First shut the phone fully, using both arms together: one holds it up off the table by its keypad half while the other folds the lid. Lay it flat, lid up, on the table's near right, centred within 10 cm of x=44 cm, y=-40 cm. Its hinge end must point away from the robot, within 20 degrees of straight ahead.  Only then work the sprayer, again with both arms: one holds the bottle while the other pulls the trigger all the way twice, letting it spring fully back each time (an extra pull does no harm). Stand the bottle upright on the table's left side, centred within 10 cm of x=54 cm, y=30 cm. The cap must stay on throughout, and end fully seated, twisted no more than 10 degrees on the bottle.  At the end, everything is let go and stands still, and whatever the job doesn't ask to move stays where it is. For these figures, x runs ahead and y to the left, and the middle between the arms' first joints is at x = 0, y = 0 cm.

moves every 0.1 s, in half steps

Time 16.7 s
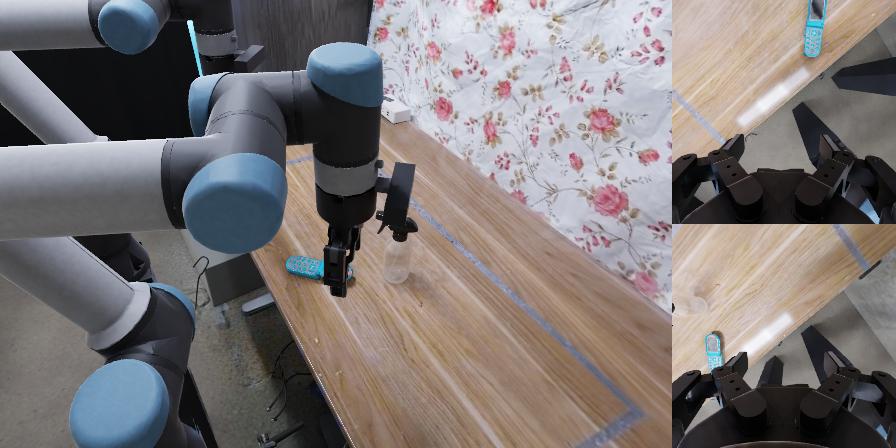C541 R505621363501600501477502403085 L444623470498600498476498403085

R494514517499500496500 L498506512499500492478
R488528532497500490500 L495514527498500484478
R475552560496502484500 L493518537497500478460
R467564573493502481500 L491520537495500478473
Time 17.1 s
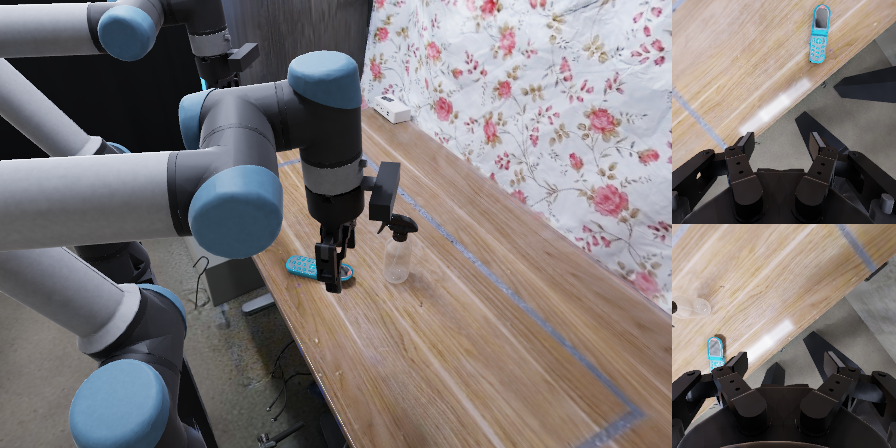C541 R503627370508600500476502403085 L444625475508600497476499403056

R459578592493502477500 L491520537495500478460
R458584596490502473500 L489522538495500478469
R456590600490502471494 L490518534497500480461
R456590600490502473494 L490518530498500482476
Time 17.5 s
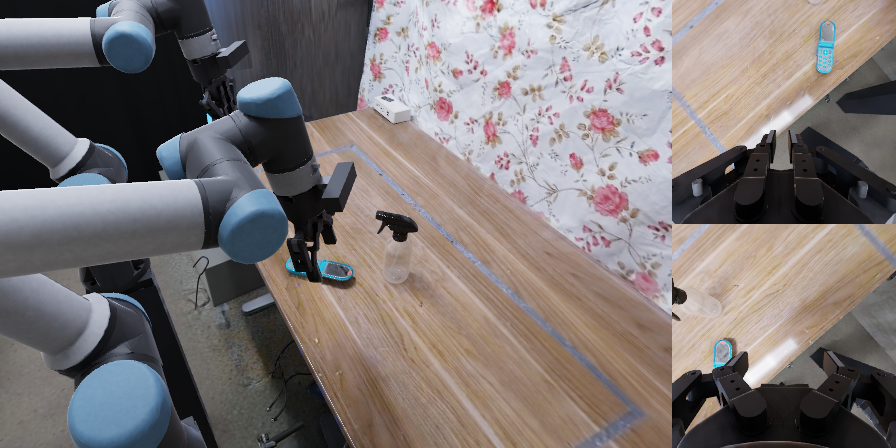C541 R496641388526596494475501403082 L442628482522597495476500403009

R455592601490502473493 L494512517499500490484
R455590601492504473500 L495508507
R454592599490504473500
R456590598490502473500
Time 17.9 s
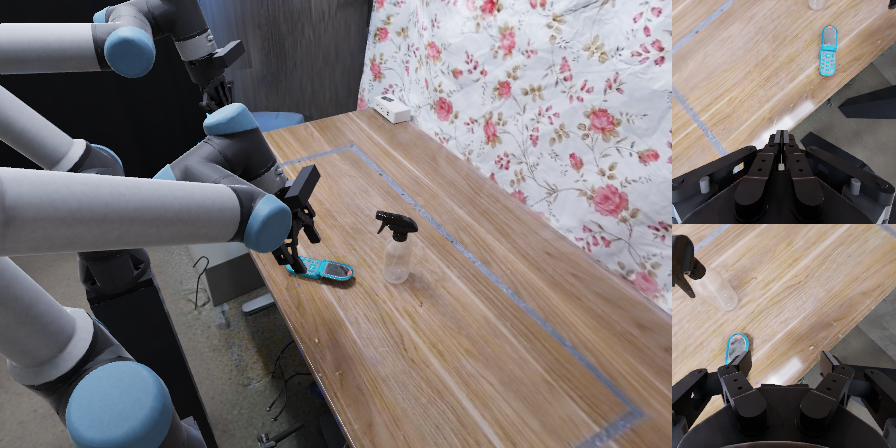C541 R488657407542590489473501404077 L442628483525597494476500403001

R456592598490502473500
R456588598492502473500
R456588598490502473495
R458586598490502473495
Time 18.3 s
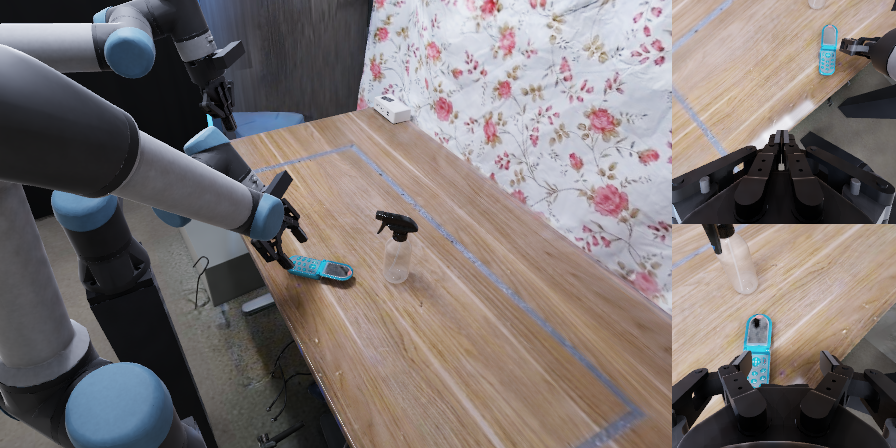C541 R481673425557580483472500404074 L442629483525597494476500403001

R463576585491502475494
R467566575493502479500
R476546551496502484500
R483534537497500490500
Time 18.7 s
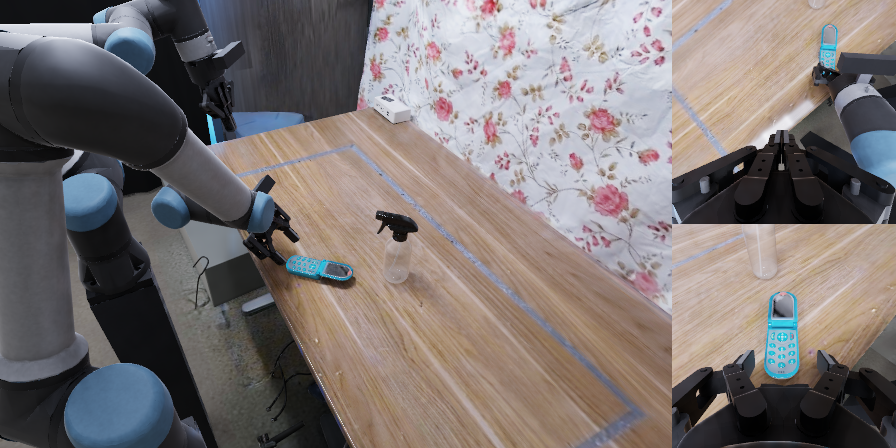C541 R476684438566572480471500404070 L442629483525597494476500403001

R492516513
R497508504
hold
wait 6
R506518497
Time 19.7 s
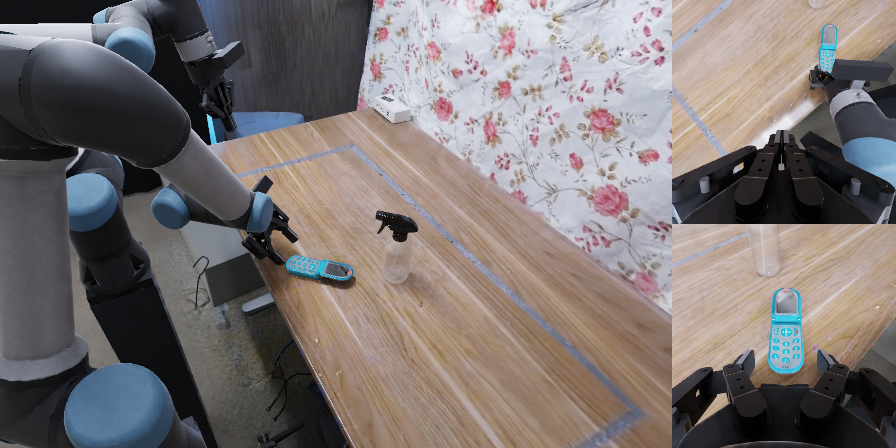C541 R475685439567571480471500404070 L442629483525597494476500403001

R512536496
R516546496500502498500
R514542496
R508532497
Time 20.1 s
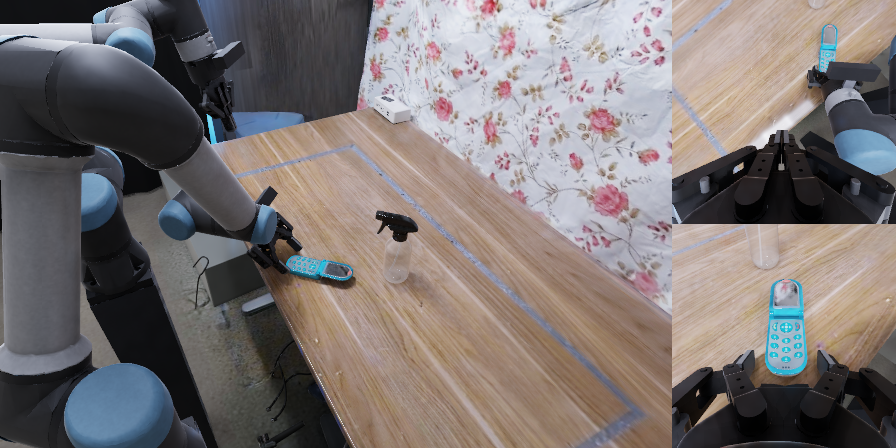C541 R477692439568570479471500404070 L442629483525597494476500403001

R504524498
R502512498
R502506498
hold
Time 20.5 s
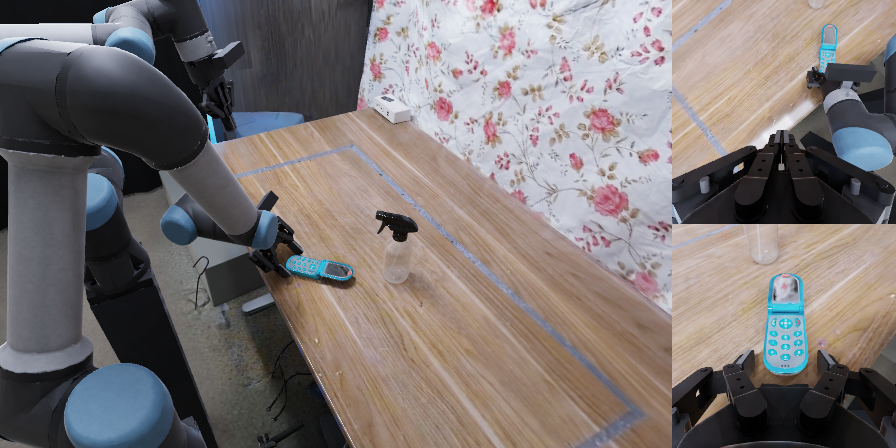C541 R477695439568570479470500404070 L442629483525597494476500403001

hold
R500500500500500500460 L516508498496508497499
R500500500500500500460 L529518494491516493499
R500500500500500500460 L553532487484528488499
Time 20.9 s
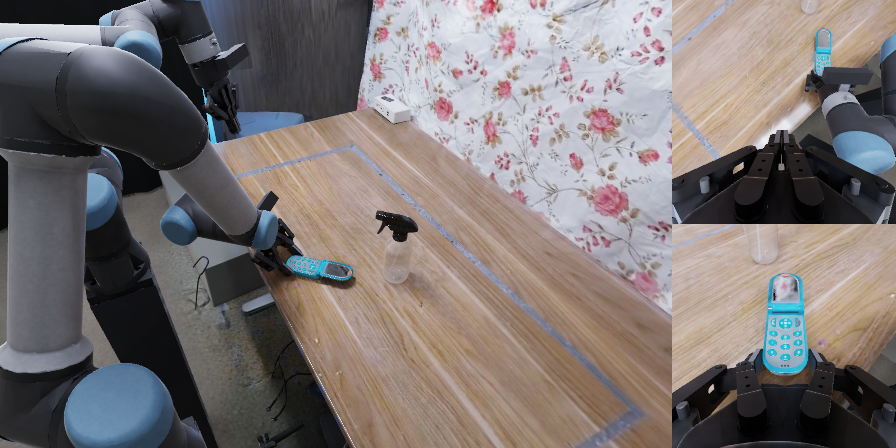C541 R477695439568570479470500404050 L445631482527596489470497405001

R500500500500500500460 L566542483480536486499
R500500500500500502460 L582552481476544483499
R500500500500500502460 L588556481476548483499
R500476500500500500460 L592556480475550481499
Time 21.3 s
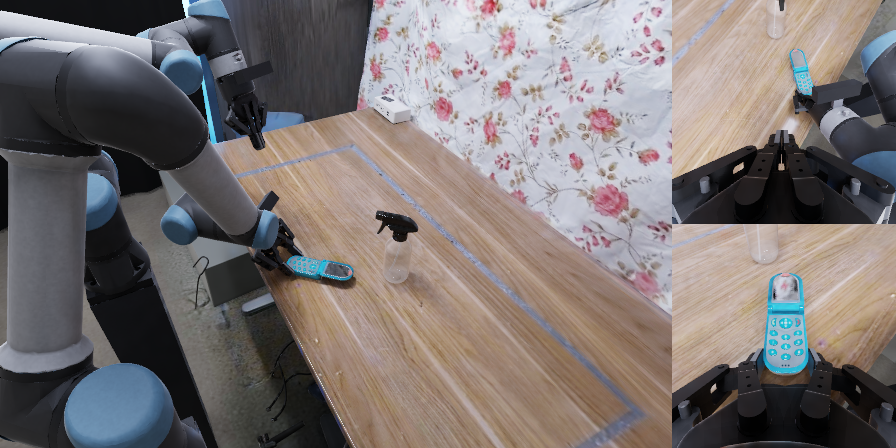C541 R477694439567571479471500404048 L459640479530589467444489418001

R502454500 L592554480475550481499
R506426499500490500490 L592554480473550479499
R508416499502480502490 L592556480473550479499
R516424496502460502490 L592556480473552479499
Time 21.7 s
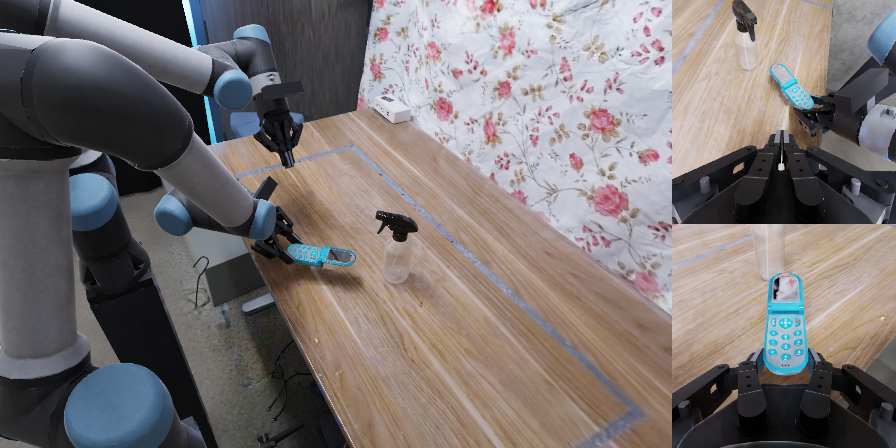C541 R478683438569571485479500402048 L476650475527578443420485442001

R522440495502448500490 L592556480473552481499
R527454492500436500490 L592556480473550481499
R527456492500436500490 L592556480475550481499
R529458492500434500490 L590558478475550481499
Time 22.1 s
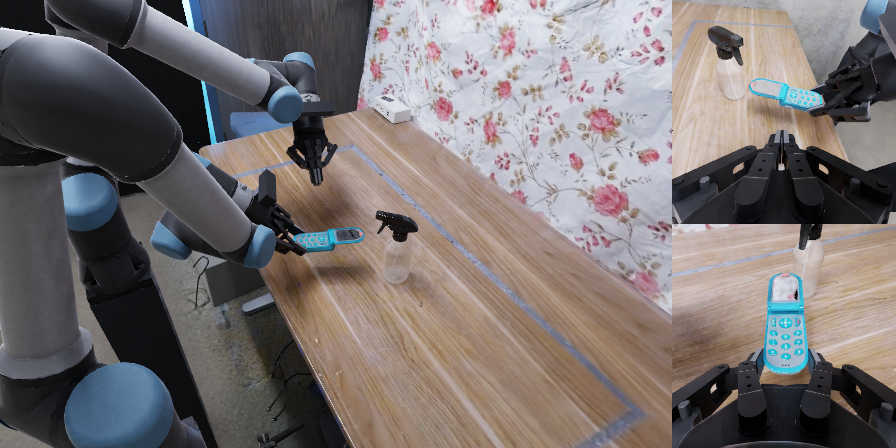C541 R483674437569571512517499402048 L492660471514564425404489473001

R527458492502434500490 L590556478475550481499
R525462493502440500490 L578550480476544483499
R521464493502448500490 L568544483480538484499
R515474494502464498490 L547532488487528490499
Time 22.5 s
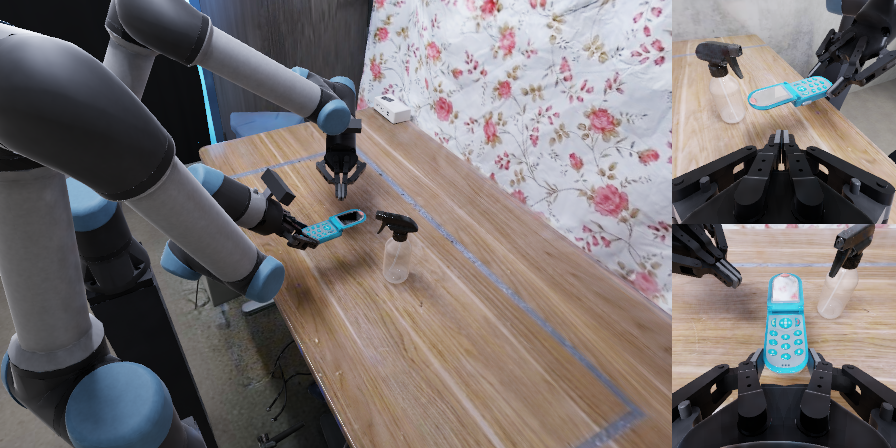C541 R487669435560571536551500414048 L505668468498552415400498501001

R512478496502474498490 L535524489491520493499
R506488499500488500490 L517512494496510497499
R502492500 L509508495
R500496500 L502504498
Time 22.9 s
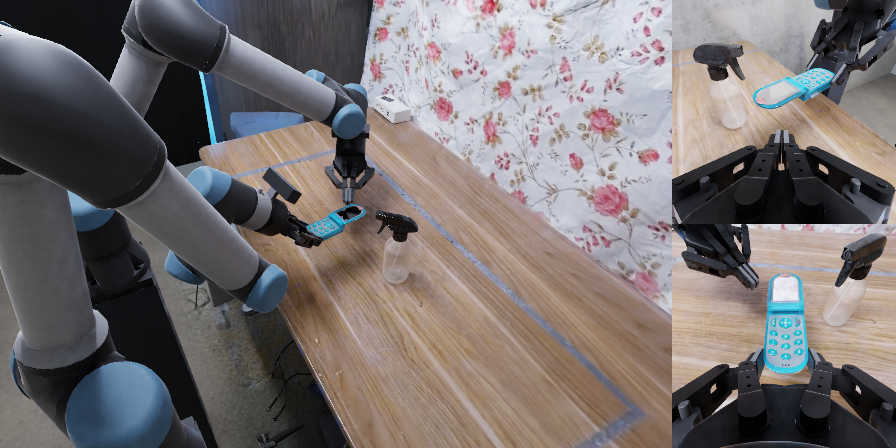C541 R488667435557572541558500419048 L508670468494550413400500507001

R500494500 L502504498
R500494502 L502504498
R500494502 L504504498
R500496502 L502504498
hold
R500496502
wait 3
L509504477
L516508456
L520502437
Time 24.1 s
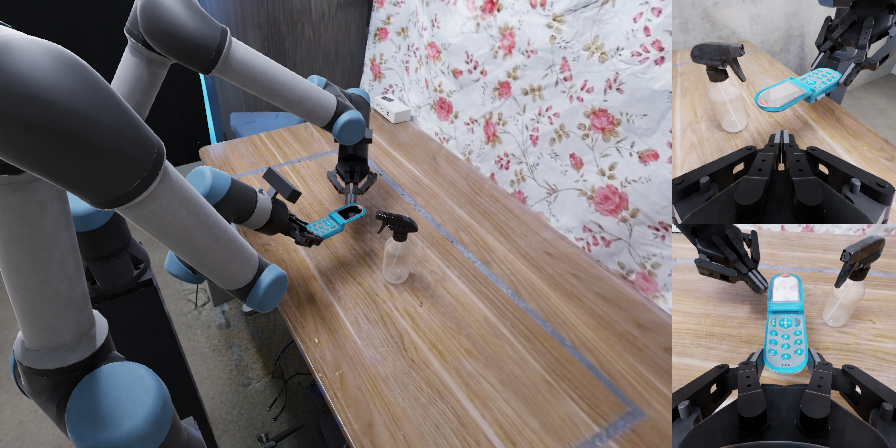C541 R488667435557571541558500419048 L510672462494550413400500507001

L520490435
L514460452
L506436471
L492422483
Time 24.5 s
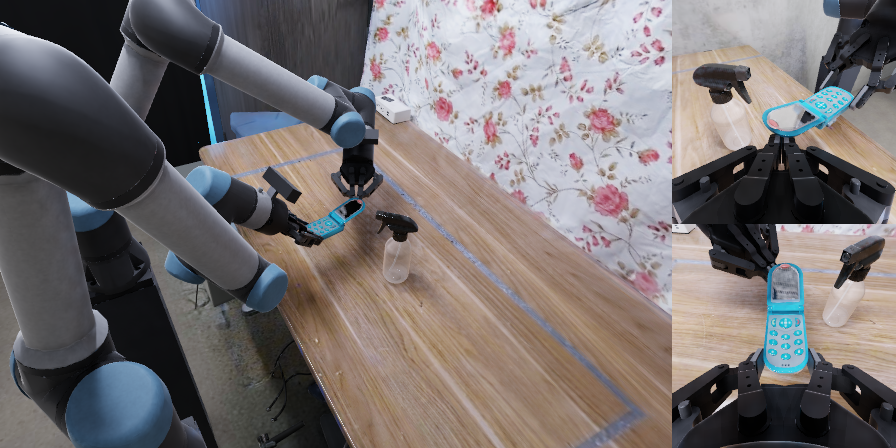C541 R488666435557571541558500419048 L512665455494550413400500507001

L481422480
L466434474
L457442467
L446462459
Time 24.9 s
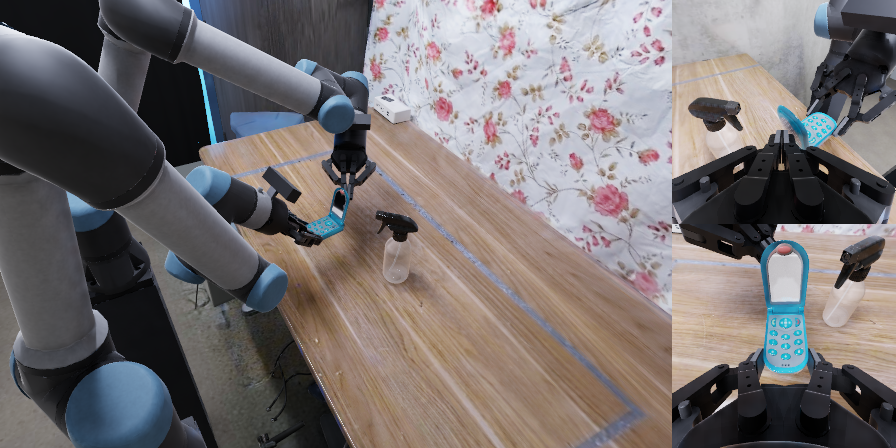C541 R488666435557571541558500419048 L506654450494550413400500507001

L444476455
L444500457
L450514460
L462526469
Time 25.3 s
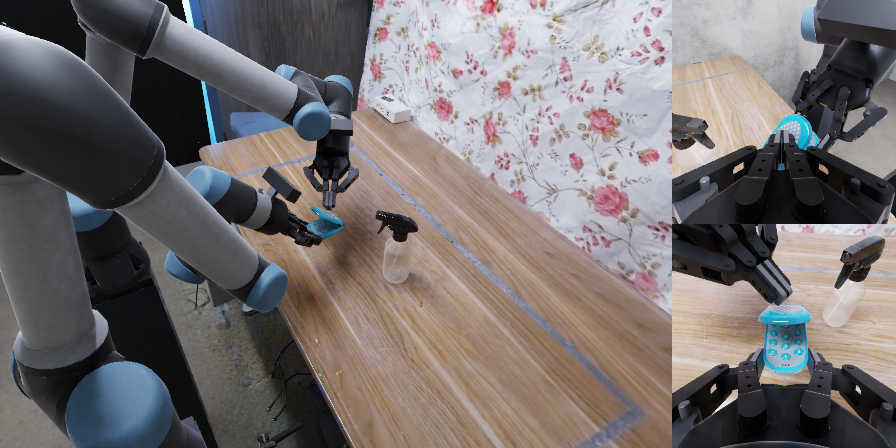C541 R488666435557571541558500419048 L496655442494550413400500507001

L468530474
L482524484
L489518489
L495512495
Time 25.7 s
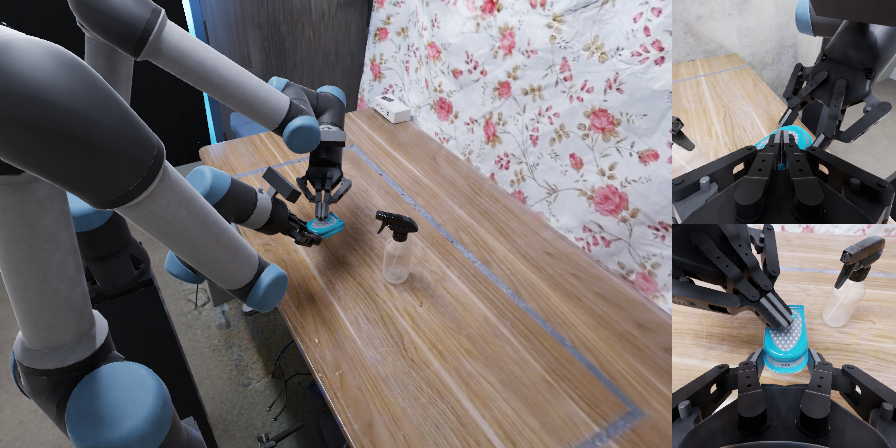C541 R488666435557571541558500419048 L493660440494550413400501507001

L493514495
L495510495
L496508497
L496506497
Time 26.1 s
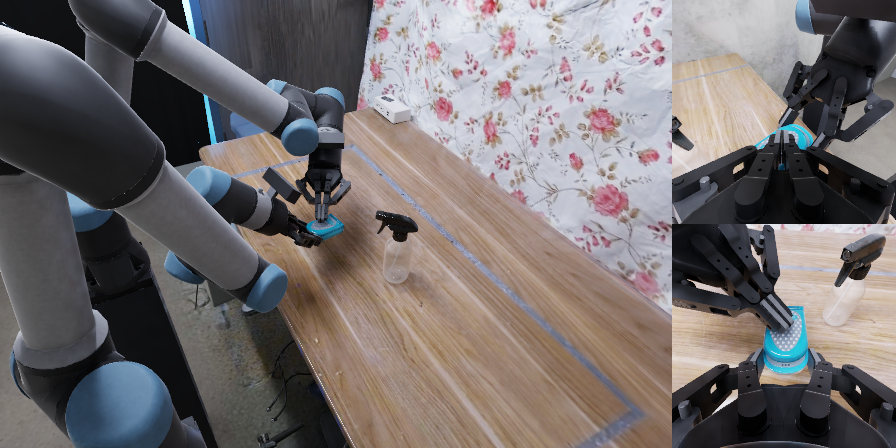C541 R488667435557572540558500419048 L493660440495550413400501507001

L496506497
L496506497
L496506497
L496506497
L496506497
L501484520
L507462541
R514496482 L510454549
R527496462 L507460539
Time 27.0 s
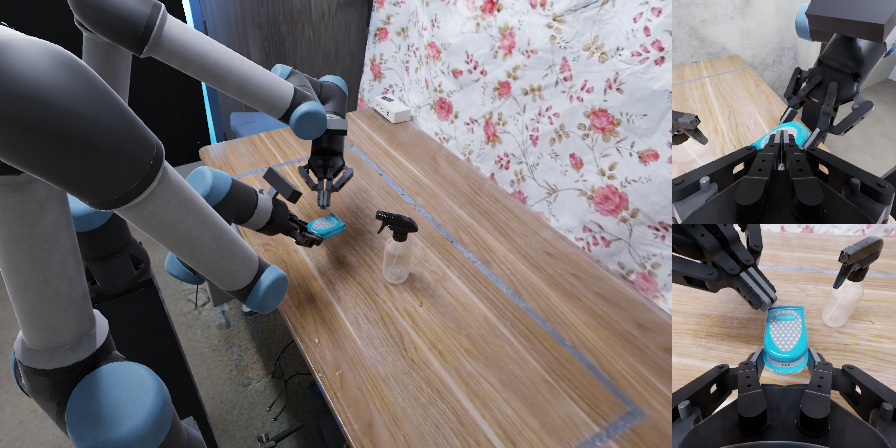C541 R489666433557571541558500419048 L494655446494550413400500507001

R550496431500502500490 L503478522
R561498413500504500490 L501490510
R575498392500506500490
R580498385
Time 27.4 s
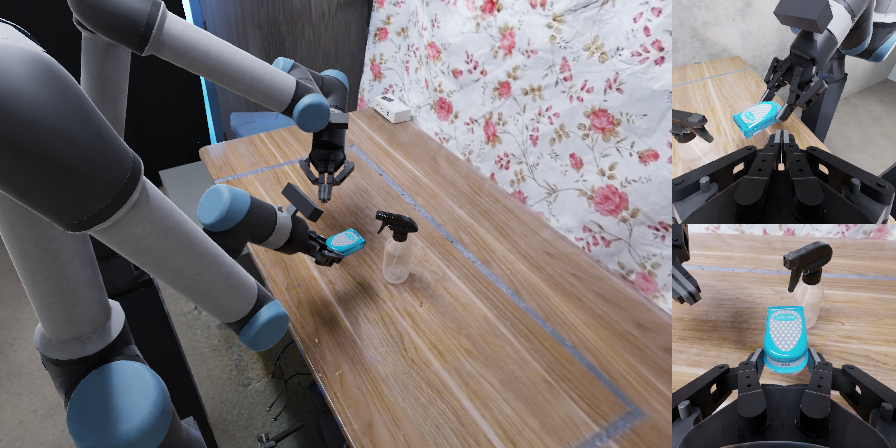C541 R501665418558571540557500418048 L495653447494550413400500507001

R583496380500506500490
R583496380
R583498380500506500490
R581498381
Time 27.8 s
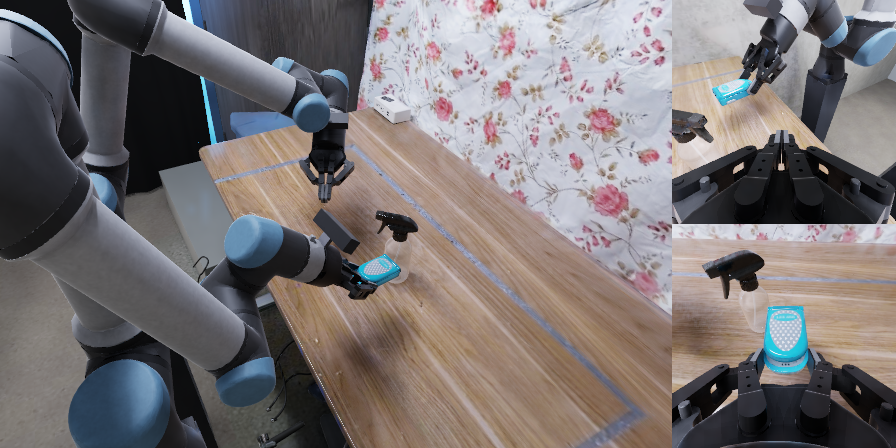C541 R517664396560570539554500416048 L495653447494550413400500507001

R581500381498506502490
R581498381498506502490
R581500381498506502490
R581498381500506500490
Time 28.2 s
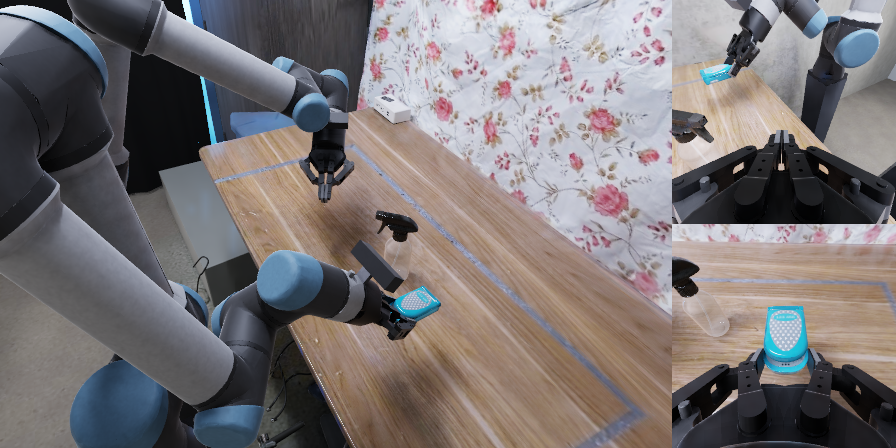C541 R532663375561571536552500414048 L495653448494550413400500507001

R579504379
R577512379500506500490
R558546384
R540576392500506502490
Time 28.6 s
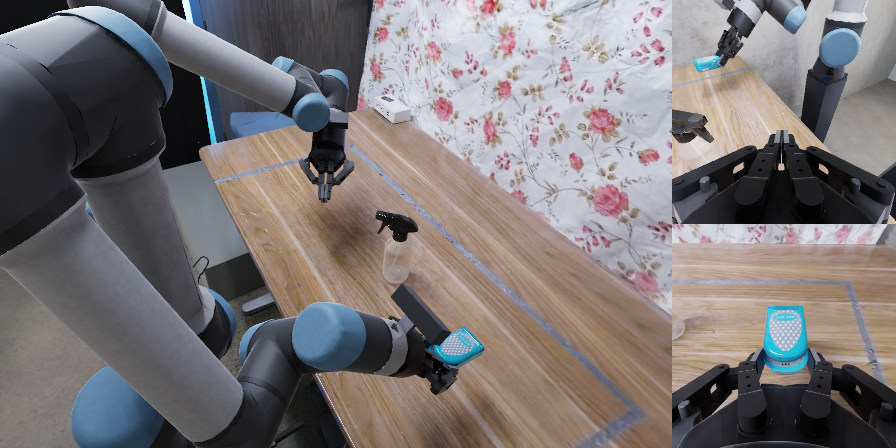C541 R545666354562570534549499413048 L495653448494550413400500507001

R519606413
R509616430500506502490
R499610462
R498596484
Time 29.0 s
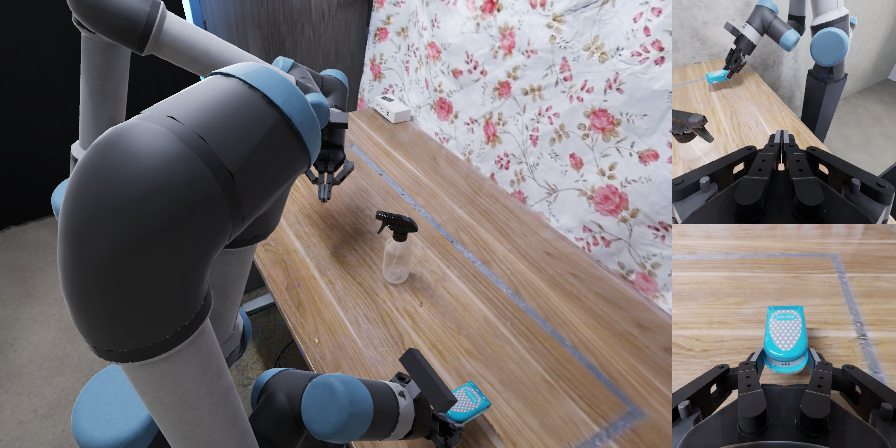C541 R547685342563570533547499412048 L495653448494550413400500507001

R496566501
R496548501
R496528499
R496524501
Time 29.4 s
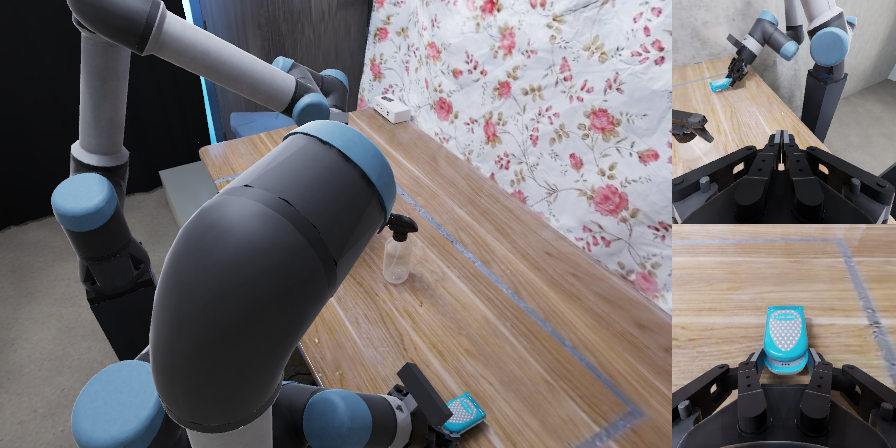C541 R547693342563570533547499412048 L495653448494550413400500507001

R496514501
R498508500
R498504498
R498504498
R496504501
R496504501
R496504501
R496504501
R496504501
R496504501
R496504501
R496504501
R498504500
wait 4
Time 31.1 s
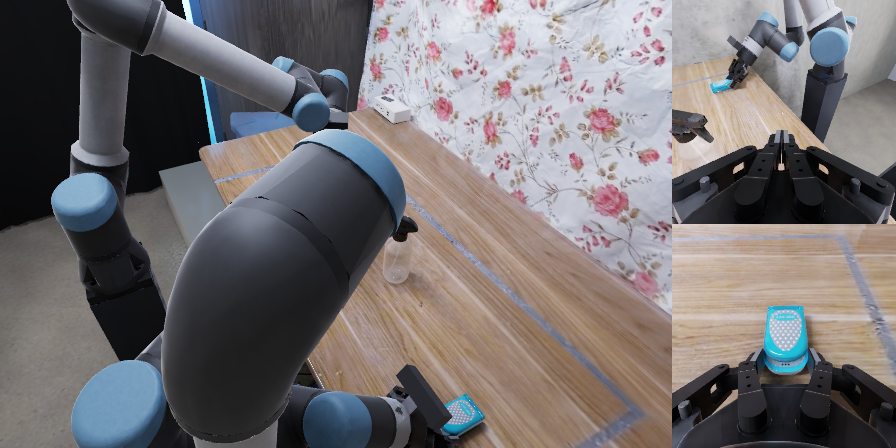C541 R547694342563571533547500411048 L495653448494550413400500507001

R498502500500500500522
R498500500500500500522
R498500498500500500522
R500500498500500502514
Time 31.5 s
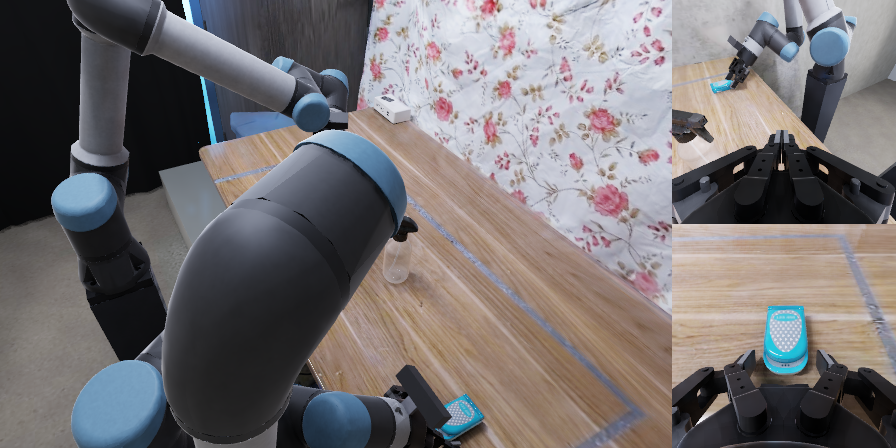C541 R547694342563571533546500411069 L495653448494550413400500507001

R496476497502500500508 L486500518500488502499
R492454497502500498507 L472500536502476502499
R485428512503492496513 L450500567502458502499
R484420530503484496508 L438500585502448502499
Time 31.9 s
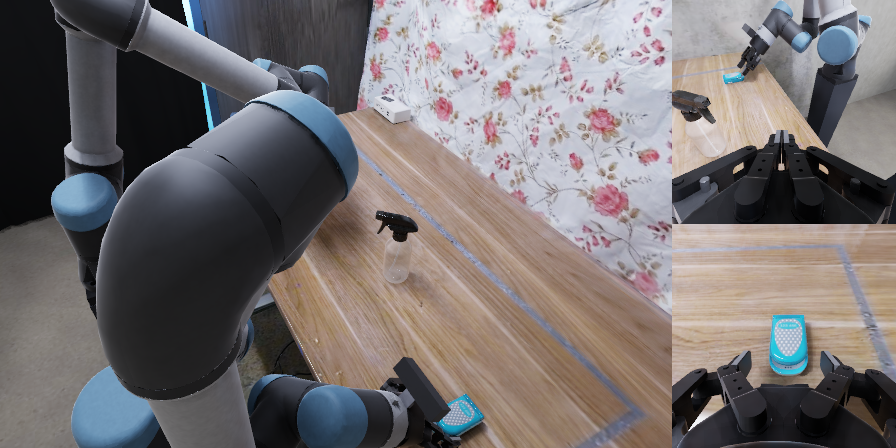C541 R545686343562570536549501413081 L489653456508551414401499490001

R482432579509464493507 L425500603502438502499
R481454615511450491500 L421500607502436502499
R480474646515440488500 L420500611504434501499
R483476647515440488500 L420500613502434502499
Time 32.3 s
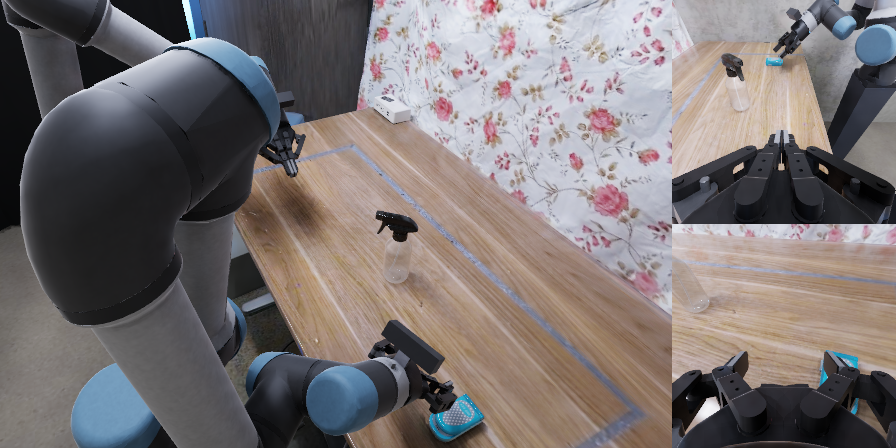C541 R541678364551563558573504432084 L474653475541553426413498451001

R483480649515440490500 L420500613502434502499
R483480649515438490500 L418500613502434502499
R483480649515438490500 L418500613504434501499
R483480649515438490500 L418500613504434501499
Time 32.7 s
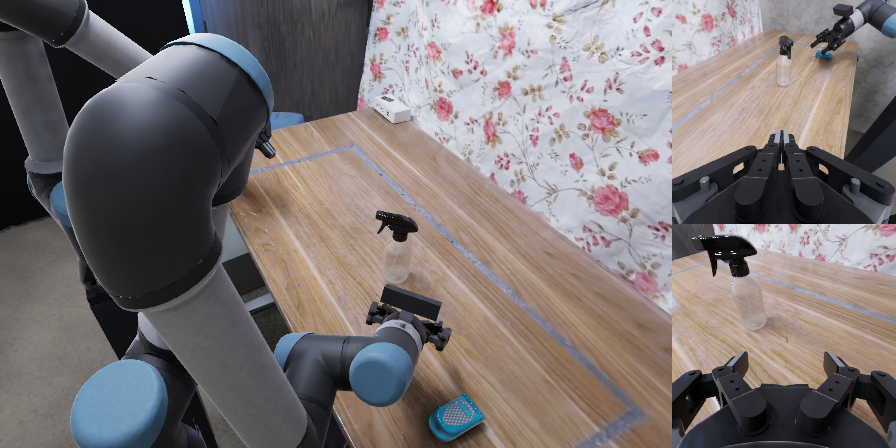C541 R538675391527554580594504465084 L459653496567555450441499419001

R485482633513446490500 L426500602502442502499
R485486617511452491500 L433500589502448502499
R488490582507466493500 L452502565502462502499
R492492560505474495500 L466502547502472502499
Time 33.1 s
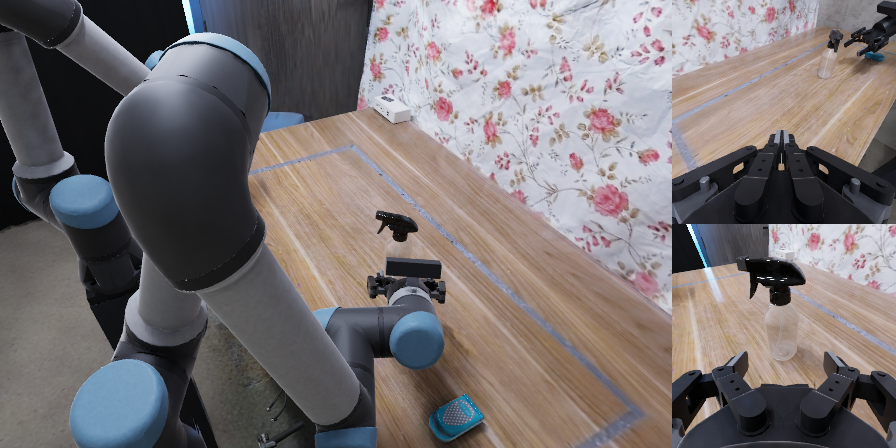C541 R536673411506548588600501492084 L448653511579556474468500405001

R498494529504488498500 L485502522500488500499
R500496512 L493502509
hold
hold
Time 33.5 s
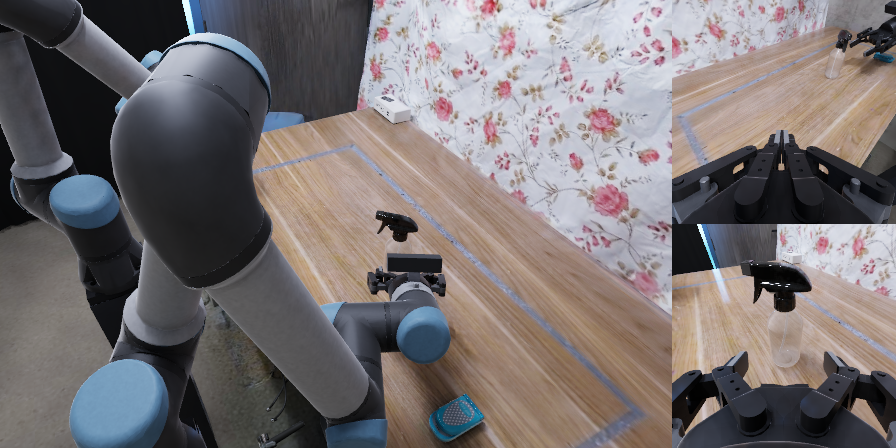C541 R535672413503547588600500496084 L446653513580556477472500404001

hold
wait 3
R501508524
R500516546
R500528575
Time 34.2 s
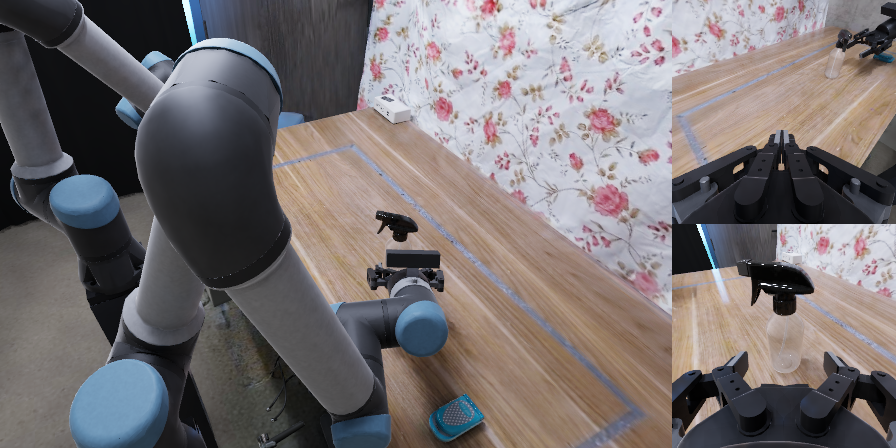C541 R535674418504547588600499496084 L446653513580556477472500404001

R501532583
R503532582
R501528572
R501520554498500502492
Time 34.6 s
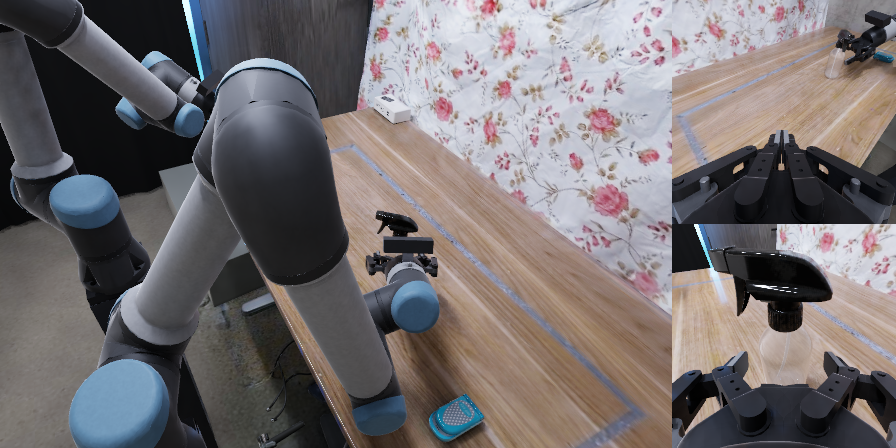C541 R536679432503547588600500496084 L446653513580556477472500404001

R501514540498500502492
R503506520500500500493
R501504508
hold
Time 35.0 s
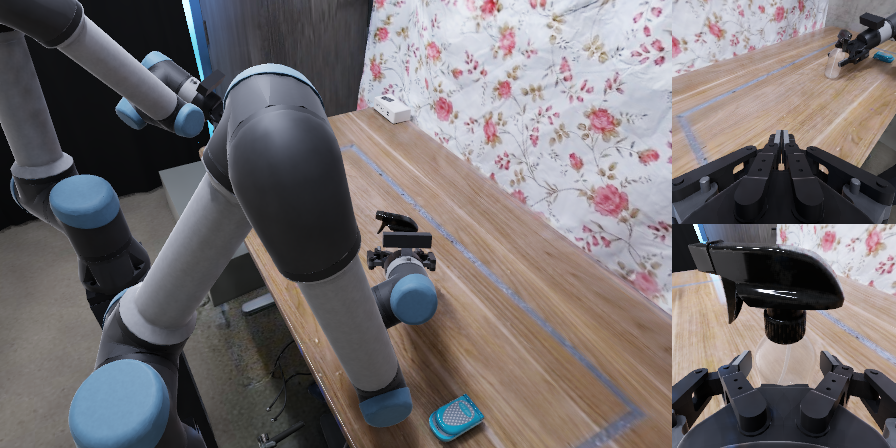C541 R536680436503547588600500496076 L446653513580556477472500404001

hold
hold
R500502500498500502460
R500502500500500500460
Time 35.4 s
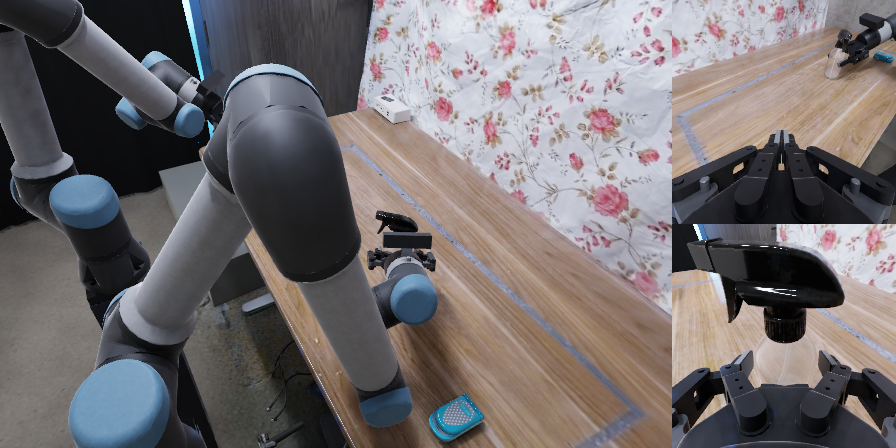C541 R536680436503547588600500496065 L446653513580556477472500404001

R500500500500500500460
R500500500500500500460
R500500500500500500460
R502500500500500500460
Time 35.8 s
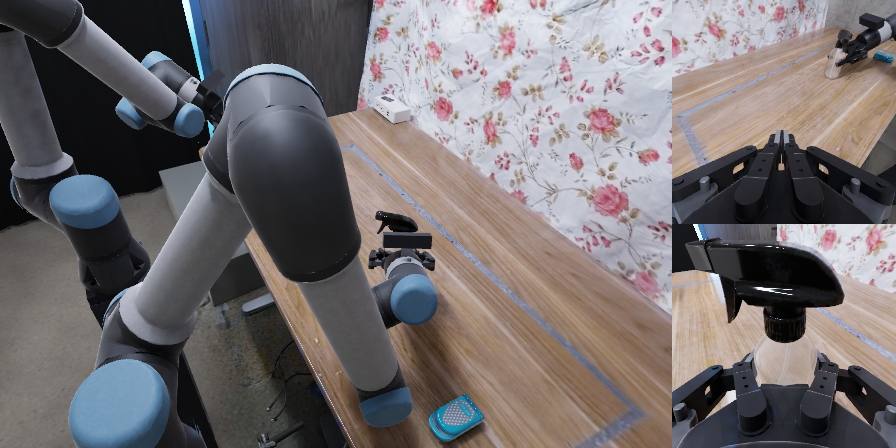C541 R536680436503547588600500496056 L446653513580556477472500404001

R500486500496500501460
R500472500492500503490
R493454509488500504490
R486448520486500504490
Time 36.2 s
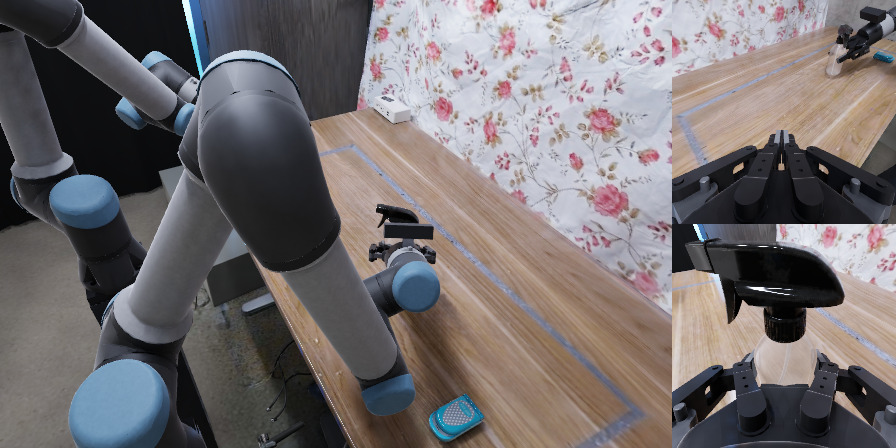C541 R535675437502551586600502496056 L446653513580556477472500404001

R464460551490500501490
R447474575494500499490
R430490600
R429494604
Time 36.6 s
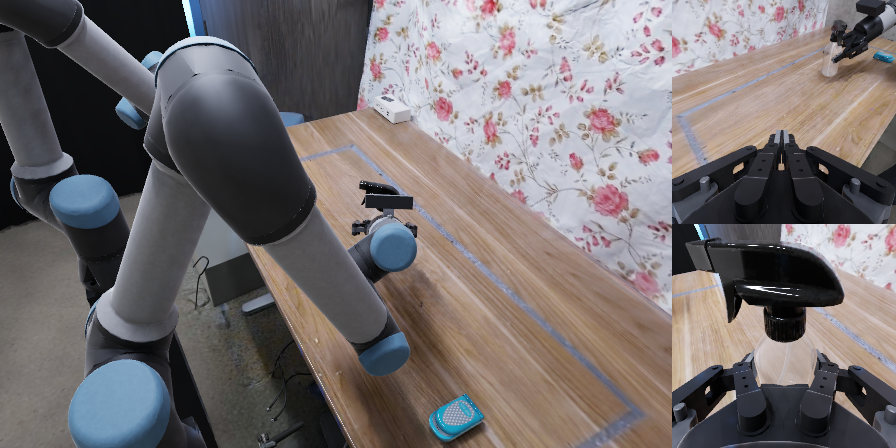C541 R525671450502554584600502496056 L446653513580556477472500404001

R425500606
R425500606
R425502606
R425502608
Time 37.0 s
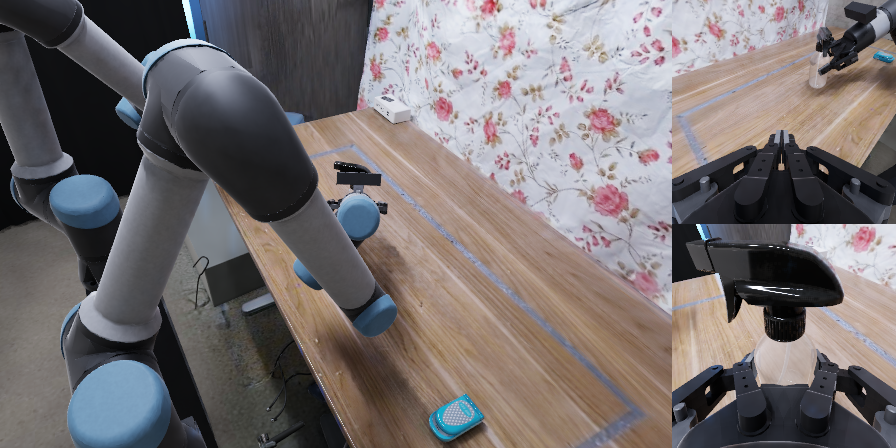C541 R511671470502555584600502496056 L446653513580556477472500404001

R425504606
R425504606
R426504602 L523506493
R428504600 L546510484500498500499
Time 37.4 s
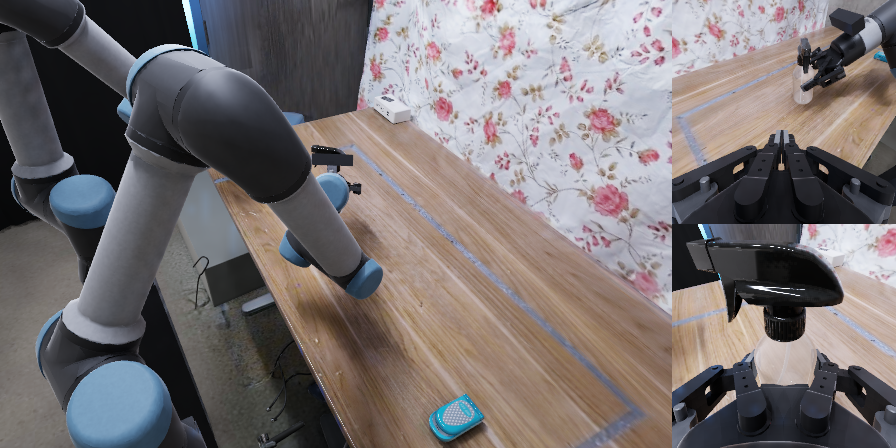C541 R498672489502555584600502496056 L448654513580556477472501404001

R440504584 L575516472498496500499
R451504571 L587518469498494502499
R468502549 L575518472
R476502535 L554514479
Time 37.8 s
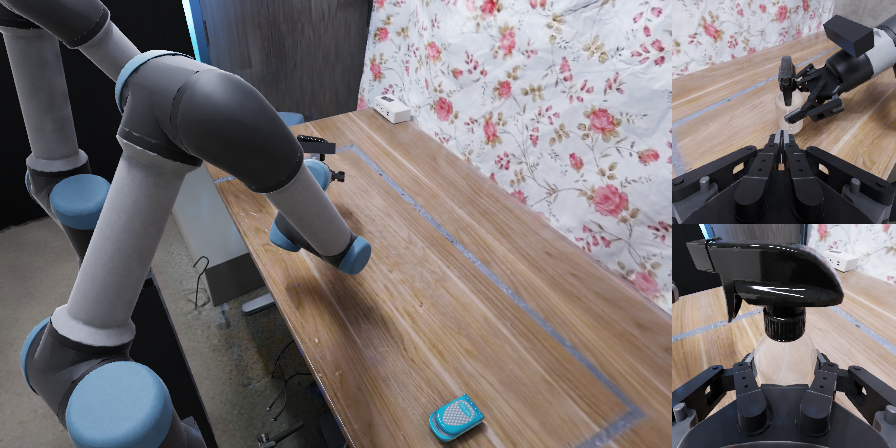C541 R490672501502555584600502496056 L462656508580556479474500403001

R490500515 L523508491
R495500507 L510504497
hold
hold
L516504496
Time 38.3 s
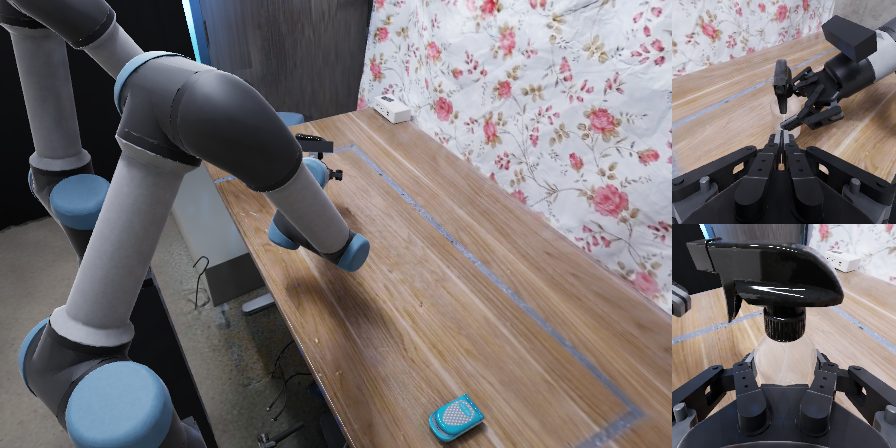C541 R489673502502555584600502496056 L465657507580556478474500403001

L533508490
L544510484
L543508486
L533504490
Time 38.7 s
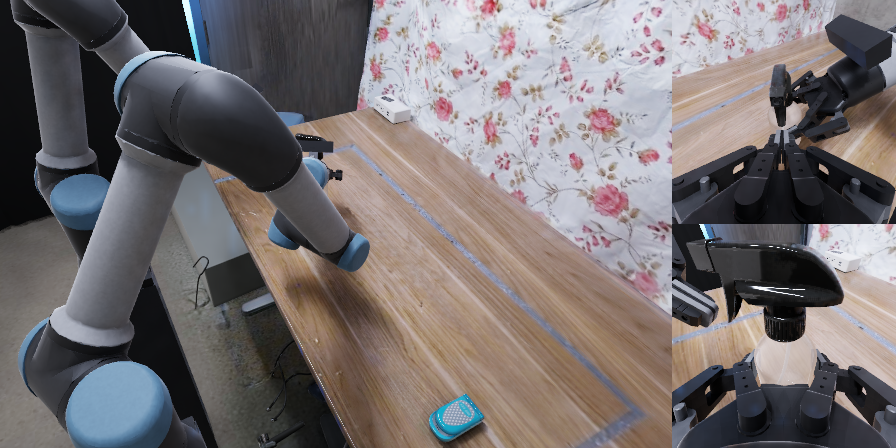C541 R489673502502555584600502496056 L472659504580556478474500403001

L526502495
L520500497
L520500499
L518500498
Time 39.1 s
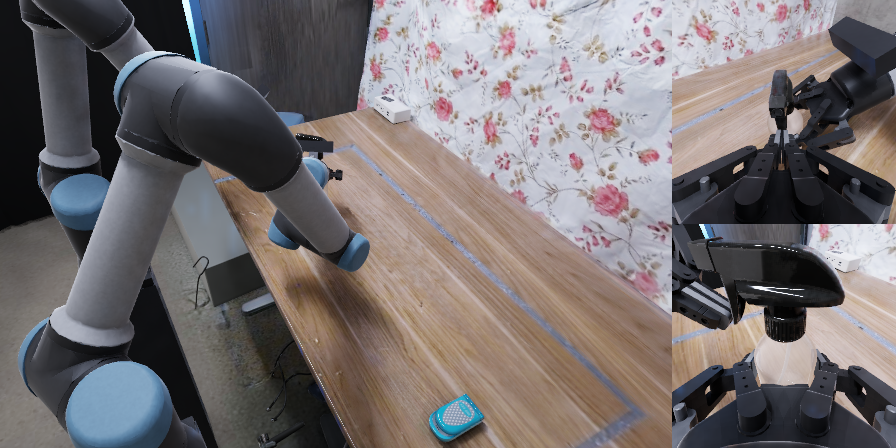C541 R489673502502555584600502496056 L476659504580556478474500403001

L518500498
L512500498
L506500501
hold
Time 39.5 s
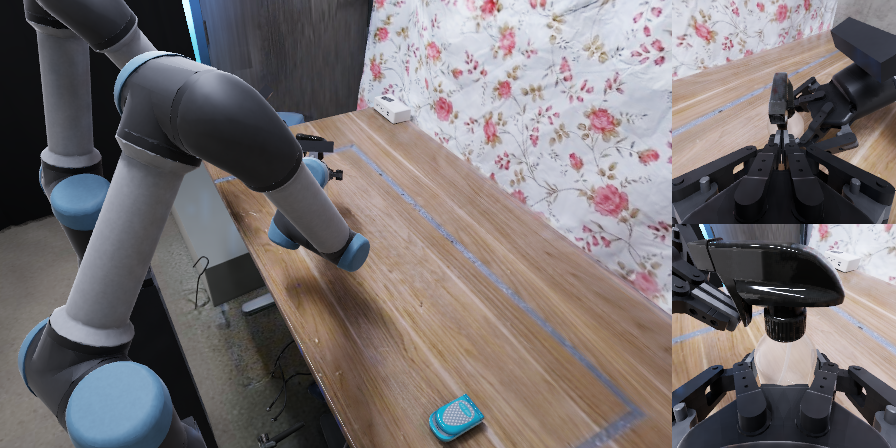C541 R489673502502555584600502496056 L477659503580556478474499403001

hold
L491498505
L483498508
L473498510
L473498510
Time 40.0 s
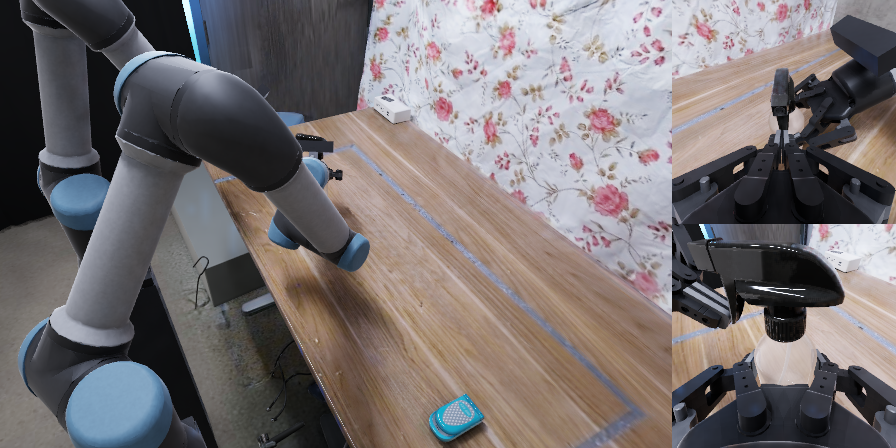C541 R489673502502555584600502496056 L474659505580557478474499403001

L476498505
L486498500
L497498494
L505496493
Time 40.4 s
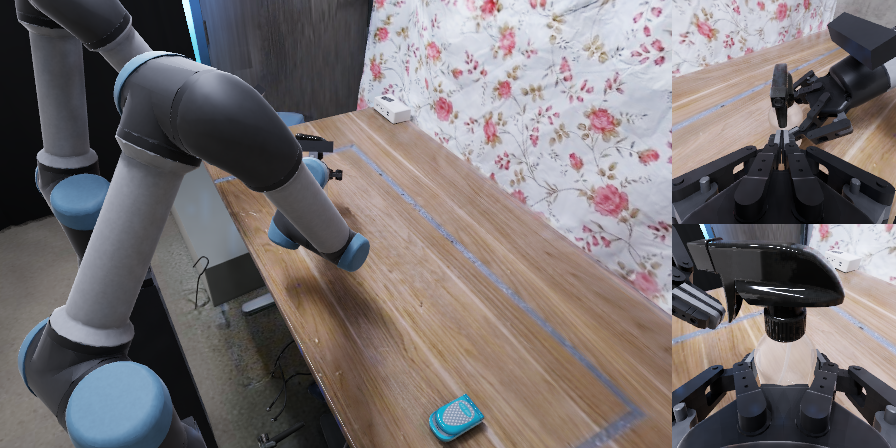C541 R489673502502555584600502496056 L473659505580557478474499403001

L511496494
L516498496
L518498498
L520498497
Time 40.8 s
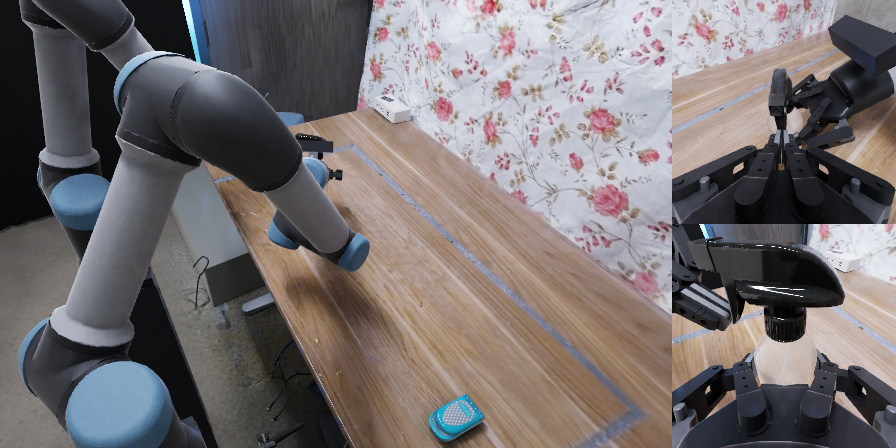C541 R489673502502555584600502496056 L475659504580556478474499403001

L516498498
L514500498
L508500499
L504500499
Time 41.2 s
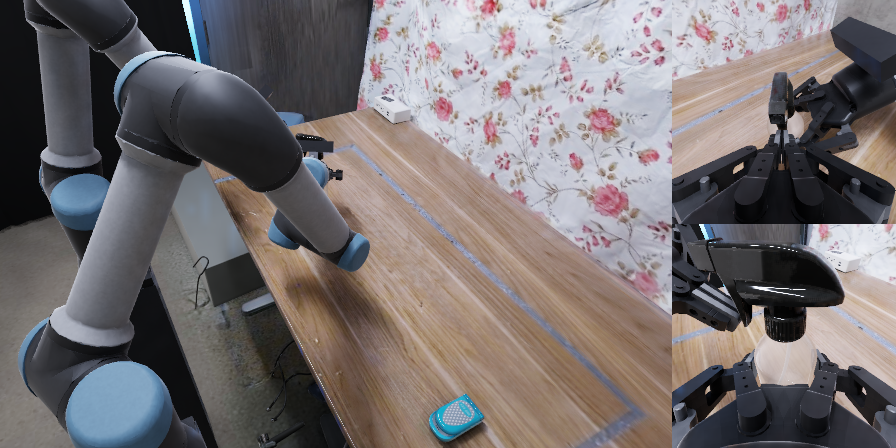C541 R489673502502555584600502496056 L477659503580556478474499403001

hold
hold
L493498505
L485498508
L475498511
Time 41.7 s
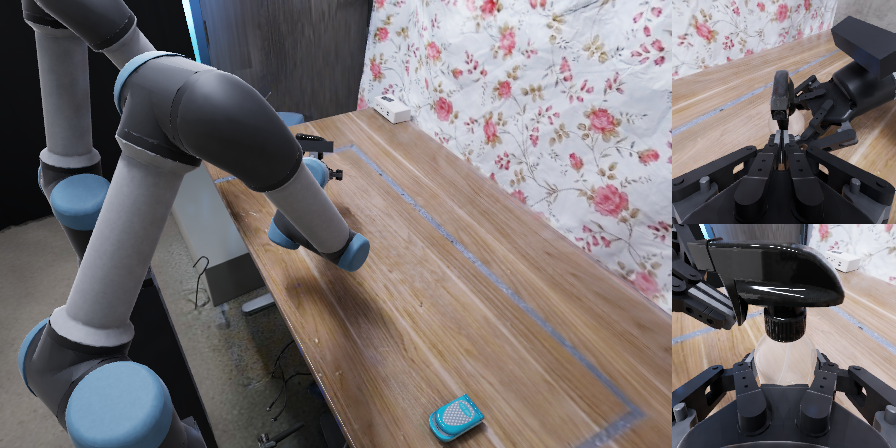C541 R489673502502555584600502496056 L476659504580557478474499403001

L471500512
L456492516
L444482517
R500508500504500499490 L432474521
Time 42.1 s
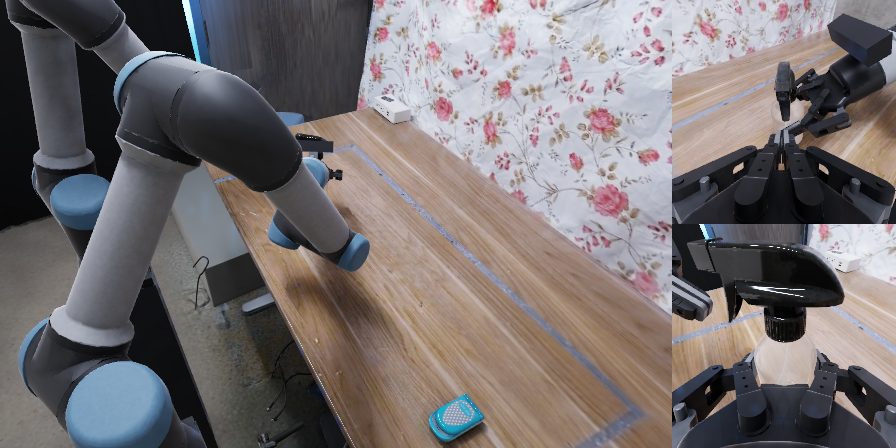C541 R489673502502554584600502496056 L468658507580557478474499403001

R500518500508500499490 L430474521
R500528500512500498490 L428474521
R502534500514502496490 L430474521
R502530500510502499490 L446480517
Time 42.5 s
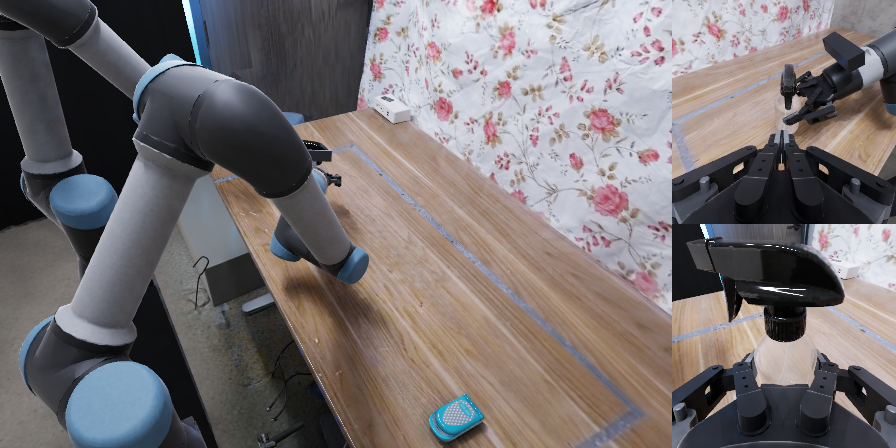C541 R488676502503548588600500496056 L456654511580557478474499403001

R504526498 L459484511
R504518499 L480490505
R504516499 L490492503
R504512499
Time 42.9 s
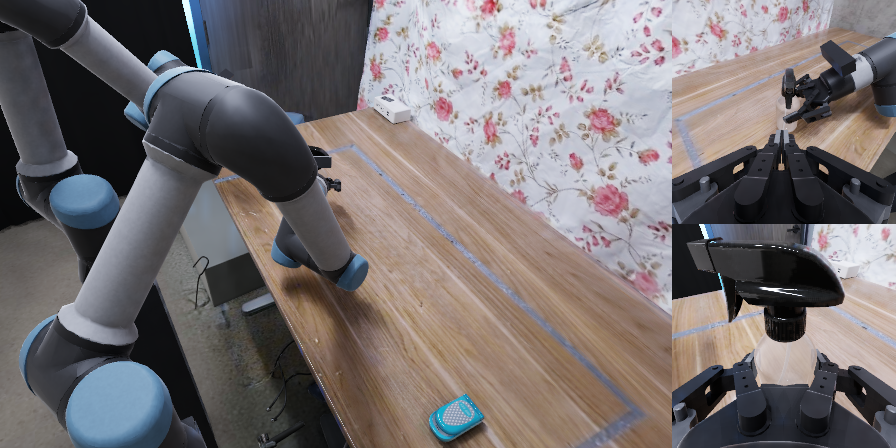C541 R488679502503547588600500496056 L452652512580557478474499403001

R504508499
R504506499
R504504499
R504504499
R502504500
R502504500
R504504499
R502502500
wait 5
R502502500500500500529 L500500500500500498540
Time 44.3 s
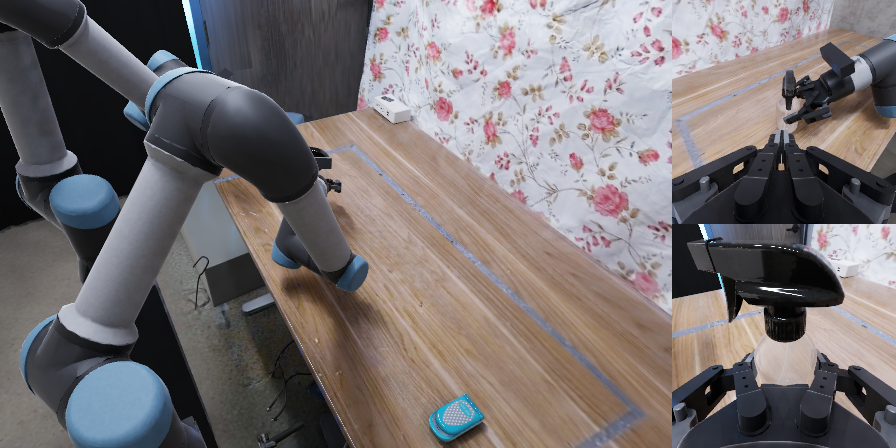C541 R488680502503547588600500496056 L452652512580556479474500403002

R502502500500500500529 L500500500500500498540
R502500500500500500529 L500502500500500500540
R502500500500500500520 L500504500500500500540
R501494478500500500507 L500502500500500500540
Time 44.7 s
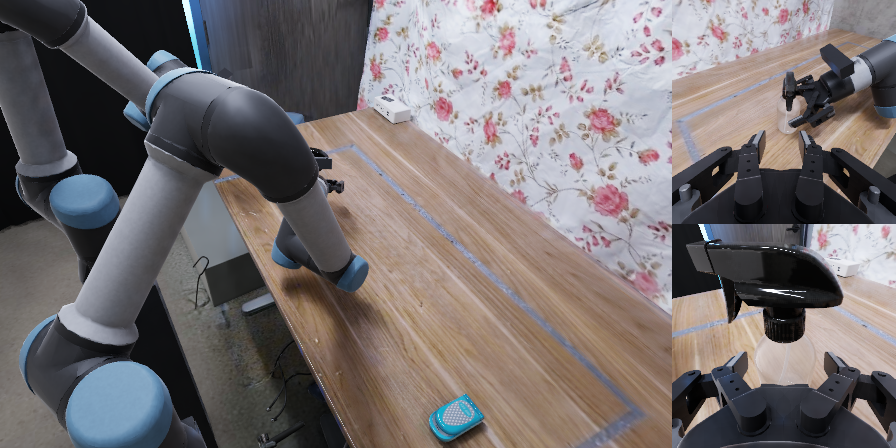C541 R488680502503547588600501496085 L452652512580556479474500403045

R500488456 L500502498500500500540
R498474426 L500502498500500502534
R499464413 L500504498500500500522
R498450407 L502502500500500500510
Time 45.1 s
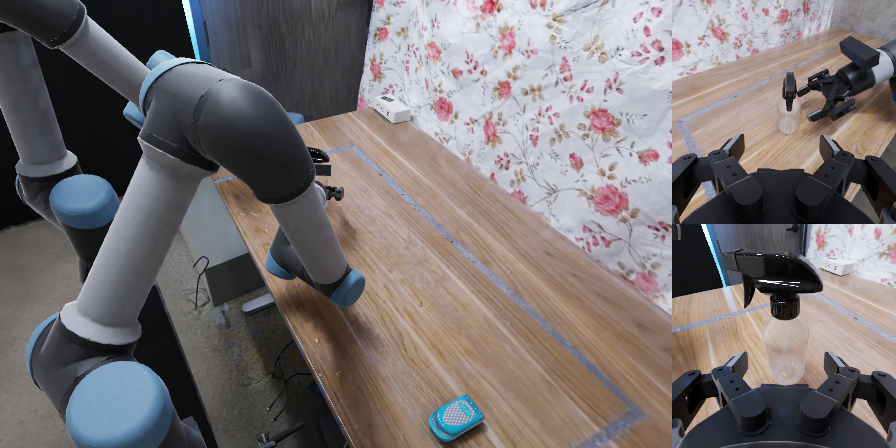C541 R488676489503547588600501496085 L452652512580556479474500403085

R498442409
R499448430
R499460446
R501480474
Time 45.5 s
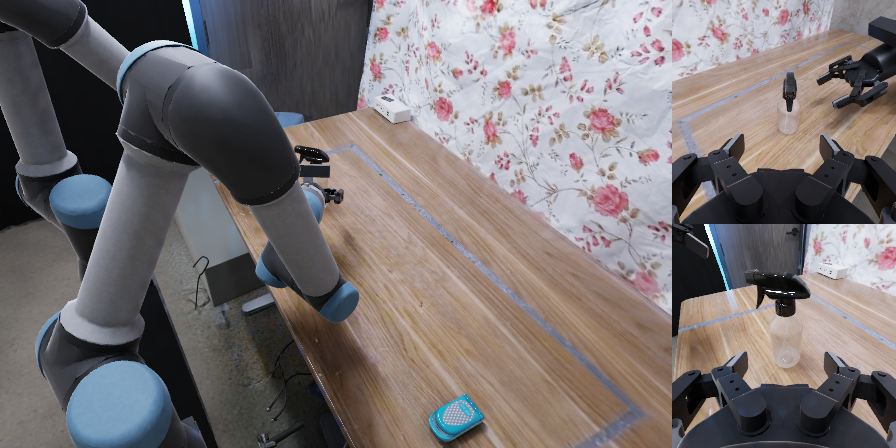C541 R488668477503547588600501496085 L452652512580556479474500403085

R500488488
R500496498
hold
hold
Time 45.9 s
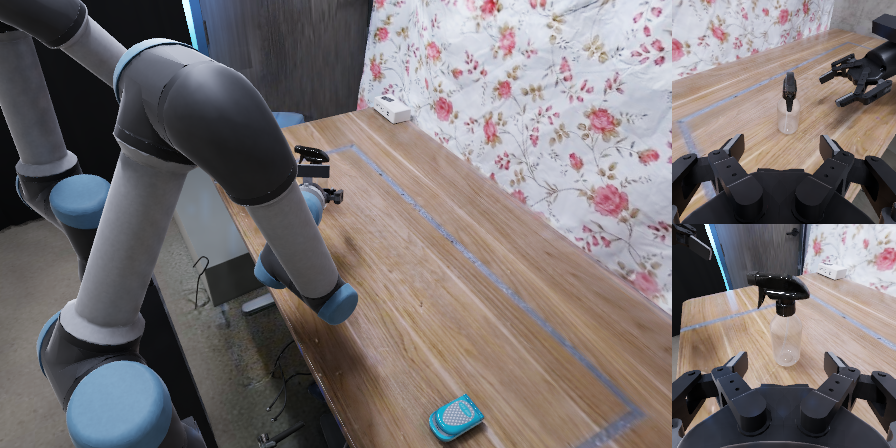C541 R487668476503547588600501496085 L452652512580556479474500403085

R502496500
R502496500
hold
hold
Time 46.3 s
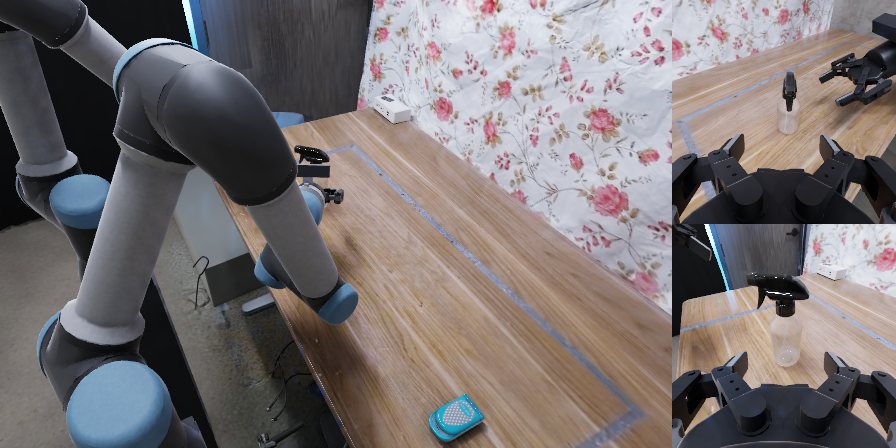C541 R488668476503547588600501496085 L452652512580556479474500403085

hold
hold
hold
hold
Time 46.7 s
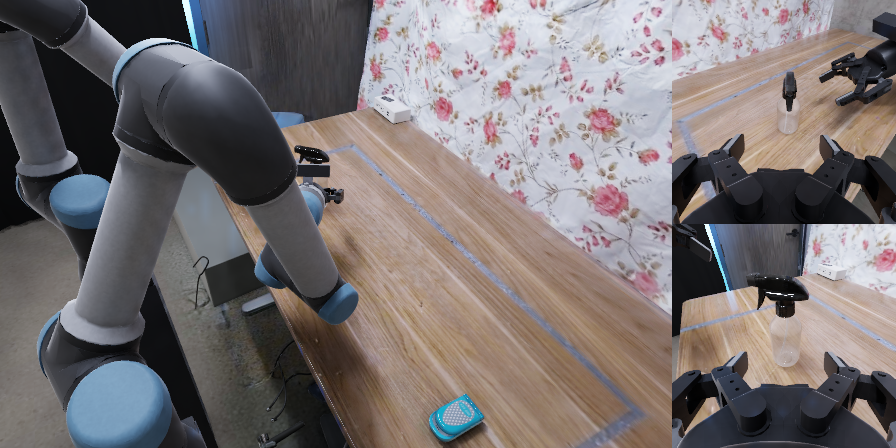C541 R488667476503547588600501496085 L452652512580556479474500403085

done
